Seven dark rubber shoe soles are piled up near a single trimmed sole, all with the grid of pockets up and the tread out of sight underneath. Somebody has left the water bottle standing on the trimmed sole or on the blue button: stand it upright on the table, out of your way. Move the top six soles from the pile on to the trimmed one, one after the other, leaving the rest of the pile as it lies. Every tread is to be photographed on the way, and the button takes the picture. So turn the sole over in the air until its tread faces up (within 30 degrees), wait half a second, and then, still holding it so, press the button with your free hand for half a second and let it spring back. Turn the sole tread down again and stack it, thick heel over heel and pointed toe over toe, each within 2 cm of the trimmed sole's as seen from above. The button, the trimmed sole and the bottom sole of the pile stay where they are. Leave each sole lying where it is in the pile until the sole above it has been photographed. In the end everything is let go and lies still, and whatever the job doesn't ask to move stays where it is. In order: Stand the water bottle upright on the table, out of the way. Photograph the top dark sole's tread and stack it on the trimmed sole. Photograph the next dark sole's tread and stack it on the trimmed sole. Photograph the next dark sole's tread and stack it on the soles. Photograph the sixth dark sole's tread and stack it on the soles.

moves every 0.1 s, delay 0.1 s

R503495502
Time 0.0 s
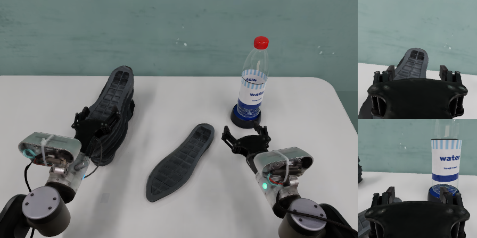C547 R533625361476509597403493476070e572609221 L449613365515502599402516514070e434603220

R506489504500501499500
R514473508500502497500
R519459511500503497500
R523441514501506496500
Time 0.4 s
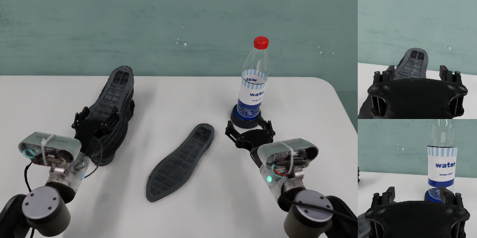C547 R536620362478511597403495478070e573609222 L449613365515502599402516514070e434603220

R524432515500509496500
R517435519501508497500
R509445523502506499500e496499535
R503464520501503500500e498498530
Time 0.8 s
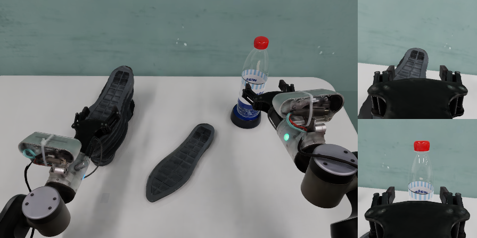C547 R544597369489514598401500489070e573609229 L449613365515502599402516514070e434603220

R498477514
R499491507
R499497503
hold
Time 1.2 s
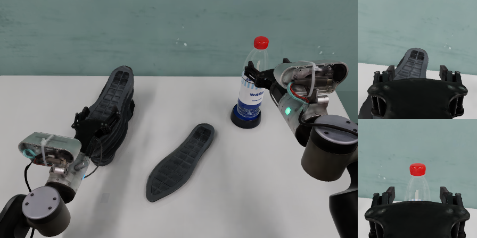C547 R545589374491513599400500490070e572608237 L449613365515502599402516514070e434603220

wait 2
R499496507499501500500
R499493515
R498487522
R498487526
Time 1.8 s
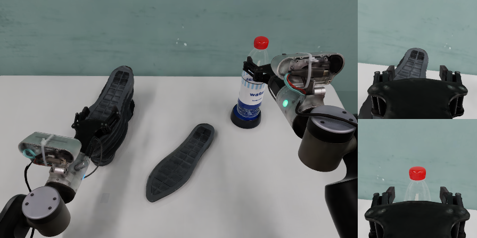C547 R544587378492514599400500491070e571608241 L449613365515502599402516514070e434603220

R497490527501500500492
R497494526501500500492e503491526
R498498520500500500483e505493519
R500499513500500499488
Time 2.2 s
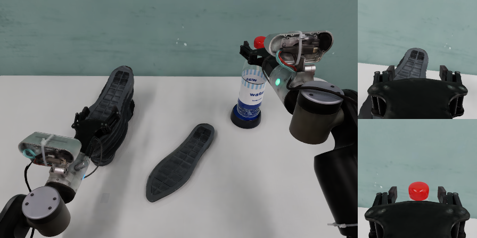C547 R543585388491514599400500491061e570605251 L449613365515502599402516514070e434603220

R500500506500500500460
R501500502500500500461
R500499501501500500474
R500499501501500500483
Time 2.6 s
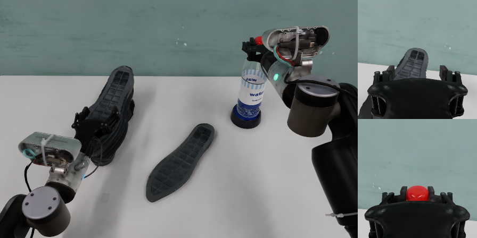C547 R543585390492514599400500492031e570604254 L449613365515502599402516514070e434603220

R500499500500500500483
R500499500500500500483
R502495500
R503491500
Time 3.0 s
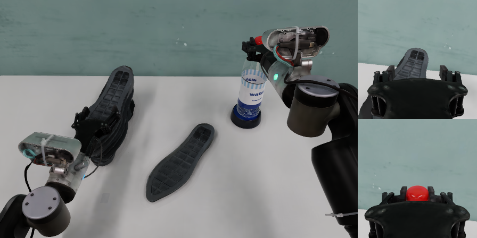C547 R543585390492514599400500491031e571604254 L449613365515502599402516514070e434603220

R511485498
R520480496501502500490
R537484493502505500490
R545488490502506500490
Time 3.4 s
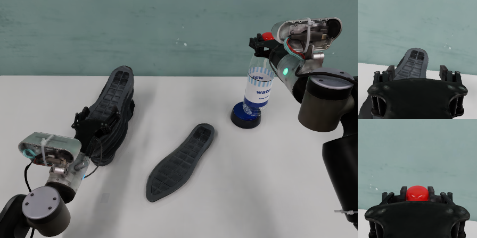C547 R548581389493515599400500493031e573604253 L449613365515502599402516514070e434603220

R551502488501506500490
R551509488501505500490e522502480
R541516491501504500490
R530518493501504500490
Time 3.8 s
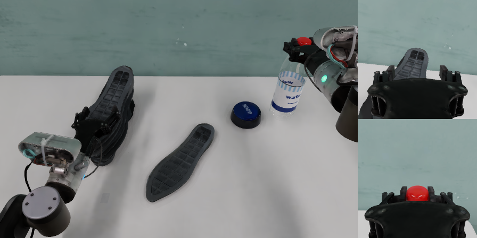C547 R567584385500515599400500500031e579605247 L449613365515502599402516514070e434603220

R515517496
R509514498
R505507499
R504505500
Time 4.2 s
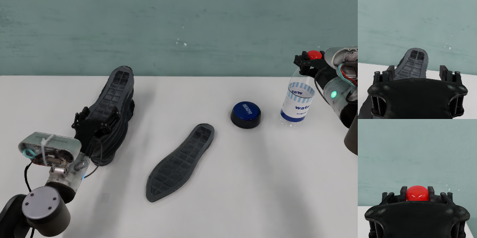C547 R573592384502515599400500502031e581605243 L449613365515502599402516514070e434603220

R502500500
R502497500
R502497500
R501497500
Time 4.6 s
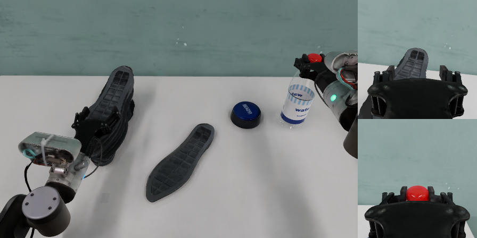C547 R573593384502515599400499502031e582606242 L449613365515502599402516514070e434603220

R501497500
R501497500
R501497500
R501497500
R501497500
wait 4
R500500500500500500520
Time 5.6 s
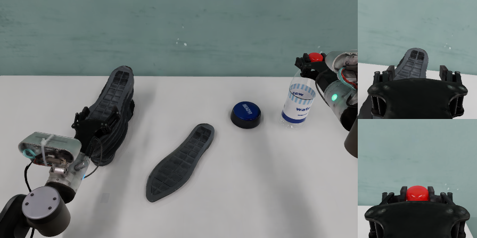C547 R574592383502514599400500502031e582606242 L449613365515502599402516514070e434603220

R500500500500500500520
R500501500500500500515
R500506500
R499505500
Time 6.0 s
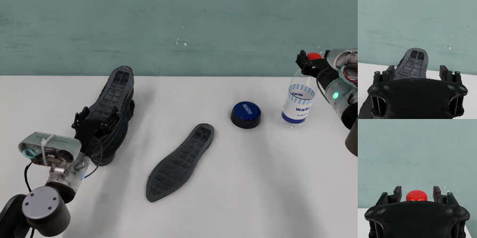C547 R574591384502513599400500503049e582605242 L449613365515502599402516514070e434603220

R499504500
R499503500
R498502495 L501498503502501504500
R498501489 L502495505503502508500
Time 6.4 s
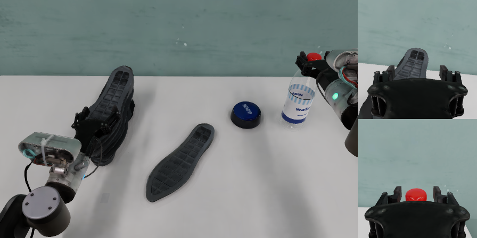C547 R574591383502513599400500503049e582606241 L449613366515501599402515515070e433603221

R501497477 L505491510507504517500
R504494467 L508487515511507524500
R484497465499498499500 L510484519513510532500
R462502468498495499500 L510481522516511538500
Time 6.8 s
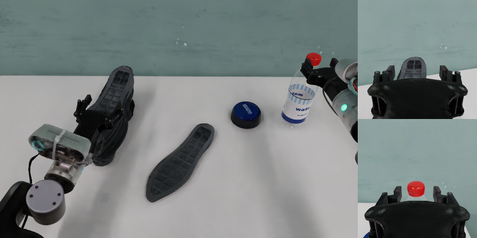C547 R573590374502514599400500502049e582607234 L452609370523495597404484522070e428600227

R444509480496492500500 L510479522518513539500
R439513491495491500500 L510481521517514540500
R444522506494491499460 L507483519517514540500
R452530516493492499460 L506484518517515540500
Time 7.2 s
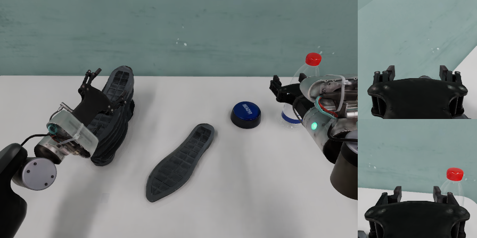C547 R553595367492520598400502492043e579608231 L456601378546492588436428527070e417593241

R470542525491494499463 L504490516515515540500
R483547531490495499482 L502491515514516540500
R497549533489497499500 L500494513512517539500
R500547533489498499500 L498496512512516539500
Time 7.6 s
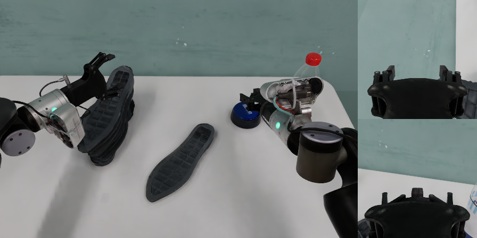C547 R542613377485533593401502483000e576607241 L459598383567509574495402517070e409581255

R503540528491499499500 L496499510510517540500
R503534523493499500500 L495502509508518540500
R502523515495499501500 L492506508507517540500
R501514509496500501500 L491511506505517541500
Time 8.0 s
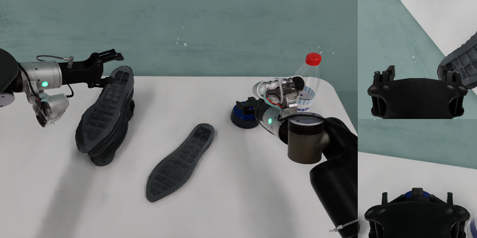C547 R544629387484545588402501481000e575604252 L458600386569542559553415497070e407565268

R499504505 L489516504503518541500
R498500502 L489518504502518541500
R497499500 L490517502500515535500
R497500500 L493514500498513529500
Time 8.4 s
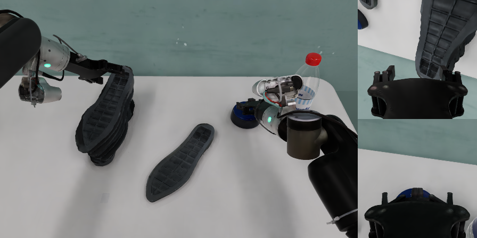C547 R544631389484547587402501481000e575603254 L453609387544578544590464474070e412550279

R497500500 L493509500499509520500
L495504500499505513500
L495502500500502506500
hold
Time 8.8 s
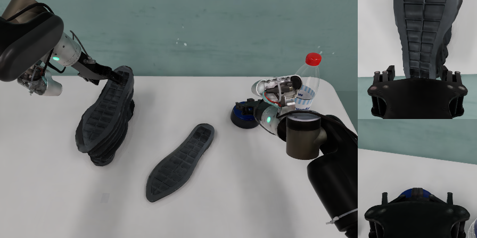C547 R544631389483547587402500481000e574603254 L450612387530587539592483466070e416545284

hold
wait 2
L500509502
L501518505
L501521504
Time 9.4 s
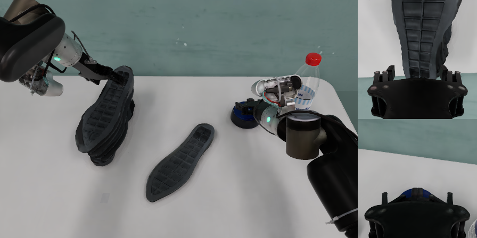C547 R544631389483547587402500481000e574603254 L451615388531586540592483465070e417546284

L501517503
L501511502
L502508500
L503504500499500501500
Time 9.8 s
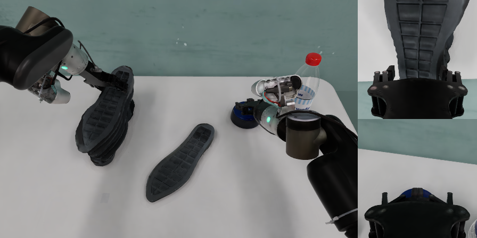C547 R544631389483547587402500481000e574603254 L452619389531587539592483465070e421548285

L504502499500499502500
L503502500502498506500
L503504500503498508500
L503505500502498508500
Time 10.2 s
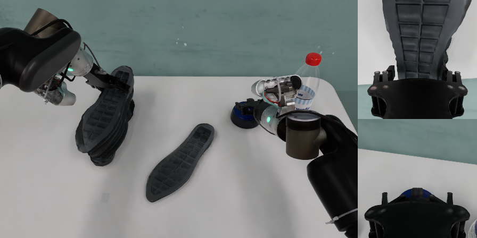C547 R544631389483547587402500481000e574603254 L452621389524588542594490467070e421549285

L501505501502498508500
L501504501502499505500
L503503500
L501501500500500500475e501496501
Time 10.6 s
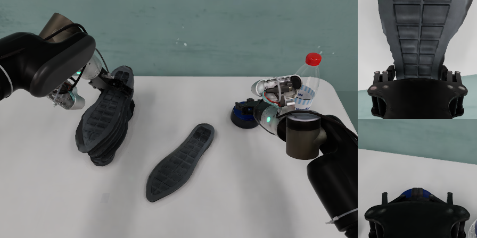C547 R544631389483547587402500481000e574603254 L452622390515588544595500469070e421550285

L500500500500500500475e500495501
L498500501500500501482
L498500501500499501482
L498499501500499500482
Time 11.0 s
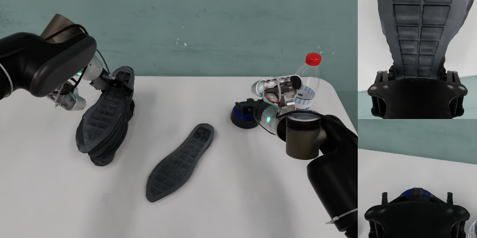C547 R544631389483547587402500481000e574603254 L452623390515588544595500469064e421549285

hold
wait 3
L500494500
L500487500
L503474499500500496490
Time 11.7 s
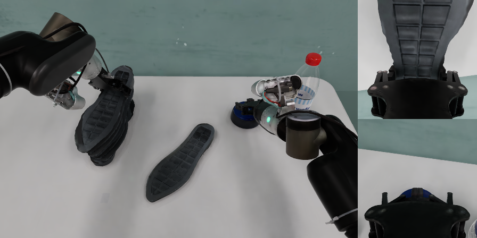C547 R544631389483547587402500481000e574603254 L451621390514589544595500470064e421548285

L507465499500500492490
L513460496499498478490
L521460492497497464490
L521460489497497458490
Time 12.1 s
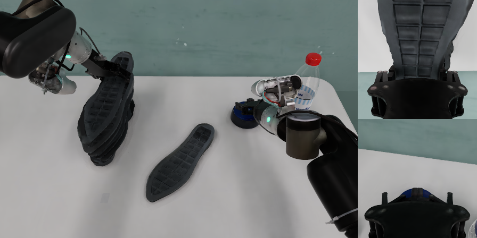C547 R544631389483547587402500481000e574603254 L456608388534584543593476472064e415546283

L522461487497497457490
L522461484496499457490e483513484
L524460482496500456490e488516486
L520462481496500458490
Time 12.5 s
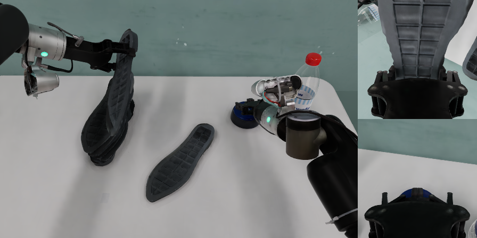C547 R544631389483547587402500481000e574603254 L467589382578548541559423476064e408551277

L520463480496501458490
L522460479496503456490
L521461479495504456490
L519462479495505457490
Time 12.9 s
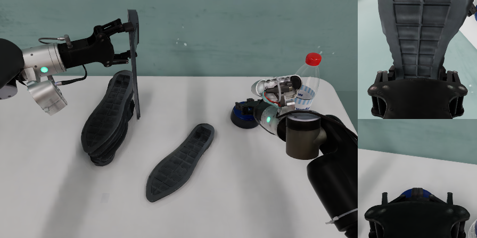C547 R543631389483547587402500481000e574603254 L475572374593494537501402481064e408562272

L517462479495505457490
L516461479495506456490
L515461478495508455490
L513463478495509456490
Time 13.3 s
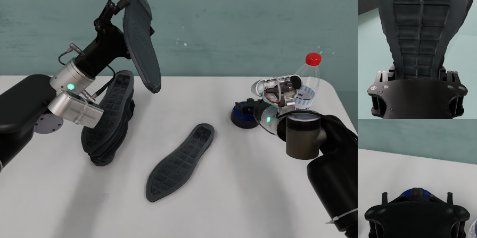C547 R543631389483547587402500481000e574603254 L481553365568435533434426491064e419576269

L511465479496509457490
L508470482497508463490
L507475485498507469490
L503483490499505480490e530515493
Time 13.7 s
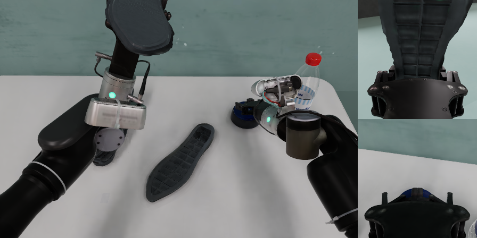C547 R543631389483547587402500481000e574603254 L484541359533411531406466501064e431585267

L503490493499504488490e522512493
L496495497499501493490
L499497498
hold
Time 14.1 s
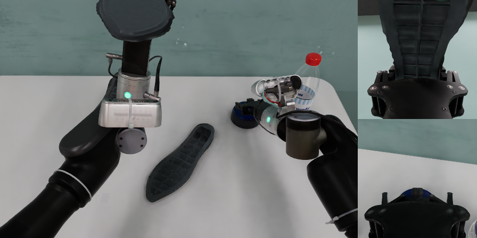C547 R543631389483547587402500481000e574603254 L485538357520407531402481505064e438588265

hold
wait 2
R500506500
R500513500
R500516499
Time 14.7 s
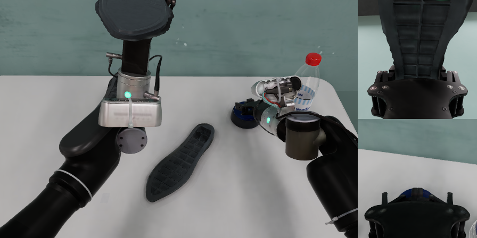C547 R543632389483546587402500481000e574603254 L485537357520407531402481505064e438588265

R500516499
R500514498
R500514498
R500510498 Le505503498
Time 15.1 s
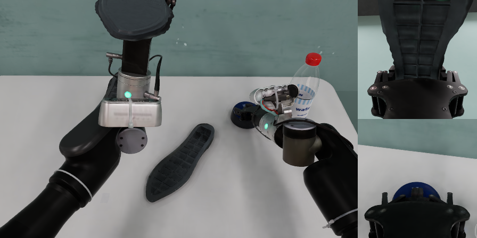C547 R543637389483546587402500481000e574603254 L485537357520407531402481506064e438589265

R501508497 Le505503498
R501505497
R500505498
R500505498
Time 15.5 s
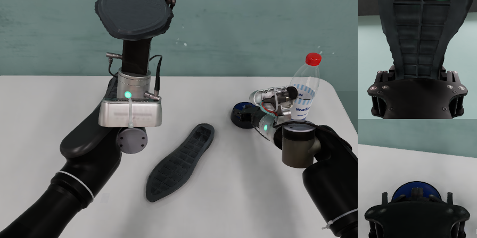C547 R543638389483546587402500481000e574604254 L485537357519407531402482506064e439589265

R501505497
R501495498
R500485498
R501481500
R502482502
R503488502
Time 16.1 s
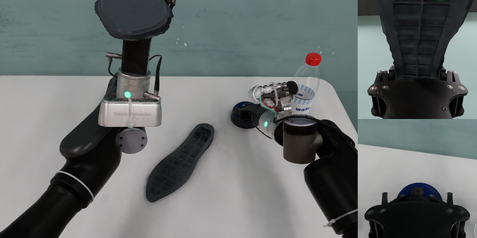C547 R542634388483548586402500481000e574604254 L485537357519407531402481505064e439589265

R503492503
R503495503
R502495502
R502495502
R502495502
R502496502
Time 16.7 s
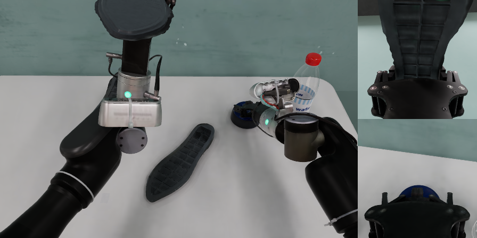C547 R543633388483548586402500481000e574604254 L485537357519407531402481506064e440589265

R501497502
R501498501
hold
hold
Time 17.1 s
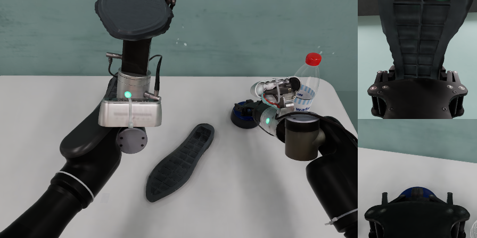C547 R543632389483547587402500481000e574603254 L485537357519407531402481506064e439589265

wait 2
L504504502500500504490
L508507504499499508490
L515516509498498518490
L522524511499498525490
L528534514500499534490
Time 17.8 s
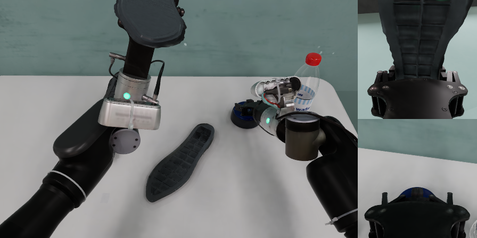C547 R543632389483547587402500481000e574603254 L491542359536413533407464505064e436588265

L534541516500499540490
L530545515502498542490
L529546513503499543490
L525548511505500543490
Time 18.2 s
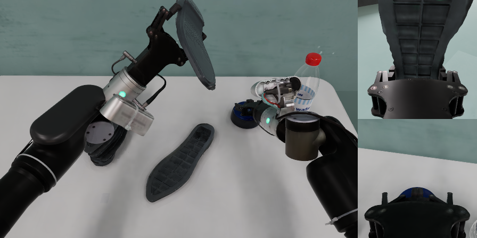C547 R543632389483547587402500481000e574603254 L506564365582454533450413504064e427580270

L522547508507502542490
L518548506508503542490
L513549504509504542490
L509549500511505542490
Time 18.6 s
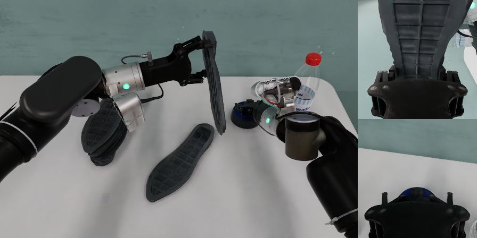C547 R543632389483547587402500481000e574603254 L514584368596503529504400496064e423572275

L506549498512507541490
L501549495513509541490
L498548493513511541490
L494545489512513541490
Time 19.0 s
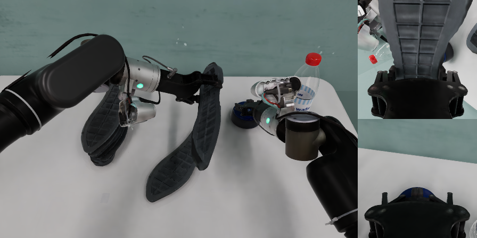C547 R543632389483547587402500481000e574603254 L514607367579556524561424477064e424563281

L491544488512514541490
L487541487511516539490
L486538484509517538490e523475515
L487533488507513531490e522479513
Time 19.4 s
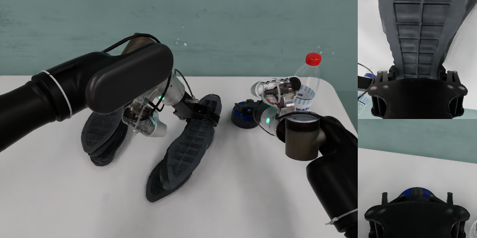C547 R543632389483547587402500481000e574603254 L509626362540589523584474453064e431556287

L489529492506510524490
L492525497503505512490
L496522499500501503490
L496516502
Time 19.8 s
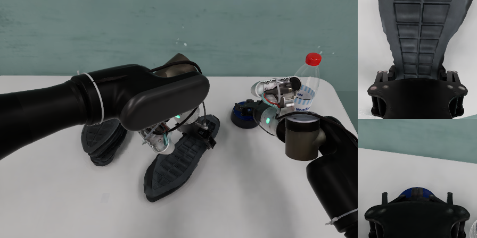C547 R543632389483547587402500481000e574603254 L506637358518595525581500442064e439552290

L498511500e503495502
L500505501e501493502
L497501503
L498500502
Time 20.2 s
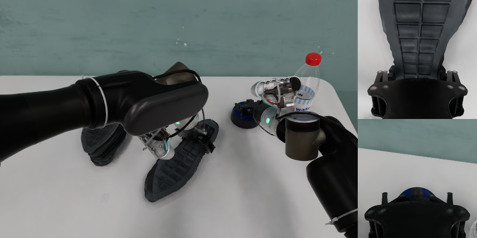C547 R543632389483547587402500481000e574603254 L506641358518595525582500442064e440551291

L498500502
L498500502
L498500502
L498500502
L498500501
L498500501
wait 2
L499500501500500499514
L499500501500500499507
L499501500500500500505
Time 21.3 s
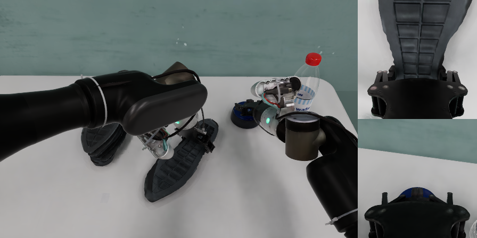C547 R543632389483547587402500481000e574603254 L506641359518595525582500442066e440551291

L502500498
L502500498
L502500498
L502500498
L501493498
L500486497
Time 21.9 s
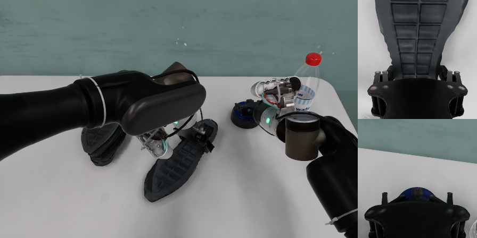C547 R543632389483547587402500481000e574603254 L505641359518595525582500442069e439551290

L495472505502499496500
L491462512504498493500
L473457531506496489500e467474496
L461456544508495486500e466473494
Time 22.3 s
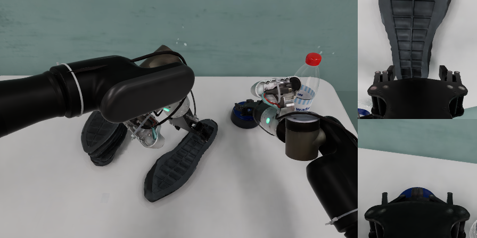C547 R543632389483547587402500481000e574603254 L502629362525593528582495444069e431547290

L439459549507492491500
L434462544504491494500
L429475538502490496500
L423487533500488496500
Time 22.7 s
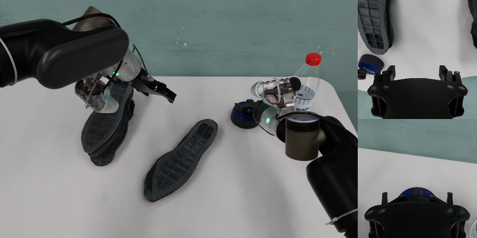C547 R543632389483547587402500481000e574603254 L480614379534586538587487452069e420538287

L430503523499489497500
L441511517499490499500
L462513509499494499500
L475510505500496500500
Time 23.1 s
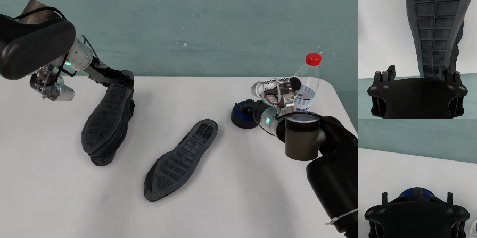C547 R543632389483547587402500481000e574603254 L455614387532585541592483464069e416538285

L488505502
L495502501
L498500501
hold
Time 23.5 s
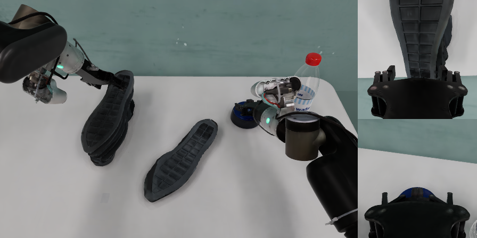C547 R543632389483547587402500481000e574603254 L450616388531586542593483466069e417539285

hold
L501508505500498500500
L503516509500495500500
L505518506500496499500
L504516504
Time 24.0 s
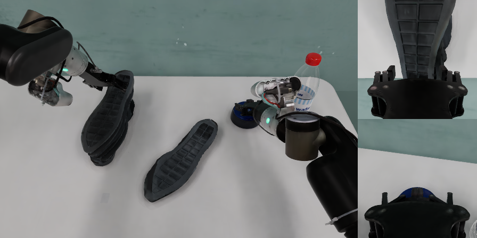C547 R543632389483547587402500481000e574603254 L451621390529585543594483470069e420541286

L502511502
L503507500
L503504500500500501500
L505502500500500502500
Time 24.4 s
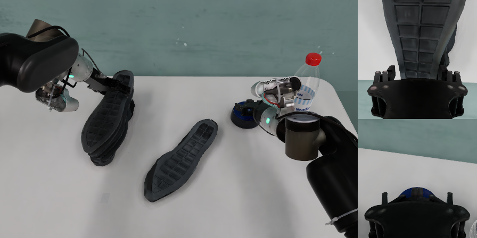C547 R543632389483547587402500481000e574603254 L452624391529585543594483471069e422543287

L504502500501499506500
L503503500502498509500
L505503500503498508500
L503504501503499508500
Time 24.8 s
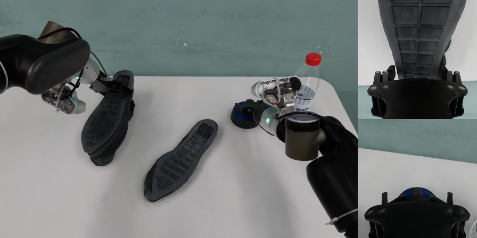C547 R543632389483547587402500481000e574603254 L452625392517587547596495473069e422544287

L501505499501499505500
L501503499
L502502499500500500476
L502501500500500500476
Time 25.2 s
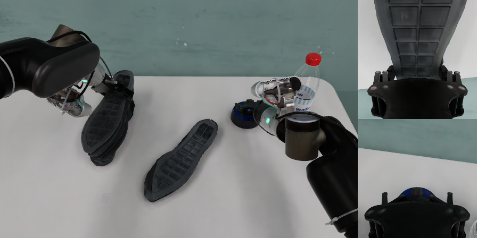C547 R543632389483547587402500481000e574603254 L452626392513587548597500474066e422544287

L501501499500500500482
L502500499500500500482
L502500500500500500482
hold
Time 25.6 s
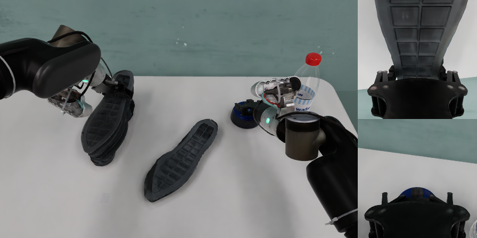C547 R543632389483547587402500481000e574603254 L452626392512587548597501474064e422544287

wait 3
L501494500
L501488500
L501474500499500496490
L501463500499498492490
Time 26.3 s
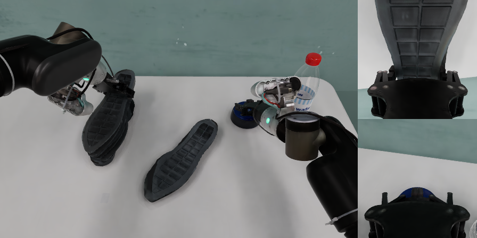C547 R543632389483547587402500481000e574603254 L453624391514587547597499474064e421543287

L509458499498495478490
L519458495496493465490
L518458493495492460490
L520460490494494458490
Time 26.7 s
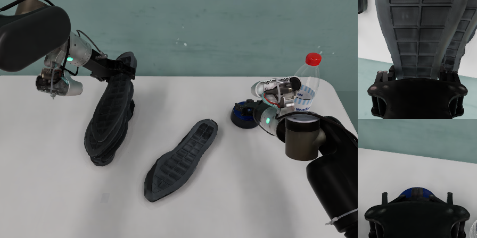C547 R543632389483547587402500481000e574603254 L460608389543579544590461482064e414541283

L522461488494496457490
L520462488494496457490
L518461486494497457490
L518461485494499457490
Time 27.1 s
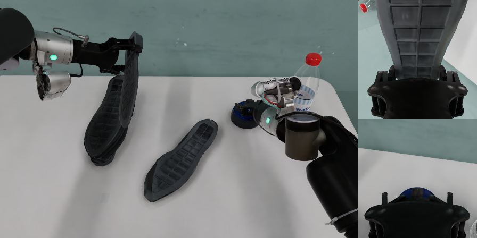C547 R543632389483547587402500481000e574603254 L471590383581540542548413492064e409548278

L518461484495500457490
L518462483495501457490
L518462480495503457490
L518461479495504457490
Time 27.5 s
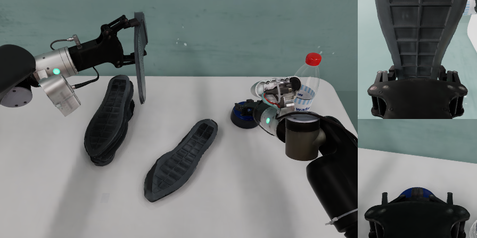C547 R543632389483547587402500481000e574603254 L479569376589479540477403499064e410561274

L516461479495504456490
L515462479495505456490
L513463479495507457490
L511463479495508457490
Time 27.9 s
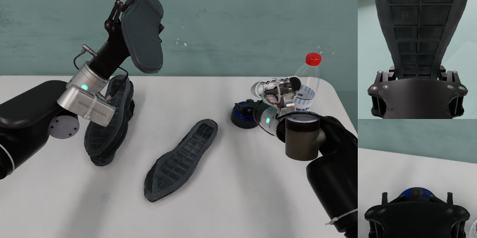C547 R543632389483547587402500481000e574603254 L484554369566435539428431507064e417572272

L509469481496507463490
L508475484497507470490
L504483490498505480490e523518493
L503490493499503488490e518515492
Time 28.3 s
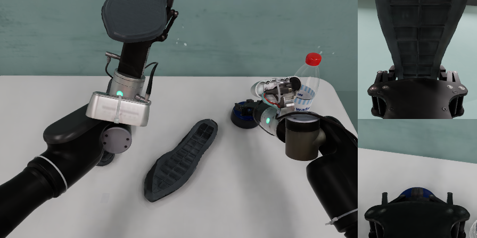C547 R543632389483547587402500481000e574603254 L487543362531413538405474518064e428581270

L498496497499500494490
L499498499
hold
hold
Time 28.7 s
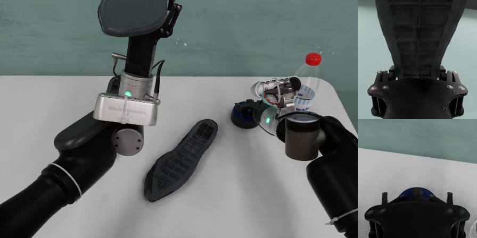C547 R543632389483547587402500481000e574603254 L488541361524411539404482519064e432584269

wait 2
R500505500
R500510500
R500514500
R498515499
R498514499 Le505504497
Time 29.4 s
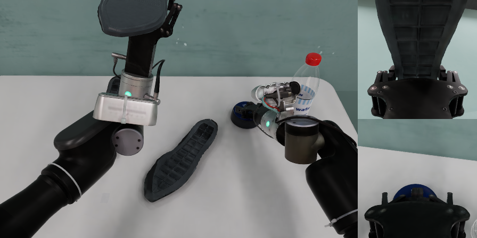C547 R544636389484546587402500482000e574603254 L488541361524411539404482519064e432584268

R497513499 Le506505496
R498509498
R498506498
R498505498
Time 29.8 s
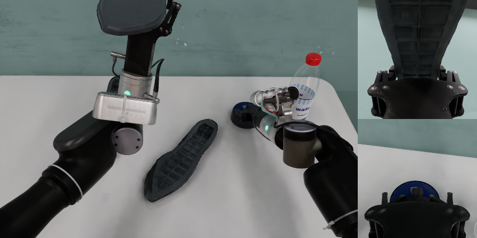C547 R544638389484546587402500482000e574604254 L487541361524411539403482519064e433585268

R498505498
R498505498
R498505498
R498495498
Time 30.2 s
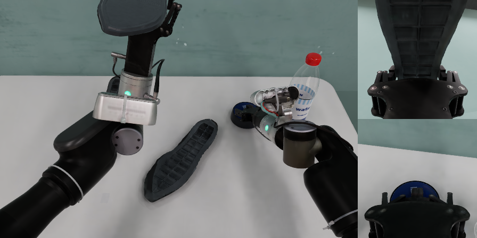C547 R544638389484546587402500482000e574604254 L487541361524411539404482519064e433585268

R498485499
R499481500
R500482501
R502488502
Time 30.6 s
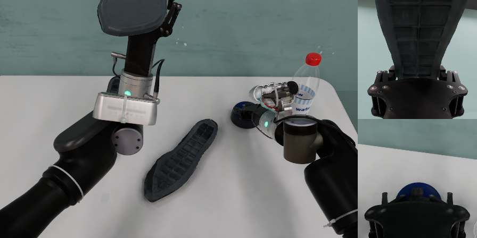C547 R543634388483548586402500481000e574604254 L488541361524411539404482519064e433585268

R502493502
R502496502
R502496502
R502496502
R502496502
R501496502
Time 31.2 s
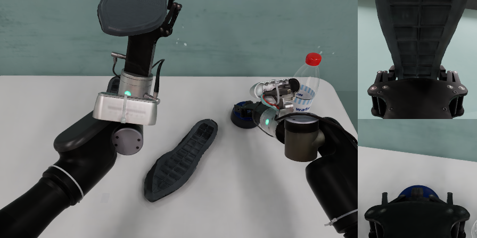C547 R543633388483547586402500481000e574604254 L488541361524411539404482519064e433585268

R501497501
hold
hold
hold
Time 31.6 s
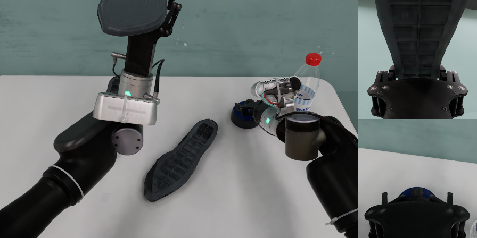C547 R543632389483547587402500481000e574603254 L488541361524411539404482519064e433585268

hold
L503504500501500504490
L507507500501499509490
L513517502502498521490
L519524501504498530490
L522534502506498538490
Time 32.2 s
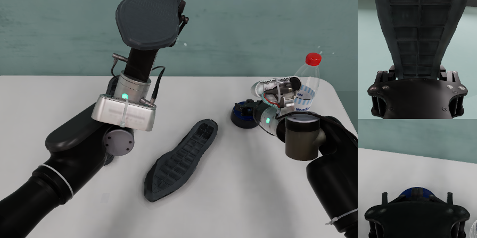C547 R543632389483547587402500481000e574603254 L493546361543418537410461518064e429583268

L526541502508498544490
L522544503510499546490
L521543501511502546490
L518544501512503546490
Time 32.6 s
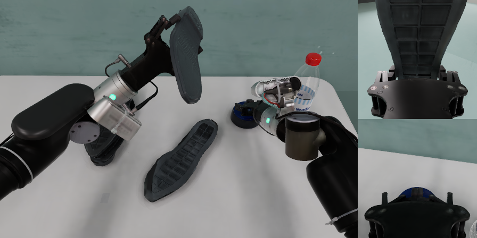C547 R543632389483547587402500481000e574603254 L504565361585457530453412509064e419575270

L515545500514504545490
L511546500515504544490
L509546499515505544490
L505547498516507543490
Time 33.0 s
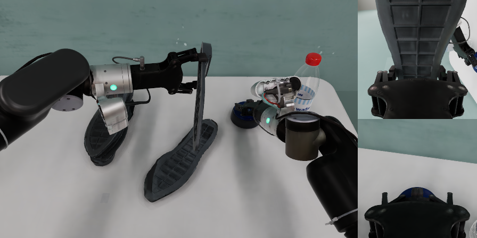C547 R543632389483547587402500481000e574603254 L509587361596518522520402492064e414563276

L503546497517508543490
L500547497517509543490
L500545495518511542490
L495546495519512541490
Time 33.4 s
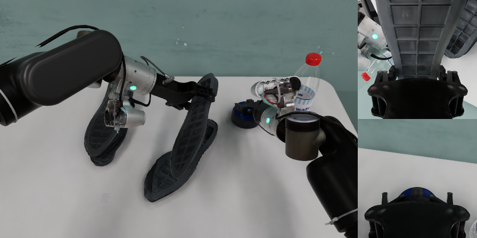C547 R543632389483547587402500481000e574603254 L508609361569568524572439466064e417554281

L494545493518513540490
L494540494514511532490
L496535494511510524490
L496529497506506513490
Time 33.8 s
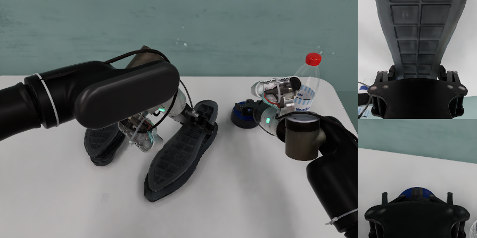C547 R543632389483547587402500481000e574603254 L505627360531588535583492445064e425552286

L500524497501502504490
L499517501
L498513500e502499501
L499506500e501496501
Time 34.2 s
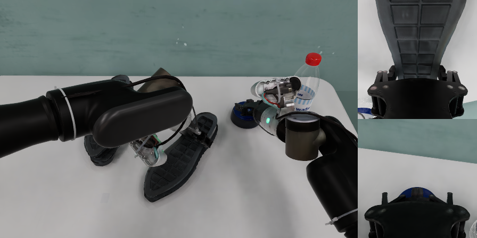C547 R543632389483547587402500481000e574603254 L505636359526589537582500442064e429553287

L498501501
L499500502
L499500502
hold
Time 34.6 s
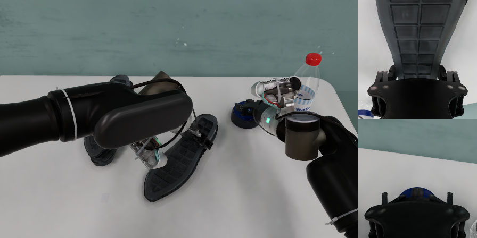C547 R543632389483547587402500481000e574603254 L505637359526589537582500442064e429553288

hold
hold
L499500501500500499514
L499500500500500499507
L499500500500500500505
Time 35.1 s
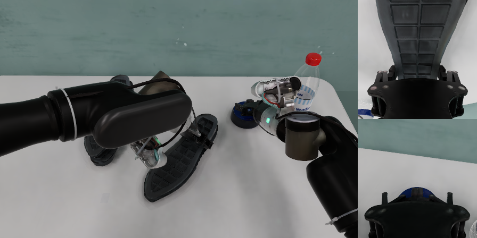C547 R543632389483547587402500481000e574603254 L505637359526589537582500442066e429552288

hold
hold
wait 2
L500494498
L499487497
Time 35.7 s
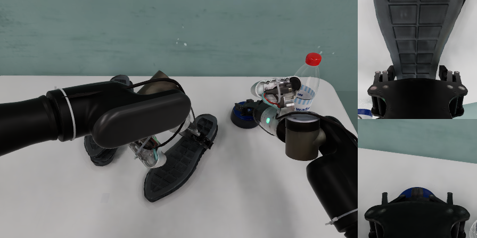C547 R543632389483547587402500481000e574603254 L505636359526589536581500442069e428552287

L493474502501498498500
L488465506501497496500
L470465525502494493500
L456469542502491491500
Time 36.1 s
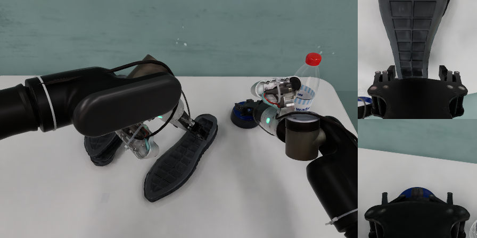C547 R543632389483547587402500481000e574603254 L501626360529588538583497444069e423548286

L439475551501488493500e482481495
L435478549500488495500
L429489544500488496500
L427497540500488496500
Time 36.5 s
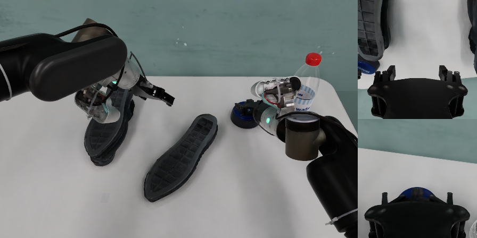C547 R543632389483547587402500481000e574603254 L479617378532585542589488456069e417542285

L435507528499489497500
L447511521499490498500
L465511512499494499500
L477508507500496499500
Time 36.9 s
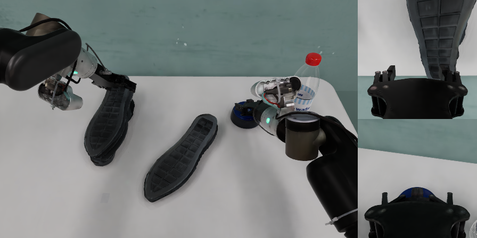C547 R543632389483547587402500481000e574603254 L455618389530584545594483469069e416542284

L491504503
L496503501
hold
hold
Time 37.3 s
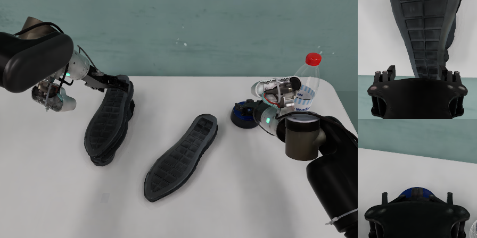C547 R543632389483547587402500481000e574603254 L451620390529584546594483471069e416543284

hold
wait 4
L495500502500493500500
L490500503500486500500
L495508502500491500500
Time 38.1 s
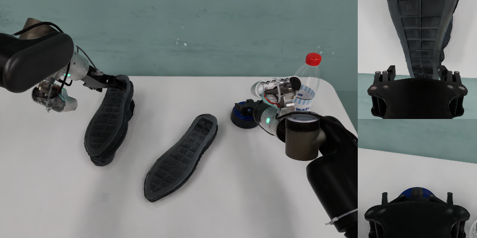C547 R543632389483547587402500481000e574603254 L449620391525584549596483479069e416544284

L501516502
L502518502
L500516501
L500511501
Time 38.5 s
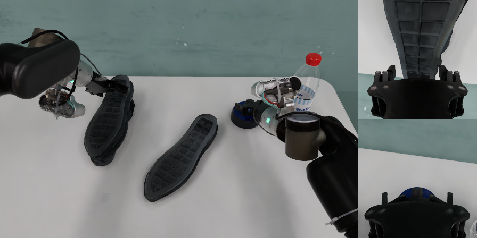C547 R543632389483547587402500481000e574603254 L449626392523583550597483483069e418547284

L502507500
L503503500
L504502500500500502500
L503502500501499506500
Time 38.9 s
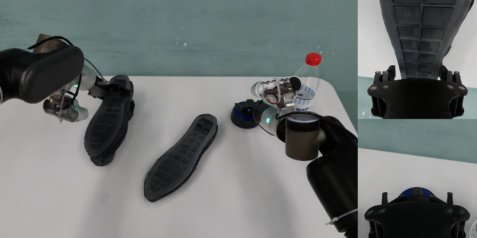C547 R543632389483547587402500481000e574603254 L450628392523584550597484484069e419548285

L503503500501498509500
L503505500501499509500
L503505500501499509500
L500504499500500506500
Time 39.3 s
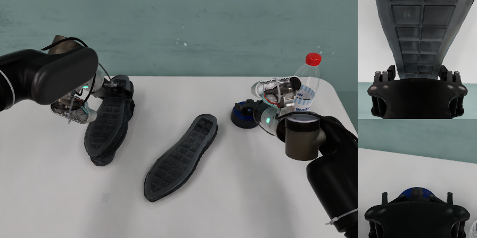C547 R543632389483547587402500481000e574603254 L450630393511585552599496486069e421549286

L501503499
L499501500500500501476
L499500500500499501476
L501500500500500500482
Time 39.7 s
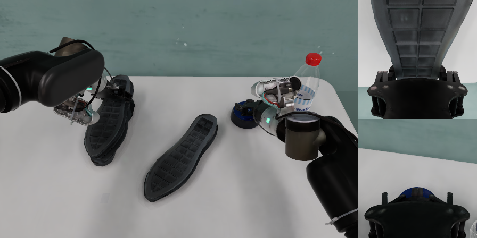C547 R543632389483547587402500481000e574603254 L450631392507585552599500486064e422549286

L501500500500500500482
L500500500500500500482
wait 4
L500494500
L500488500
L502474500500499496490
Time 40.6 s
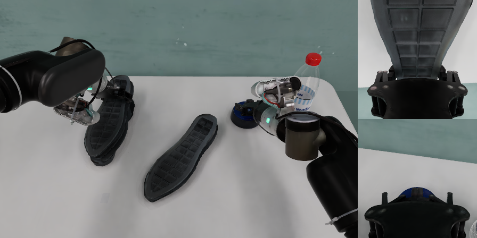C547 R543632389483547587402500481000e574603254 L450630392507585551599500486064e422549286

L504463500500498492490
L512459499498496478490
L520460496496494464490
L519461494496494459490
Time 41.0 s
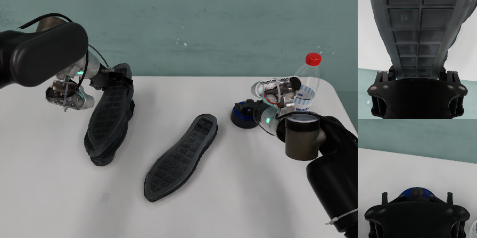C547 R543632389483547587402500481000e574603254 L455617391526583549596476491064e416546283

L519463491495494458490
L520463489495495457490
L521463488496496456490
L519464486496497456490
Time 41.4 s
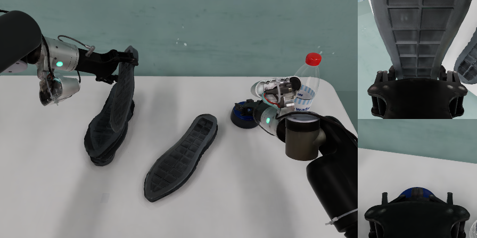C547 R543632389483547587402500481000e574603254 L465600386569555547563422500064e409550278

L519464485496498456490
L518463484497499456490
L518463482497500456490
L518464481496501456490
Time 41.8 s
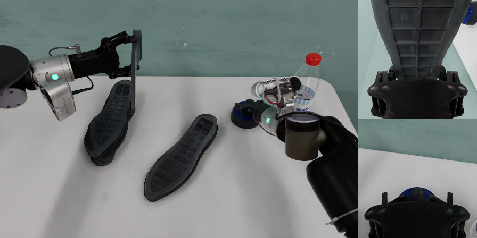C547 R543632389483547587402500481000e574603254 L475581379588497548494400505064e409562272

L518463479497502456490
L516464478497503456490
L515463478497504455490
L513464478497505456490
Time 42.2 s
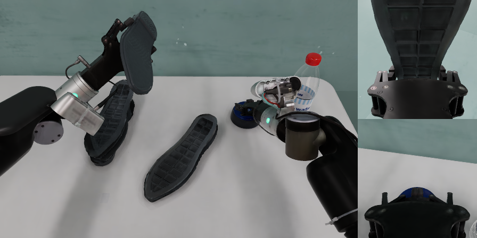C547 R543632389483547587402500481000e574603254 L480567372574451546441420509064e414573268

L512466477496505457490
L509471481497505463490
L508476483498505469490
L503483490499503479490
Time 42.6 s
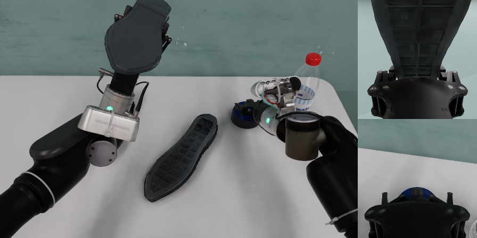C547 R543632389483547587402500481000e574603254 L485553363534418546406471518064e426584266

L502490493499502487490
L499495498499500494490e508507495
L500497499e505505497
L498498500
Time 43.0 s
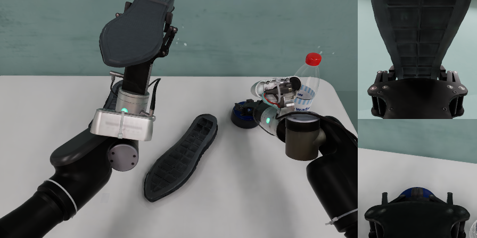C547 R543632389483547587402500481000e574603254 L485551362526415546404482519064e431587264

L499498499
hold
hold
R500505500
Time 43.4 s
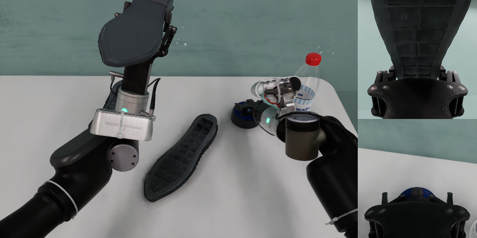C547 R543632389483547587402500481000e574603254 L485550361525415546404482519064e431587264

R500510500
R500515500
R499516499
R498515499
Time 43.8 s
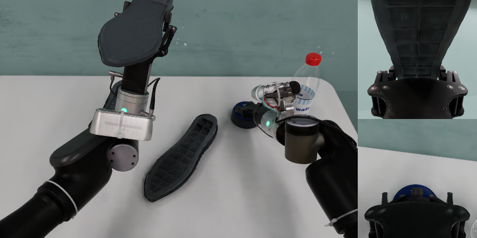C547 R544635389484546587402500481000e574603254 L485550361525415546404482519064e431587264

R497513498
R497509498
R497507498
R497505498
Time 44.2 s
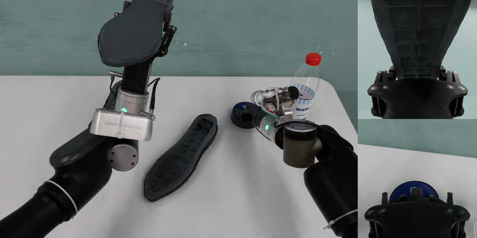C547 R544638389484546587402500482000e574603254 L485550361525415546404482519064e431587264

R497505497
R497505497
R497505498
R498495498
R498485498
R499481500 Le505503498
R501482502 Le505503498
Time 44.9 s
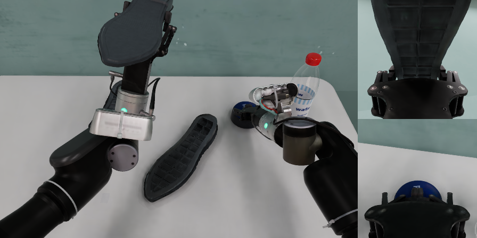C547 R543636388483548586402500481000e574604254 L485550361525415546404482519064e431587264

R503488502
R504492503
R504494503
R504495502
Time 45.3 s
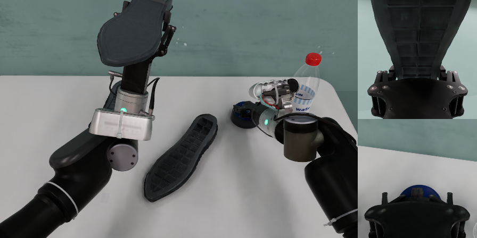C547 R542633388483548586402500480000e574604254 L485550361525415546403482519064e432588263

R504495502
R503495502
R502496502
R501497501
R501498501
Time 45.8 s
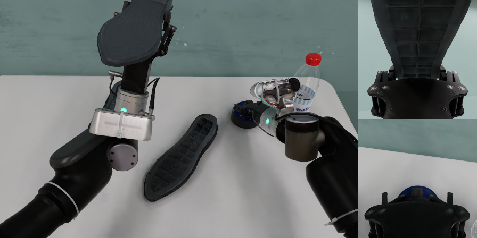C547 R543633388483547586402500481000e574603254 L485550361525415546403482519064e432588263

hold
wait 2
L503503500501500505490
L506505499501500509490
L511513500503499520490
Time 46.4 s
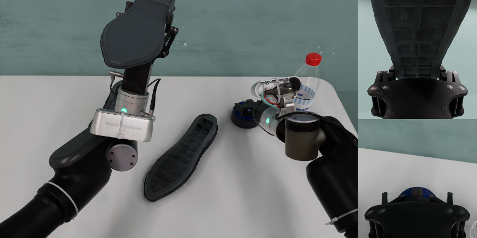C547 R543632389483547587402500481000e574603254 L486551361529416545404478519064e431588263

L517519498505499529490
L519526499508499538490
L522531498511500544490
L521533499512501546490
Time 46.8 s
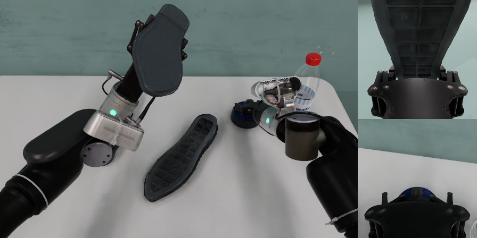C547 R543632389483547587402500481000e574603254 L495561360565435539426435515064e422582265

L520534499513502546490
L518535498514503545490
L516536498515503544490
L512538499516504544490
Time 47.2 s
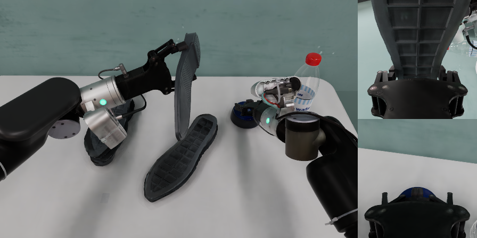C547 R543632389483547587402500481000e574603254 L504581359596494528494400498064e412569269

L510538499517505543490
L508538500518506543490
L506539500519506543490
L504538499520507541490
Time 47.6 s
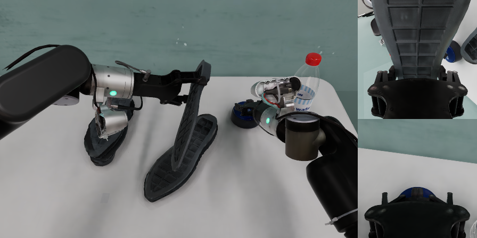C547 R543632389483547587402500481000e574603254 L506598360586543526549416476064e410561274

L504539497520508540490
L501541497521509540490
L500540497521510539490
L500537496517509530490
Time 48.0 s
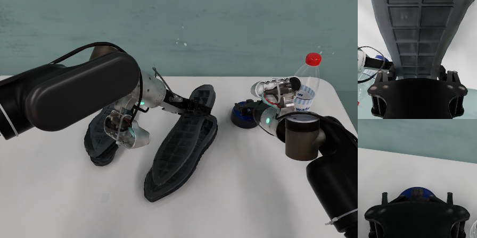C547 R543632389483547587402500481000e574603254 L505616360551577538582470451064e415555280

L500534496513507522490
L499529498506503511490
L502524497
L499517500
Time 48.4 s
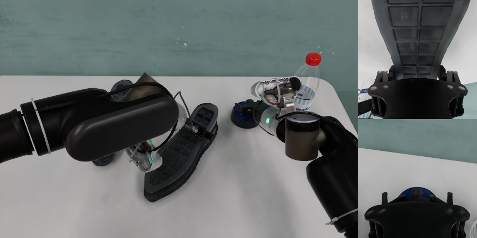C547 R543632389483547587402500481000e574603254 L505628359533582547582500442064e421556283

L498512500
L500506501
L499502501
hold
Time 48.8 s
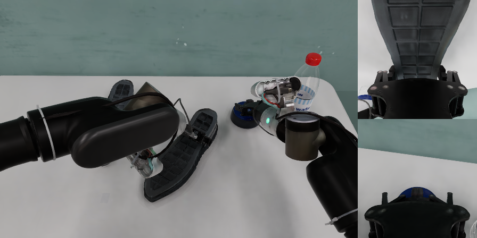C547 R543632389483547587402500481000e574603254 L505632359533582547582500443064e422558283

hold
L499500501500500499514
L499500501500500499507
L498501501500500500505
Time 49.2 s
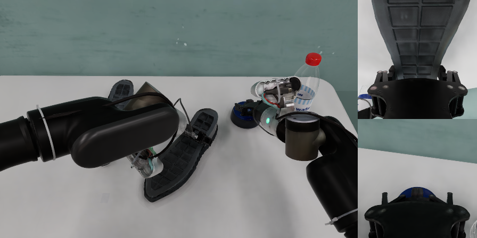C547 R543632389483547587402500481000e574603254 L505632359533582547582499442068e421558283

hold
hold
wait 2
L499494498
L498487497
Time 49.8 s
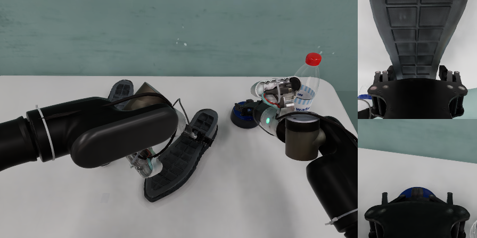C547 R543632389483547587402500481000e574603254 L505632359533582546582500442069e421557282

L492475499500499499500
L486465503499497497500
L467470524498492495500
L453479543497488494500
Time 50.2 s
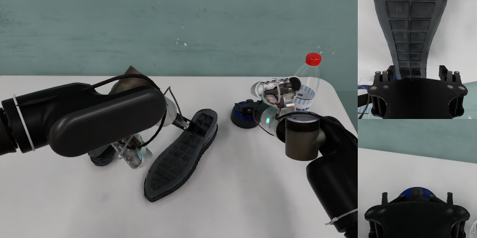C547 R543632389483547587402500481000e574603254 L500623360534582546584496445069e416554281

L437490551496484496500
L434495550496484496500
L432503544496484497500
L430507541496484497500
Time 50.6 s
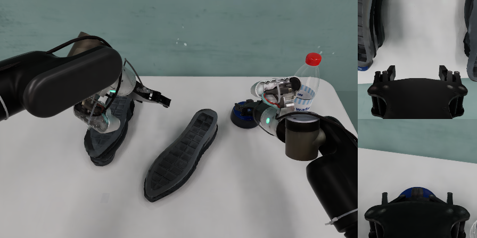C547 R543632389483547587402500481000e574603254 L475619379530583548592487464069e414550281

L441510530497486498500
L450511523498488499500
L468509513498493498500
L479506508499495499500
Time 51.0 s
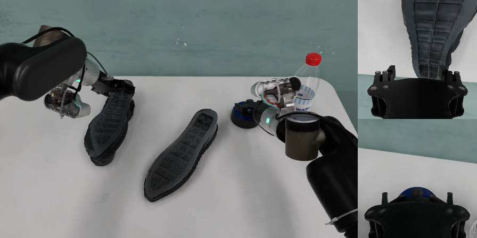C547 R543632389483547587402500481000e574603254 L453623390524584549597483481069e416549283

L491502504
hold
L503501500
L503501500
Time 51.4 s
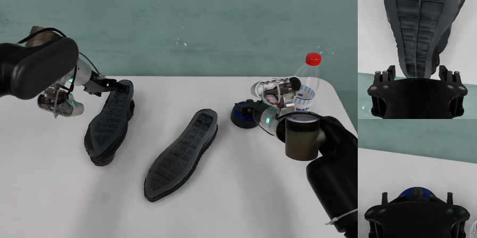C547 R543632389483547587402500481000e574603254 L448624391523584550597483485069e417549283

L502501499
hold
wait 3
L502508502500501500500
L504515503500503500500
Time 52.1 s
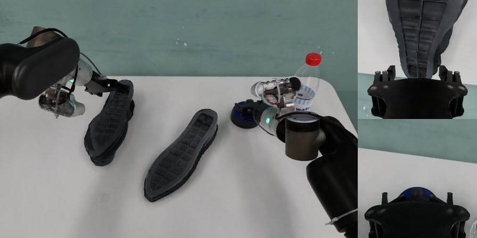C547 R543632389483547587402500481000e574603254 L449625392523584550597482484069e418550284

L503519502
L500517501
L501512500
L502508500
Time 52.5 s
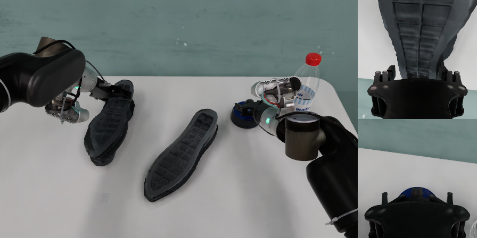C547 R543632389483547587402500481000e574603254 L451631392525584549597482482069e422552285

L503503500500500501500
L504502500500499502500
L504503499501499506500
L504504499502500509500
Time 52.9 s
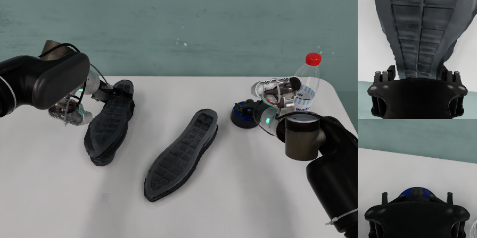C547 R543632389483547587402500481000e574603254 L451632393521584550598486483069e423552285

L504505499501500509500
L501506500501499509500
L501505500501500506500
L501503499
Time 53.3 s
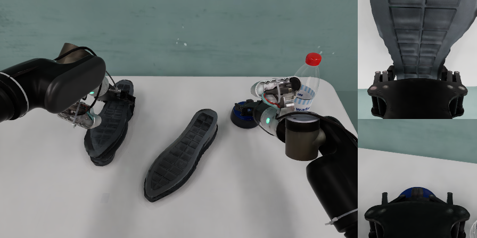C547 R543632389483547587402500481000e574603254 L451634393510585552599498484069e424553286

L500501500500500501476
L500501500500500500476
L501501499499500500482
L501501499499500500482
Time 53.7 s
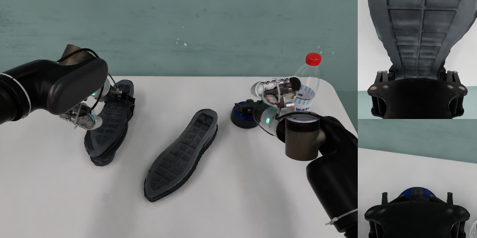C547 R543632389483547587402500481000e574603254 L451634393509585552599500484064e425553286

L501500500500500500482
L500500500
L500500499
L501500499
L500500500
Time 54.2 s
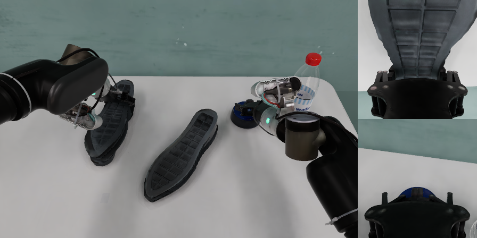C547 R543632389483547587402500481000e574603254 L451634393509585552599500484064e425553286

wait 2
L500494500
L500489500
L502475501500499497490
L503463502500498493490
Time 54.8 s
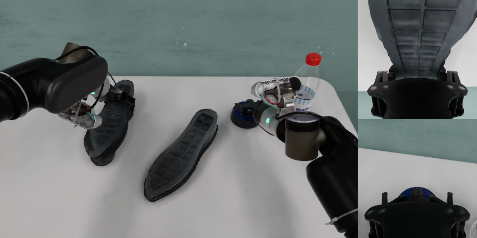C547 R543632389483547587402500481000e574603254 L452633392509586551599499484064e423553285

L511458500498496478490
L518460497496493465490
L518461494496492459490
L520463492496493457490
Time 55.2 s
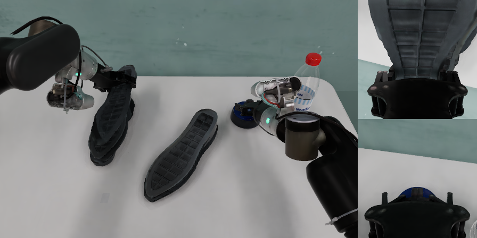C547 R543632389483547587402500481000e574603254 L458617390538579548592461492064e416551282

L520464490496495457490
L520464489496495457490
L517465488496496457490
L519464486496497457490
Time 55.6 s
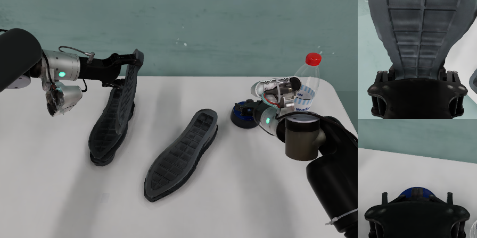C547 R543632389483547587402500481000e574603254 L469601385576544548549413501064e410557276

L518465484496497457490
L518465482497499456490
L518465481497500456490
L517465481496500456490
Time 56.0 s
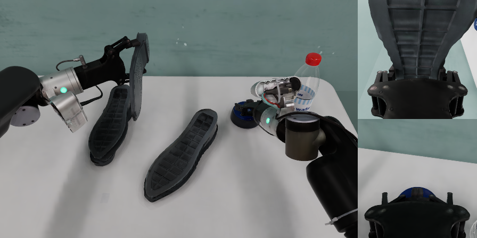C547 R543632389483547587402500481000e574603254 L476585378586490549486401505064e412569270

L514465479496501456490
L515466477497502456490
L512467478497503456490
L511467478497504456490
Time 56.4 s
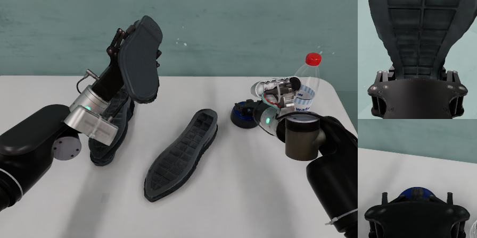C547 R543632389483547587402500481000e574603254 L482569370564442550429431510064e420581265

L509472482498503463490
L508477484498504470490
L503485490499503480490
L502490493500501488490
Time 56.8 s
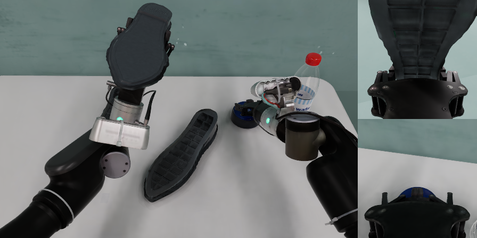C547 R543632389483547587402500481000e574603254 L485558363529418550404477516064e432590261

L500495497500500494490
L501497499
L500498500
hold
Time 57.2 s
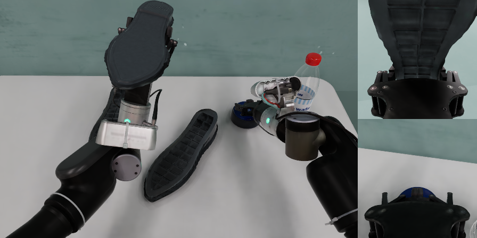C547 R543632389483547587402500481000e574603254 L485557362524417550403482516064e435591261

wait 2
R500505500
R500509500
R500513500
R498515500
R498514499
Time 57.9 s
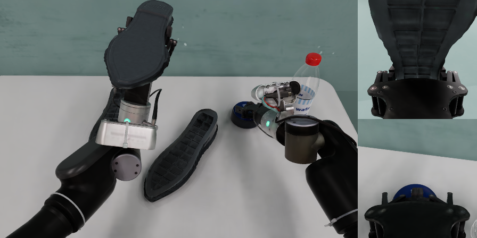C547 R544635389484547587402500482000e574603254 L485557362524417550403482516064e435591261

R497512498
R497509498
R497507497
R497505497
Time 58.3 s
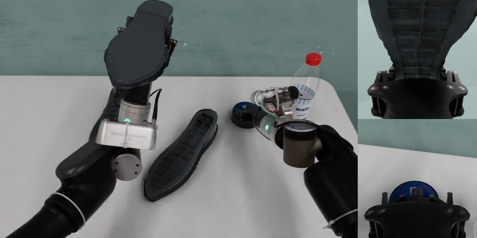C547 R544638389484546587402500482000e574603254 L485557362524417550403482516064e435591261

R497505498
R497505498
R497505497
R497495498
R498485498
R499481500
R501481502
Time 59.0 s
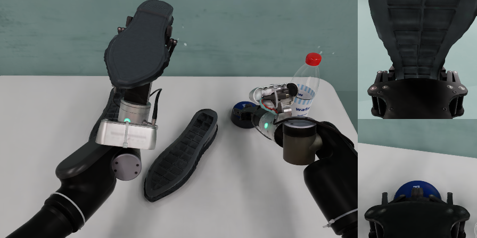C547 R543636388483548586402500481000e574603254 L485557362524417550403482516064e435591261

R503488502
R503492502
R503494502
R503495502
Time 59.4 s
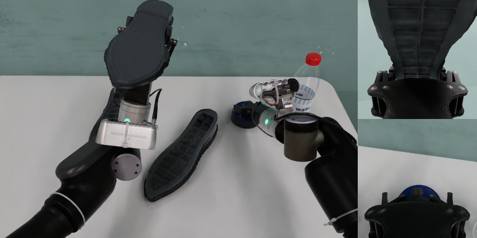C547 R542633388483548586402500480000e574603254 L485557362524417550403482516064e435591261

R503495502
R503495502
R502496502
R502498501
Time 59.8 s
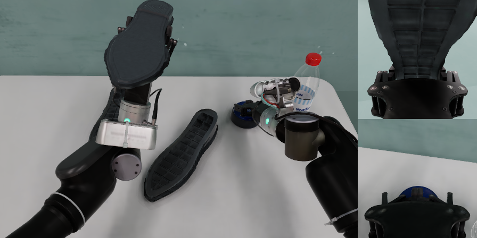C547 R543632388483547586402500481000e574603254 L485557362524417550403482516064e435591261

R501498501
hold
hold
hold
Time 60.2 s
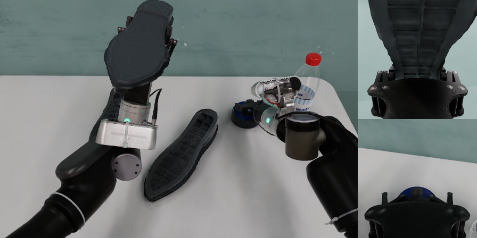C547 R543632389483547587402500481000e574603254 L485557362524417550403482516064e434591261

hold
L503502500501500505490
L506504500501500509490
L510511499503499520490
L515516497505499529490
L518521498508500538490
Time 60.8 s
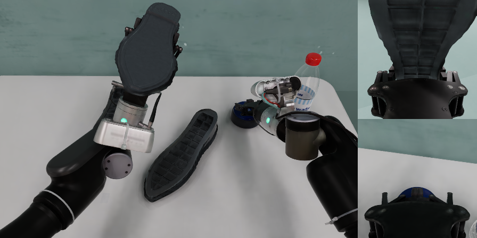C547 R543632389483547587402500481000e574603254 L489560361541422547409461515064e430589262

L522525497510501544490
L520528498512501545490
L519529497514502545490
L517531498515502545490
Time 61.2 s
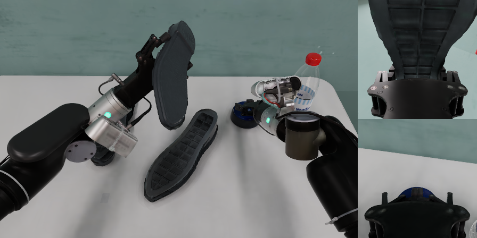C547 R543632389483547587402500481000e574603254 L499572360583457537452413507064e417580264

L515531499516502545490
L513532499517502544490
L511533499518503543490
L508534499519504543490
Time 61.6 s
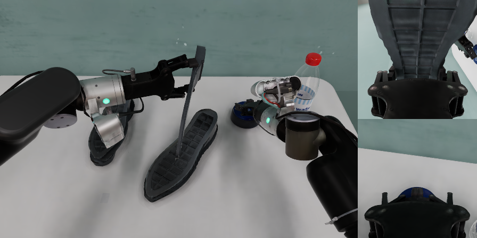C547 R543632389483547587402500481000e574603254 L505588360594512530518403485064e409568268

L506534499519504542490
L504534499521504541490
L503536497521505541490
L502537496521506539490
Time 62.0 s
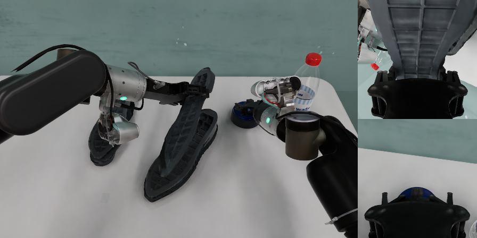C547 R543632389483547587402500481000e574603254 L506604361572558538569441459064e409560273

L501537496522507538490
L499536495518506529490
L501533494513505521490
L499529497506502511490
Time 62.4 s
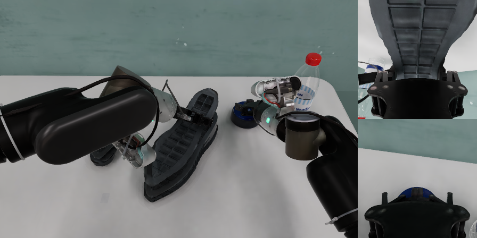C547 R543632389483547587402500481000e574603254 L505620360539574555582498443064e414559278

L501525496
L498518500
L497514501
L499508500
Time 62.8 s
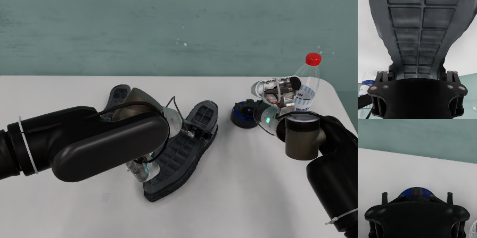C547 R543632389483547587402500481000e574603254 L506627359538575554582500442064e416561278

L498504500
L499502501
L499502501
L498502501
L498502501
L499501500
L499501500
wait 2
L499500500500500499514
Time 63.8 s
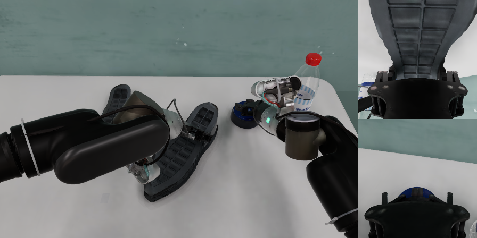C547 R543632389483547587402500481000e574603254 L505628359538575554582500442064e416561278

L499500500500500499507
L500500500500500500505
hold
hold
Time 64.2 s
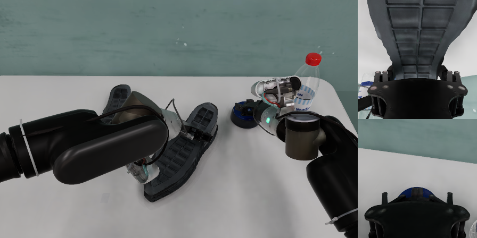C547 R543632389483547587402500481000e574603254 L505628359539574555582500442069e416561278

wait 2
L499494498
L497487495
L489474500499499499500
L482466505497497498500
L463471527495492497500
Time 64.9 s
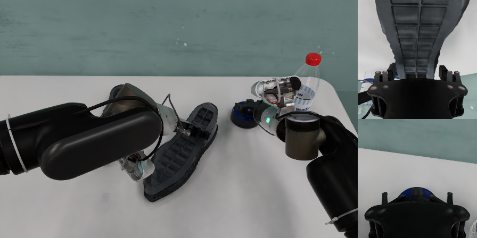C547 R543632389483547587402500481000e574603254 L502622358538576553582498443069e413559277

L449482544492489496500
L434498554491485497500
L433508554492484498500
L434518547493484499500
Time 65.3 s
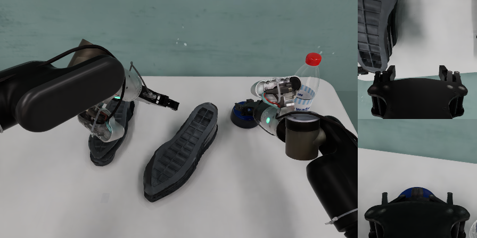C547 R543632389483547587402500481000e574603254 L478618377534580549591486460069e412553279

L434522542494484499500
L441521533495486499500
L449518526497489500500
L465511516499492500500
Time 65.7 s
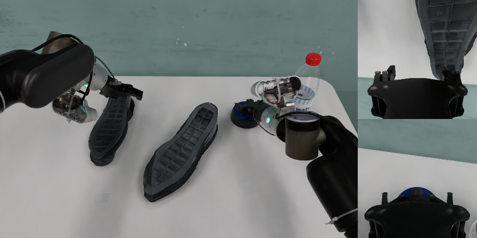C547 R543632389483547587402500481000e574603254 L458626389527583548596482477069e417552283

L476507509499495500500
L491503505
L497500503
L500498501
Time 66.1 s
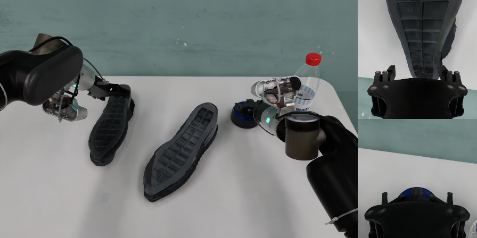C547 R543632389483547587402500481000e574603254 L450629392524584548597482483069e421552284

hold
hold
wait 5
L497500502500495500500
L495500503500491500500
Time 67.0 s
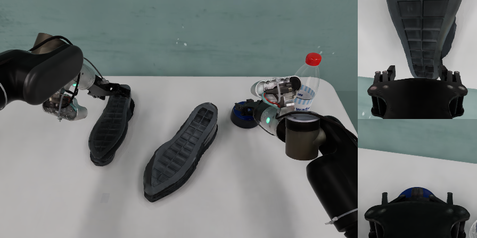C547 R543632389483547587402500481000e574603254 L449628393523584549597482484069e421552284

L499509501500494500500
L501517500
L502520499
L500519499
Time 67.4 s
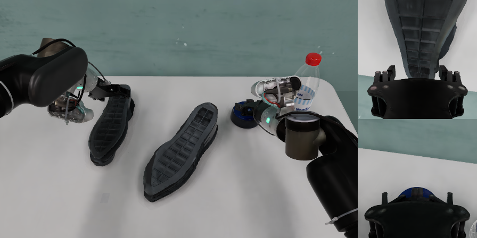C547 R543632389483547587402500481000e574603254 L449631394520583551598482491069e422554284

L501514499
L502509499
L503505499
L504504499500500502500
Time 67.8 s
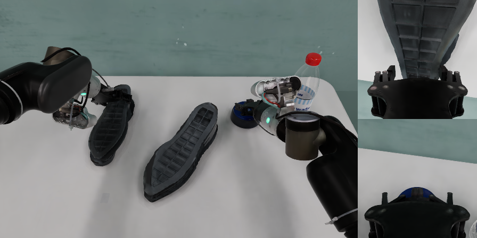C547 R543632389483547587402500481000e574603254 L450635394520584551598482491069e425556285

L503505499500500507500
L505506498500501509500
L504506499500501509500
L500507499501500510500
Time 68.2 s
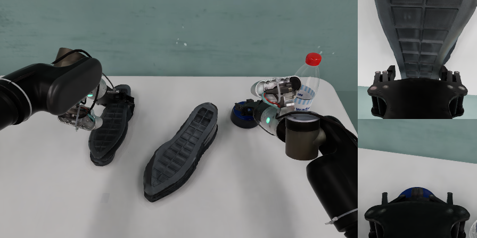C547 R543632389483547587402500481000e574603254 L450637394511585552599492492069e426556285

L500506499500500506500
L501505498499500502500
L499503499500500501476
L499502499500500501476
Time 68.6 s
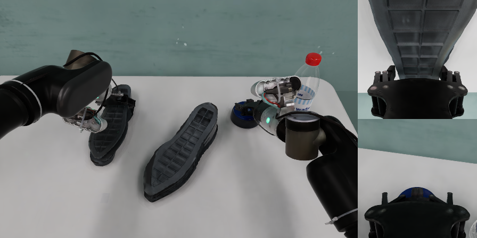C547 R543632389483547587402500481000e574603254 L450638394505585552600499492066e428557286

L501502499500500500483
L501502499500500500483
L501502499499500500483
L501502499
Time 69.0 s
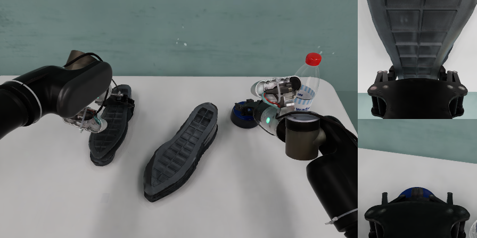C547 R543632389483547587402500481000e574603254 L449638394505585553600500492064e428557286

hold
hold
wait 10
L500495499
L500489499
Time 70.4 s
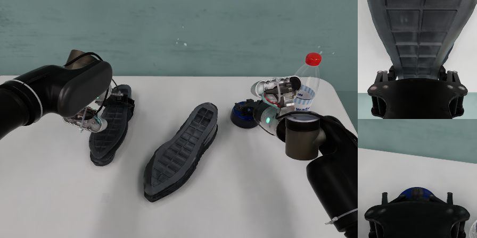C547 R543632389483547587402500481000e574603254 L449638394504585552600500492064e428556286

L502476499500500496490
L504464502501499493490
L511459500499495478490
L520460497498493464490
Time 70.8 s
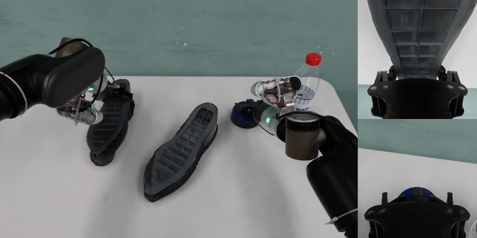C547 R543632389483547587402500481000e574603254 L451630392512585551599489494064e422554284

L518460496498493459490
L520462493497493457490
L522461491498494456490
L522462488498495456490
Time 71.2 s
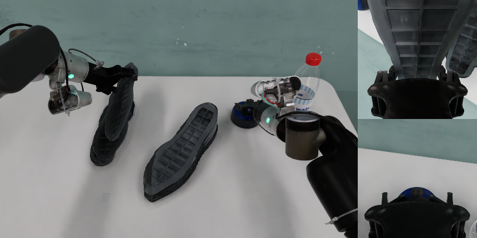C547 R543632389483547587402500481000e574603254 L461613389555566550575434504064e414557279

L520463486498496457490
L520462485498497457490
L519461484498498456490
L518461482498498456490
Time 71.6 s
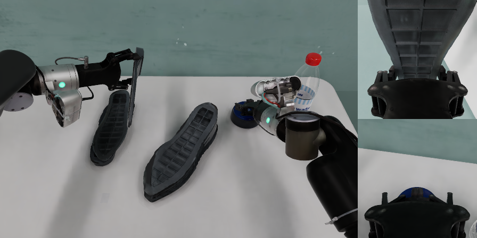C547 R543632389483547587402500481000e574603254 L471597384582521553520402509064e411566271

L518462481498499456490
L517462480498500455490
L515462479498500455490
L513462478498501456490
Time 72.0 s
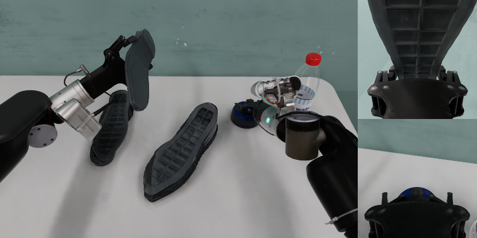C547 R543632389483547587402500481000e574603254 L478580376578468554455411511064e416578265

L512463478498502456490
L510464478498502456490
L508470481498503463490
L506475484499503469490
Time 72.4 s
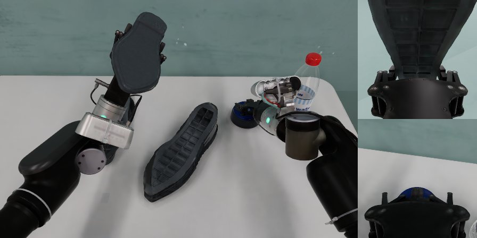C547 R543632389483547587402500481000e574603254 L483565367545429554412455515063e428589260

L502482490500502479490
L502489493500501487490
L497494497500500494490
L499496499e497499501
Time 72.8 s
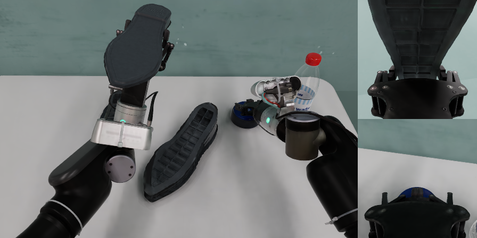C547 R543632389483547587402500481000e574603254 L484560363526420554403480517063e435593258

L499497500
L500497500
L499497500
L499497501
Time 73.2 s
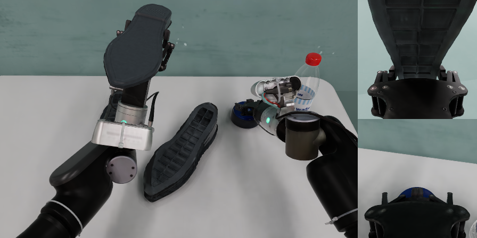C547 R543632389483547587402500481000e574603254 L484560363525420554403481518063e435593258

R500505500 L499498501
R500511500
R500515500
R499516499
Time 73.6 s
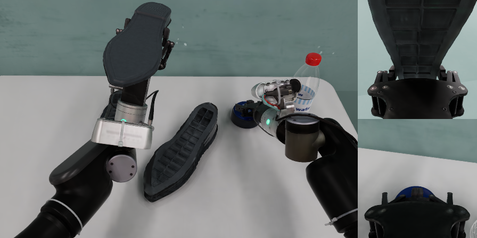C547 R544634389483546587402500481000e574603254 L484559363525420554403481517063e435593258

R499514499
R499513498
R499510498
R499508497 Le496498502
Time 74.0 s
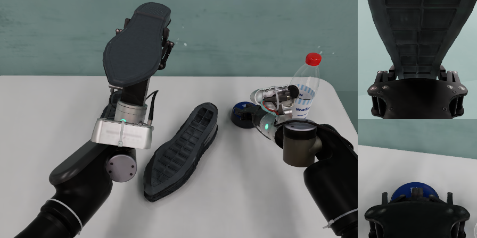C547 R544637389483546587402500481000e574603254 L484559363525420554403481517063e435592258

R499506497 Le496498502
R499506498
R499506498
R499506498
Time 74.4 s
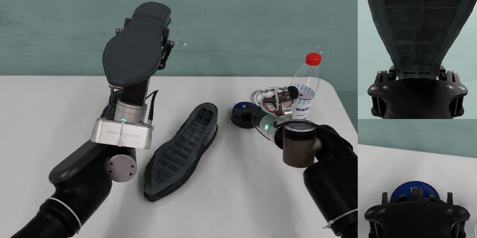C547 R544638389483546587402500481000e574603254 L484559363525420554403481518063e434592259

R499495498
R499485498
R500482500
R501483501
R502489501
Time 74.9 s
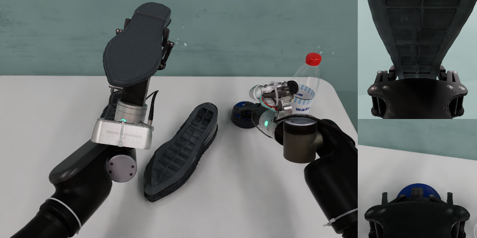C547 R543634388483548586402500481000e574603254 L484559363525420554403481517063e434592259

R502493502
R503497502
R503498501
R502497501
R502497502
R502498501
R501498501
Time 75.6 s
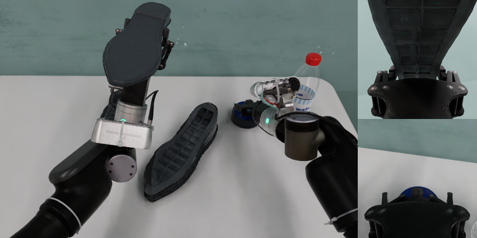C547 R543632389483547587402500481000e574603254 L484559363525420554403481517063e434592259

hold
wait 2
L503501499501500504490
L506502499502500509490
L512508498504500520490
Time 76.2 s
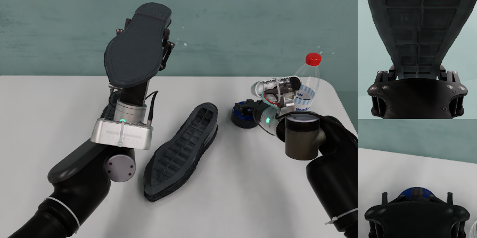C547 R543632389483547587402500481000e574603254 L484559363528420553404477517063e432591259

L516512497505500528490
L519516497508500537490
L523518495511501543490
L522521495513501545490
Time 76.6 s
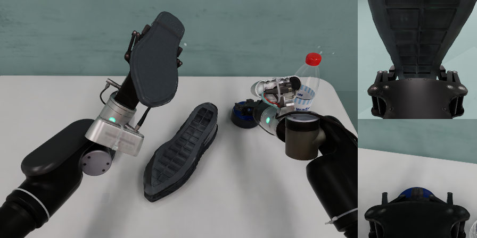C547 R543632389483547587402500481000e574603254 L493568362568442546431429512063e421585261

L521523495515501545490
L520525496516501545490
L518525497517502544490
L516526497518503543490
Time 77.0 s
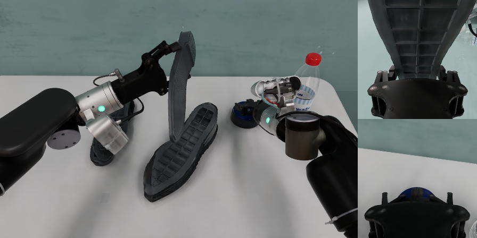C547 R543632389483547587402500481000e574603254 L500579361591484538484401496063e411576263

L514527497519503543490
L512528497520502542490
L510528497521503541490
L508530496521504541490
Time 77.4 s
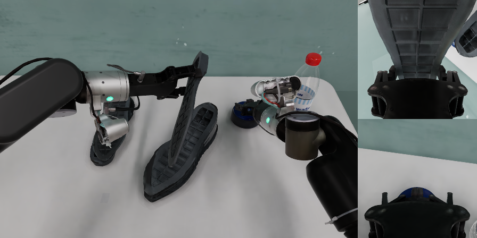C547 R543632389483547587402500481000e574603254 L504593361586534538546417470063e406566268

L506531497522504541490
L505532496523504539490
L505533494523505537490
L503533493518505528490
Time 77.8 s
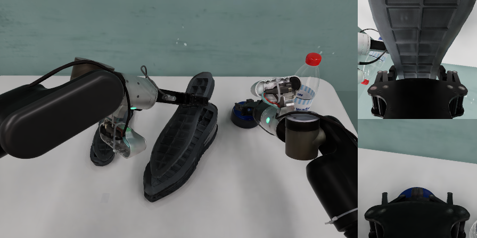C547 R543632389483547587402500481000e574603254 L504609361552565555582479447063e409561273

L503531494513504520490
L502526497507502510490
L504522496
L500517499
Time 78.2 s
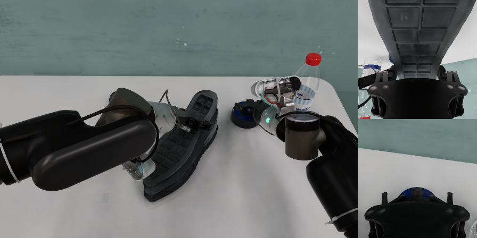C547 R543632389483547587402500481000e574603254 L505619360543566561582500442063e412562274

L500512500
L501505500
L501502500
hold
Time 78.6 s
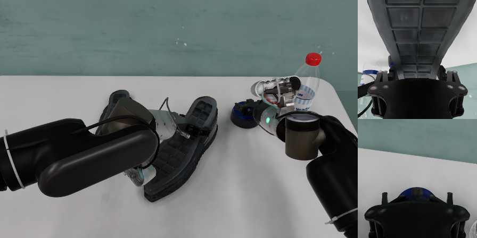C547 R543632389483547587402500481000e574603254 L505623360543567561582500442063e412563274

hold
L501500500500500500514
L501500500500500500508
L501500500500500500506
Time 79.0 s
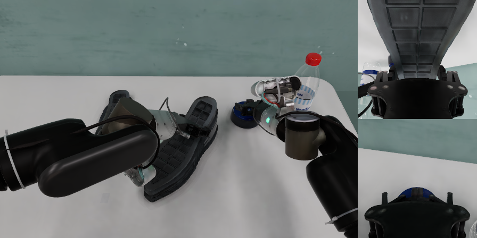C547 R543632389483547587402500481000e574603254 L505623360543567561582500442066e412564274

hold
hold
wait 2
L498495498
L497489496
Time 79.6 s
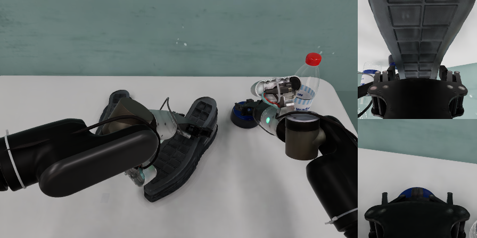C547 R543632389483547587402500481000e574603254 L505622360543567561582500442069e412563274

L492479495499499499500
L487470497498498499500
L471472517495494498500
L458477534492491496500
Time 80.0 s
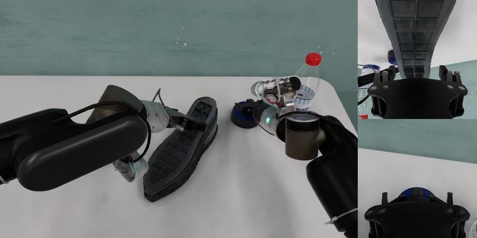C547 R543632389483547587402500481000e574603254 L500615359542569559583497444069e409561273

L444492547491487497500
L441504550491485498500
L443519545491484499500
L446526541491485499500
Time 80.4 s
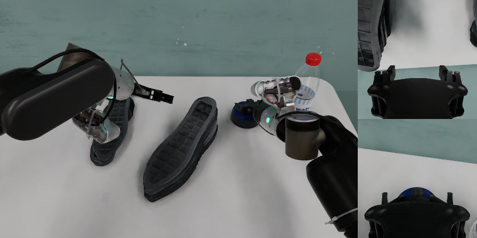C547 R543632389483547587402500481000e574603254 L479614376535575557591487461069e409556275

L448531535492485499500
L446533532493485500500
L455529523495488500500
L461523517496489501500
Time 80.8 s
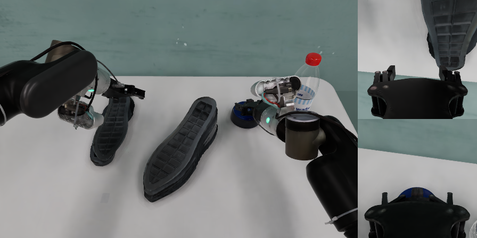C547 R543632389483547587402500481000e574603254 L456628390524581554597482484069e417556280

L475515511498493501500
L484508507499496500500
L493503503
L497500502
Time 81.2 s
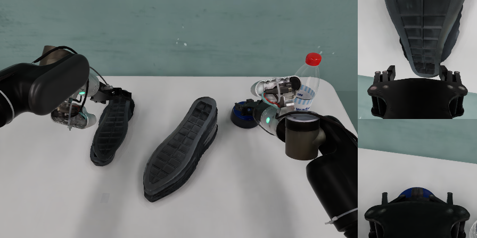C547 R543632389483547587402500481000e574603254 L449632393520582554598482492069e421557282

hold
hold
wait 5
L498500499500495500500
L496500498500490500500
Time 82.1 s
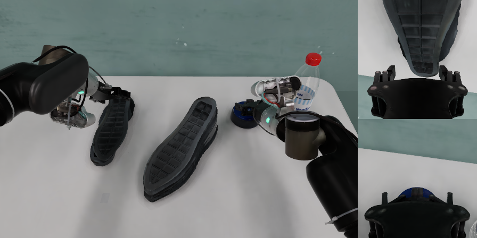C547 R543632389483547587402500481000e574603254 L448632394518582554598482493069e421557283

L500508497500493499500
L502517498
L501519498
L500518498
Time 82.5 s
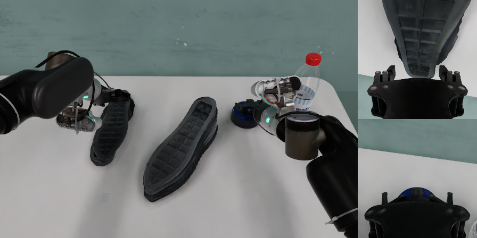C547 R543632389483547587402500481000e574603254 L448635394515582556598482501069e421560282

L501513499
L503509498
L504505499499500501500
L504503499499500503500
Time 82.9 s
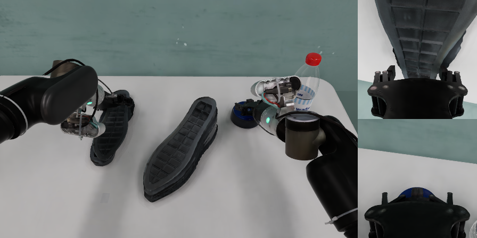C547 R543632389483547587402500481000e574603254 L449640393514582556598482501069e424561282

L503503499500500506500
L503504499500501509500
L503506499500501510500
L501506499500501510500
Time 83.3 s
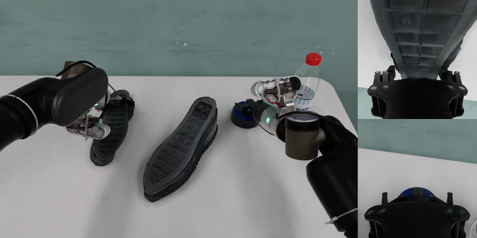C547 R543632389483547587402500481000e574603254 L449641393506583556600492501069e426561283

L499504499499500506500
L499502499
L499501499500500500476
L499501499500500500476
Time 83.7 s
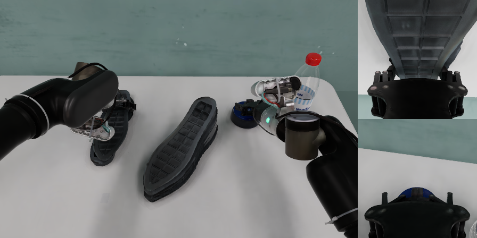C547 R543632389483547587402500481000e574603254 L449642393500583555600500501067e429562284

L500501499500500500482
L500501499500500500482
L500501499500500500482
hold
hold
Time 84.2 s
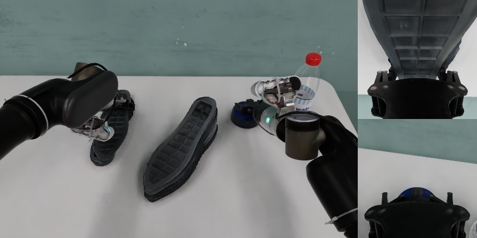C547 R543632389483547587402500481000e574603254 L449642393500583556600500501064e428561284

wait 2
L500493500
L500486500
L503472501500499494490
L507460503500497487490
L513454502499494472490
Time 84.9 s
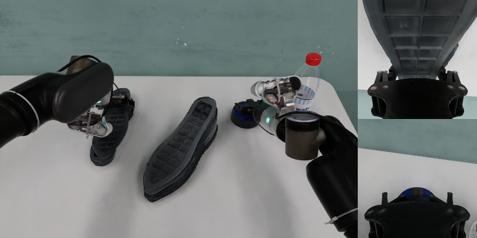C547 R543632389483547587402500481000e574603254 L450637392505584554600493502064e424561282

L521454500498492459490
L520455497499492454490
L521458494499493453490
L521459492499494453490
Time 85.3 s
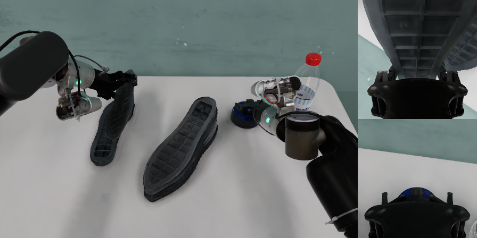C547 R543632389483547587402500481000e574603254 L460618390547570554578438512064e415561277

L521458490499494453490
L519459488499495453490
L519458486499496453490
L518459485499497453490
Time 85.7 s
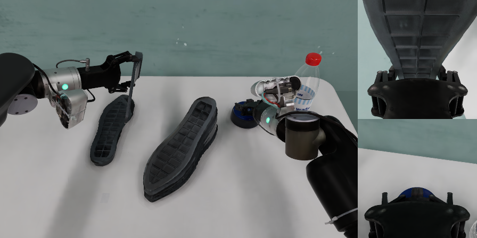C547 R543632389483547587402500481000e574603254 L469600386578524558518403517064e412570269

L519458483500497452490
L516459481499498452490
L514459480500499452490
L512459479500499452490
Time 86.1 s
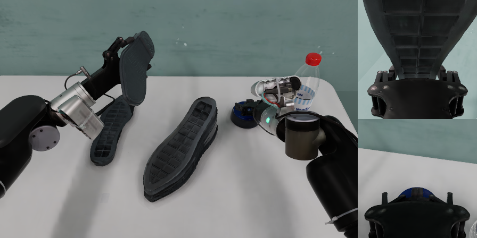C547 R543632389483547587402500481000e574603254 L476582379572468561449415516064e419583262

L512460478499500452490
L509465480500501459490
L508470483501502465490
L503479489500501476490
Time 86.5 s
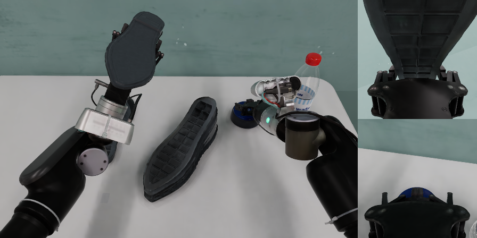C547 R543632389483547587402500481000e574603254 L480565370534429561406469517064e433593256

L503487493500501486490
L499493497500500494490
L500496499
L500498500
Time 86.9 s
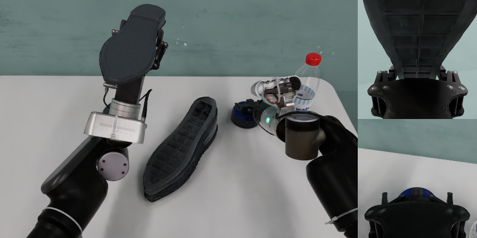C547 R543632389483547587402500481000e574603254 L481562368526425561403481518064e437595254

L500498501
L500498501
hold
R500505500
R500510500
R500515499 Le494496505
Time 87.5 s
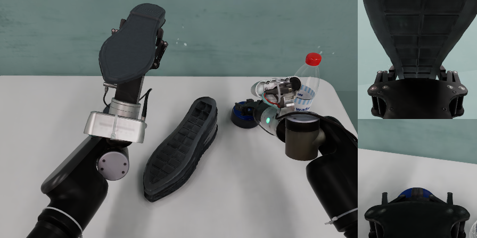C547 R544633389483546587402500481000e574603254 L481562368526425561403481518064e437595254

R499516499 Le493496505
R499515498
R499514498
R499510498
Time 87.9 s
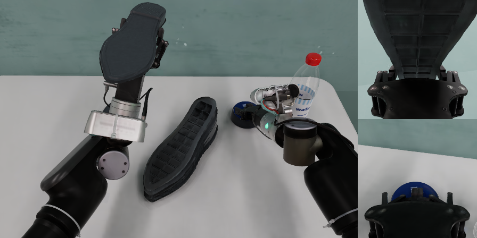C547 R544637390483545588402500481000e574603254 L481561368526425561403481518064e436595255

R499508497
R499505498
R499505498
R499505498
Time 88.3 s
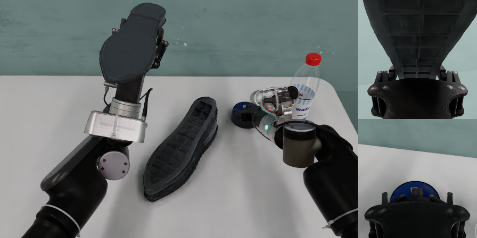C547 R544638389483546587402500481000e574603254 L481562368526425561403481518064e436595255

R499505498
R499495498
R499485498
R500481500
R501482502
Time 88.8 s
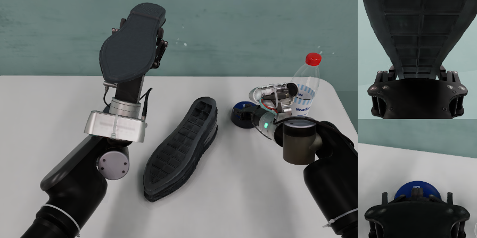C547 R543636388483548586402500481000e574603254 L481561368526425561403481518064e436594255

R503488502
R503492502 Le496497503
R503495502 Le496497503
R502495502
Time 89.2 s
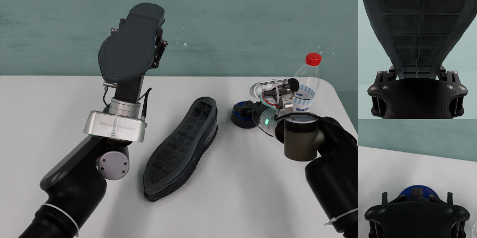C547 R543633388483548586402500481000e574603254 L480561368526425561403481517064e435594256

R502495502
R502496501
R501498501
hold
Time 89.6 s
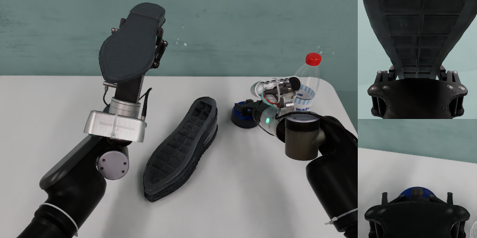C547 R543632389483547587402500481000e574603254 L481561368526425561403481518064e435594256

hold
hold
hold
L502500499501500504490
L506501499502500509490
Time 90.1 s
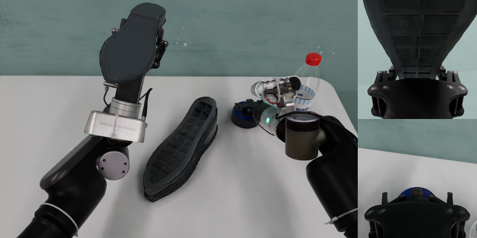C547 R543632389483547587402500481000e574603254 L481562368527425561404480518064e434594256

L512505496504500519490
L517508494505500528490
L520513493508500537490
L524514492512501543490
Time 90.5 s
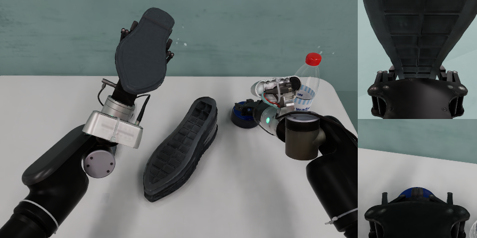C547 R543632389483547587402500481000e574603254 L487565367550435557416448515064e427591256

L523517493514501545490
L522518493515500545490
L521520493516500544490
L520520492518501543490
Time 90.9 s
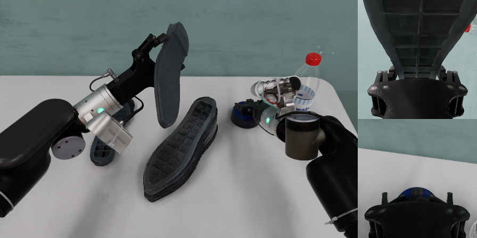C547 R543632389483547587402500481000e574603254 L496575364583472548468405500064e414582259

L518522494519502543490
L517523494519502542490
L514524495521501541490
L513526494522502541490
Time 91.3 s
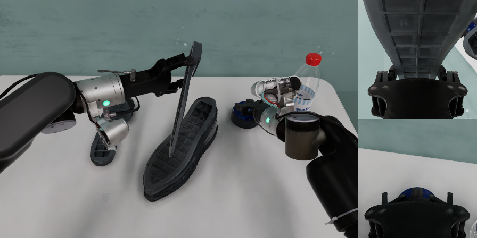C547 R543632389483547587402500481000e574603254 L502587363587517546531409474064e407573262

L510527493522502540490
L508527493523502540490
L506529493524502538490
L506530492524503536490
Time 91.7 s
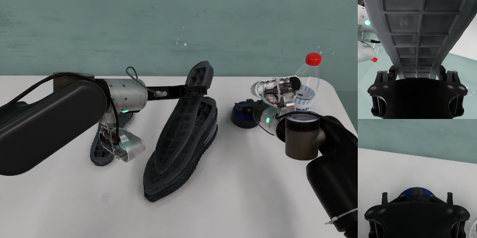C547 R543632389483547587402500481000e574603254 L504600362566549557575456451064e405567266

L505531491518503527490
L505530492513503520490
L502526496507501510490
L504522496
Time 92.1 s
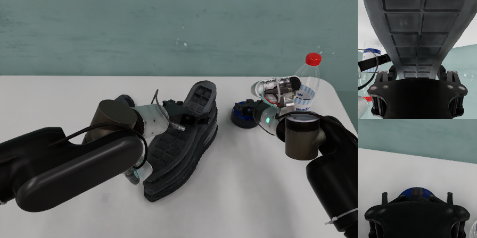C547 R543632389483547587402500481000e574603254 L504612360548555568582499443064e408567268

L500517500
L500512500
L501505500
hold
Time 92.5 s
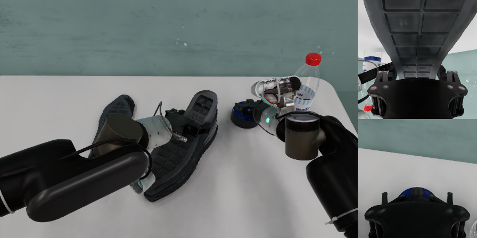C547 R543632389483547587402500481000e574603254 L505618359548555569582500443064e409569268

hold
hold
L500500500500500500514
L500500500500500500507
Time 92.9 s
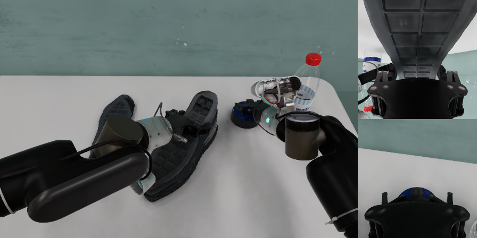C547 R543632389483547587402500481000e574603254 L505618359548555569582500443064e409569268

L500500500500500500505
hold
hold
hold
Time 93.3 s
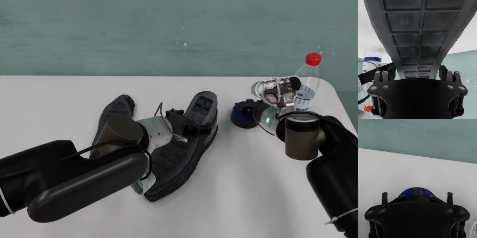C547 R543632389483547587402500481000e574603254 L505618359548555569582500443069e409569268

hold
R500498499 L498495497
R501497498 L497490495
R500493494 L492477493
R501492491 L487466491
R502488489 L477452497503499499500
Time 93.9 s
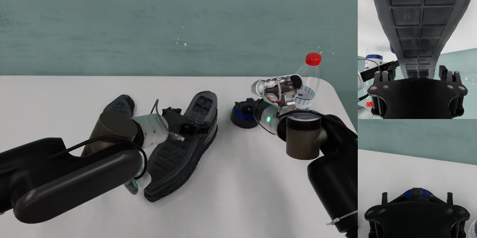C547 R543630388483547587402500481000e574604253 L502613357548555568582500443069e406567266

R502485488 L470445502504498499500
R502485489 L465442505504497500500
R501487489 L466441505505498500500
R502491492 L470449504505498500500
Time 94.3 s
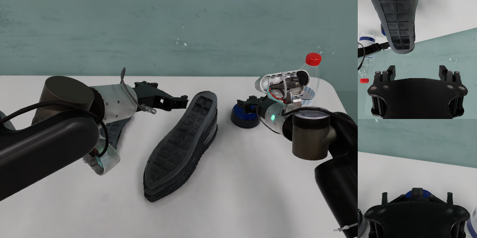C547 R543623383483547587402500481000e576605250 L488589357546552572584502445069e396558261

R501494494 L474457503504497500500
R501498497 L484471500503498500500
R501501498 L489481500
R501502499 L496493499
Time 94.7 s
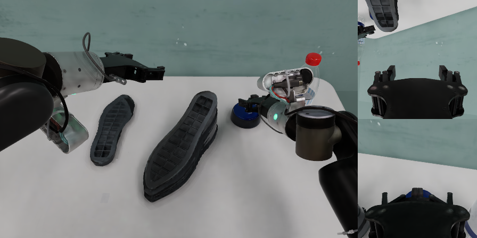C547 R543621382483546587402500481000e576605249 L481577358544548576585504448069e391552257

R501501499 L498496500
hold
hold
hold
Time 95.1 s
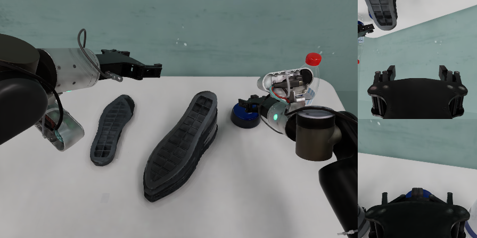C547 R543622382483547587402500481000e576605249 L480576358544548576585504448069e391552257

hold
hold
hold
hold
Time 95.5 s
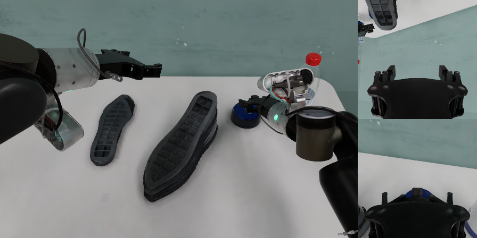C547 R544622381483547587402500481000e576605249 L480576358544548576585504448069e390552257

hold
hold
hold
hold
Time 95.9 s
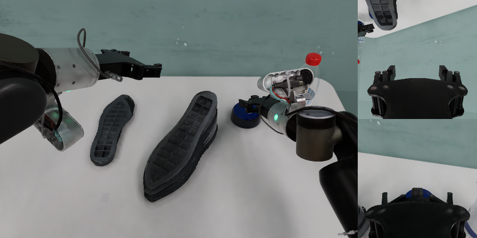C547 R544622381483547587402500481000e576605249 L480576358544548576585504448069e390552257

hold
hold
hold
hold
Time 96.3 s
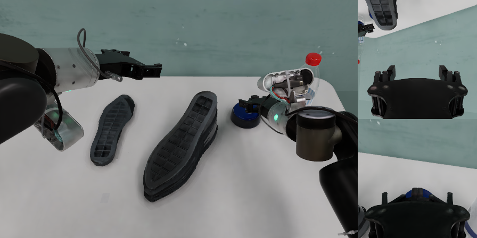C547 R544622381483547587402500481000e576605249 L480576358544548576585504448069e390552257

done
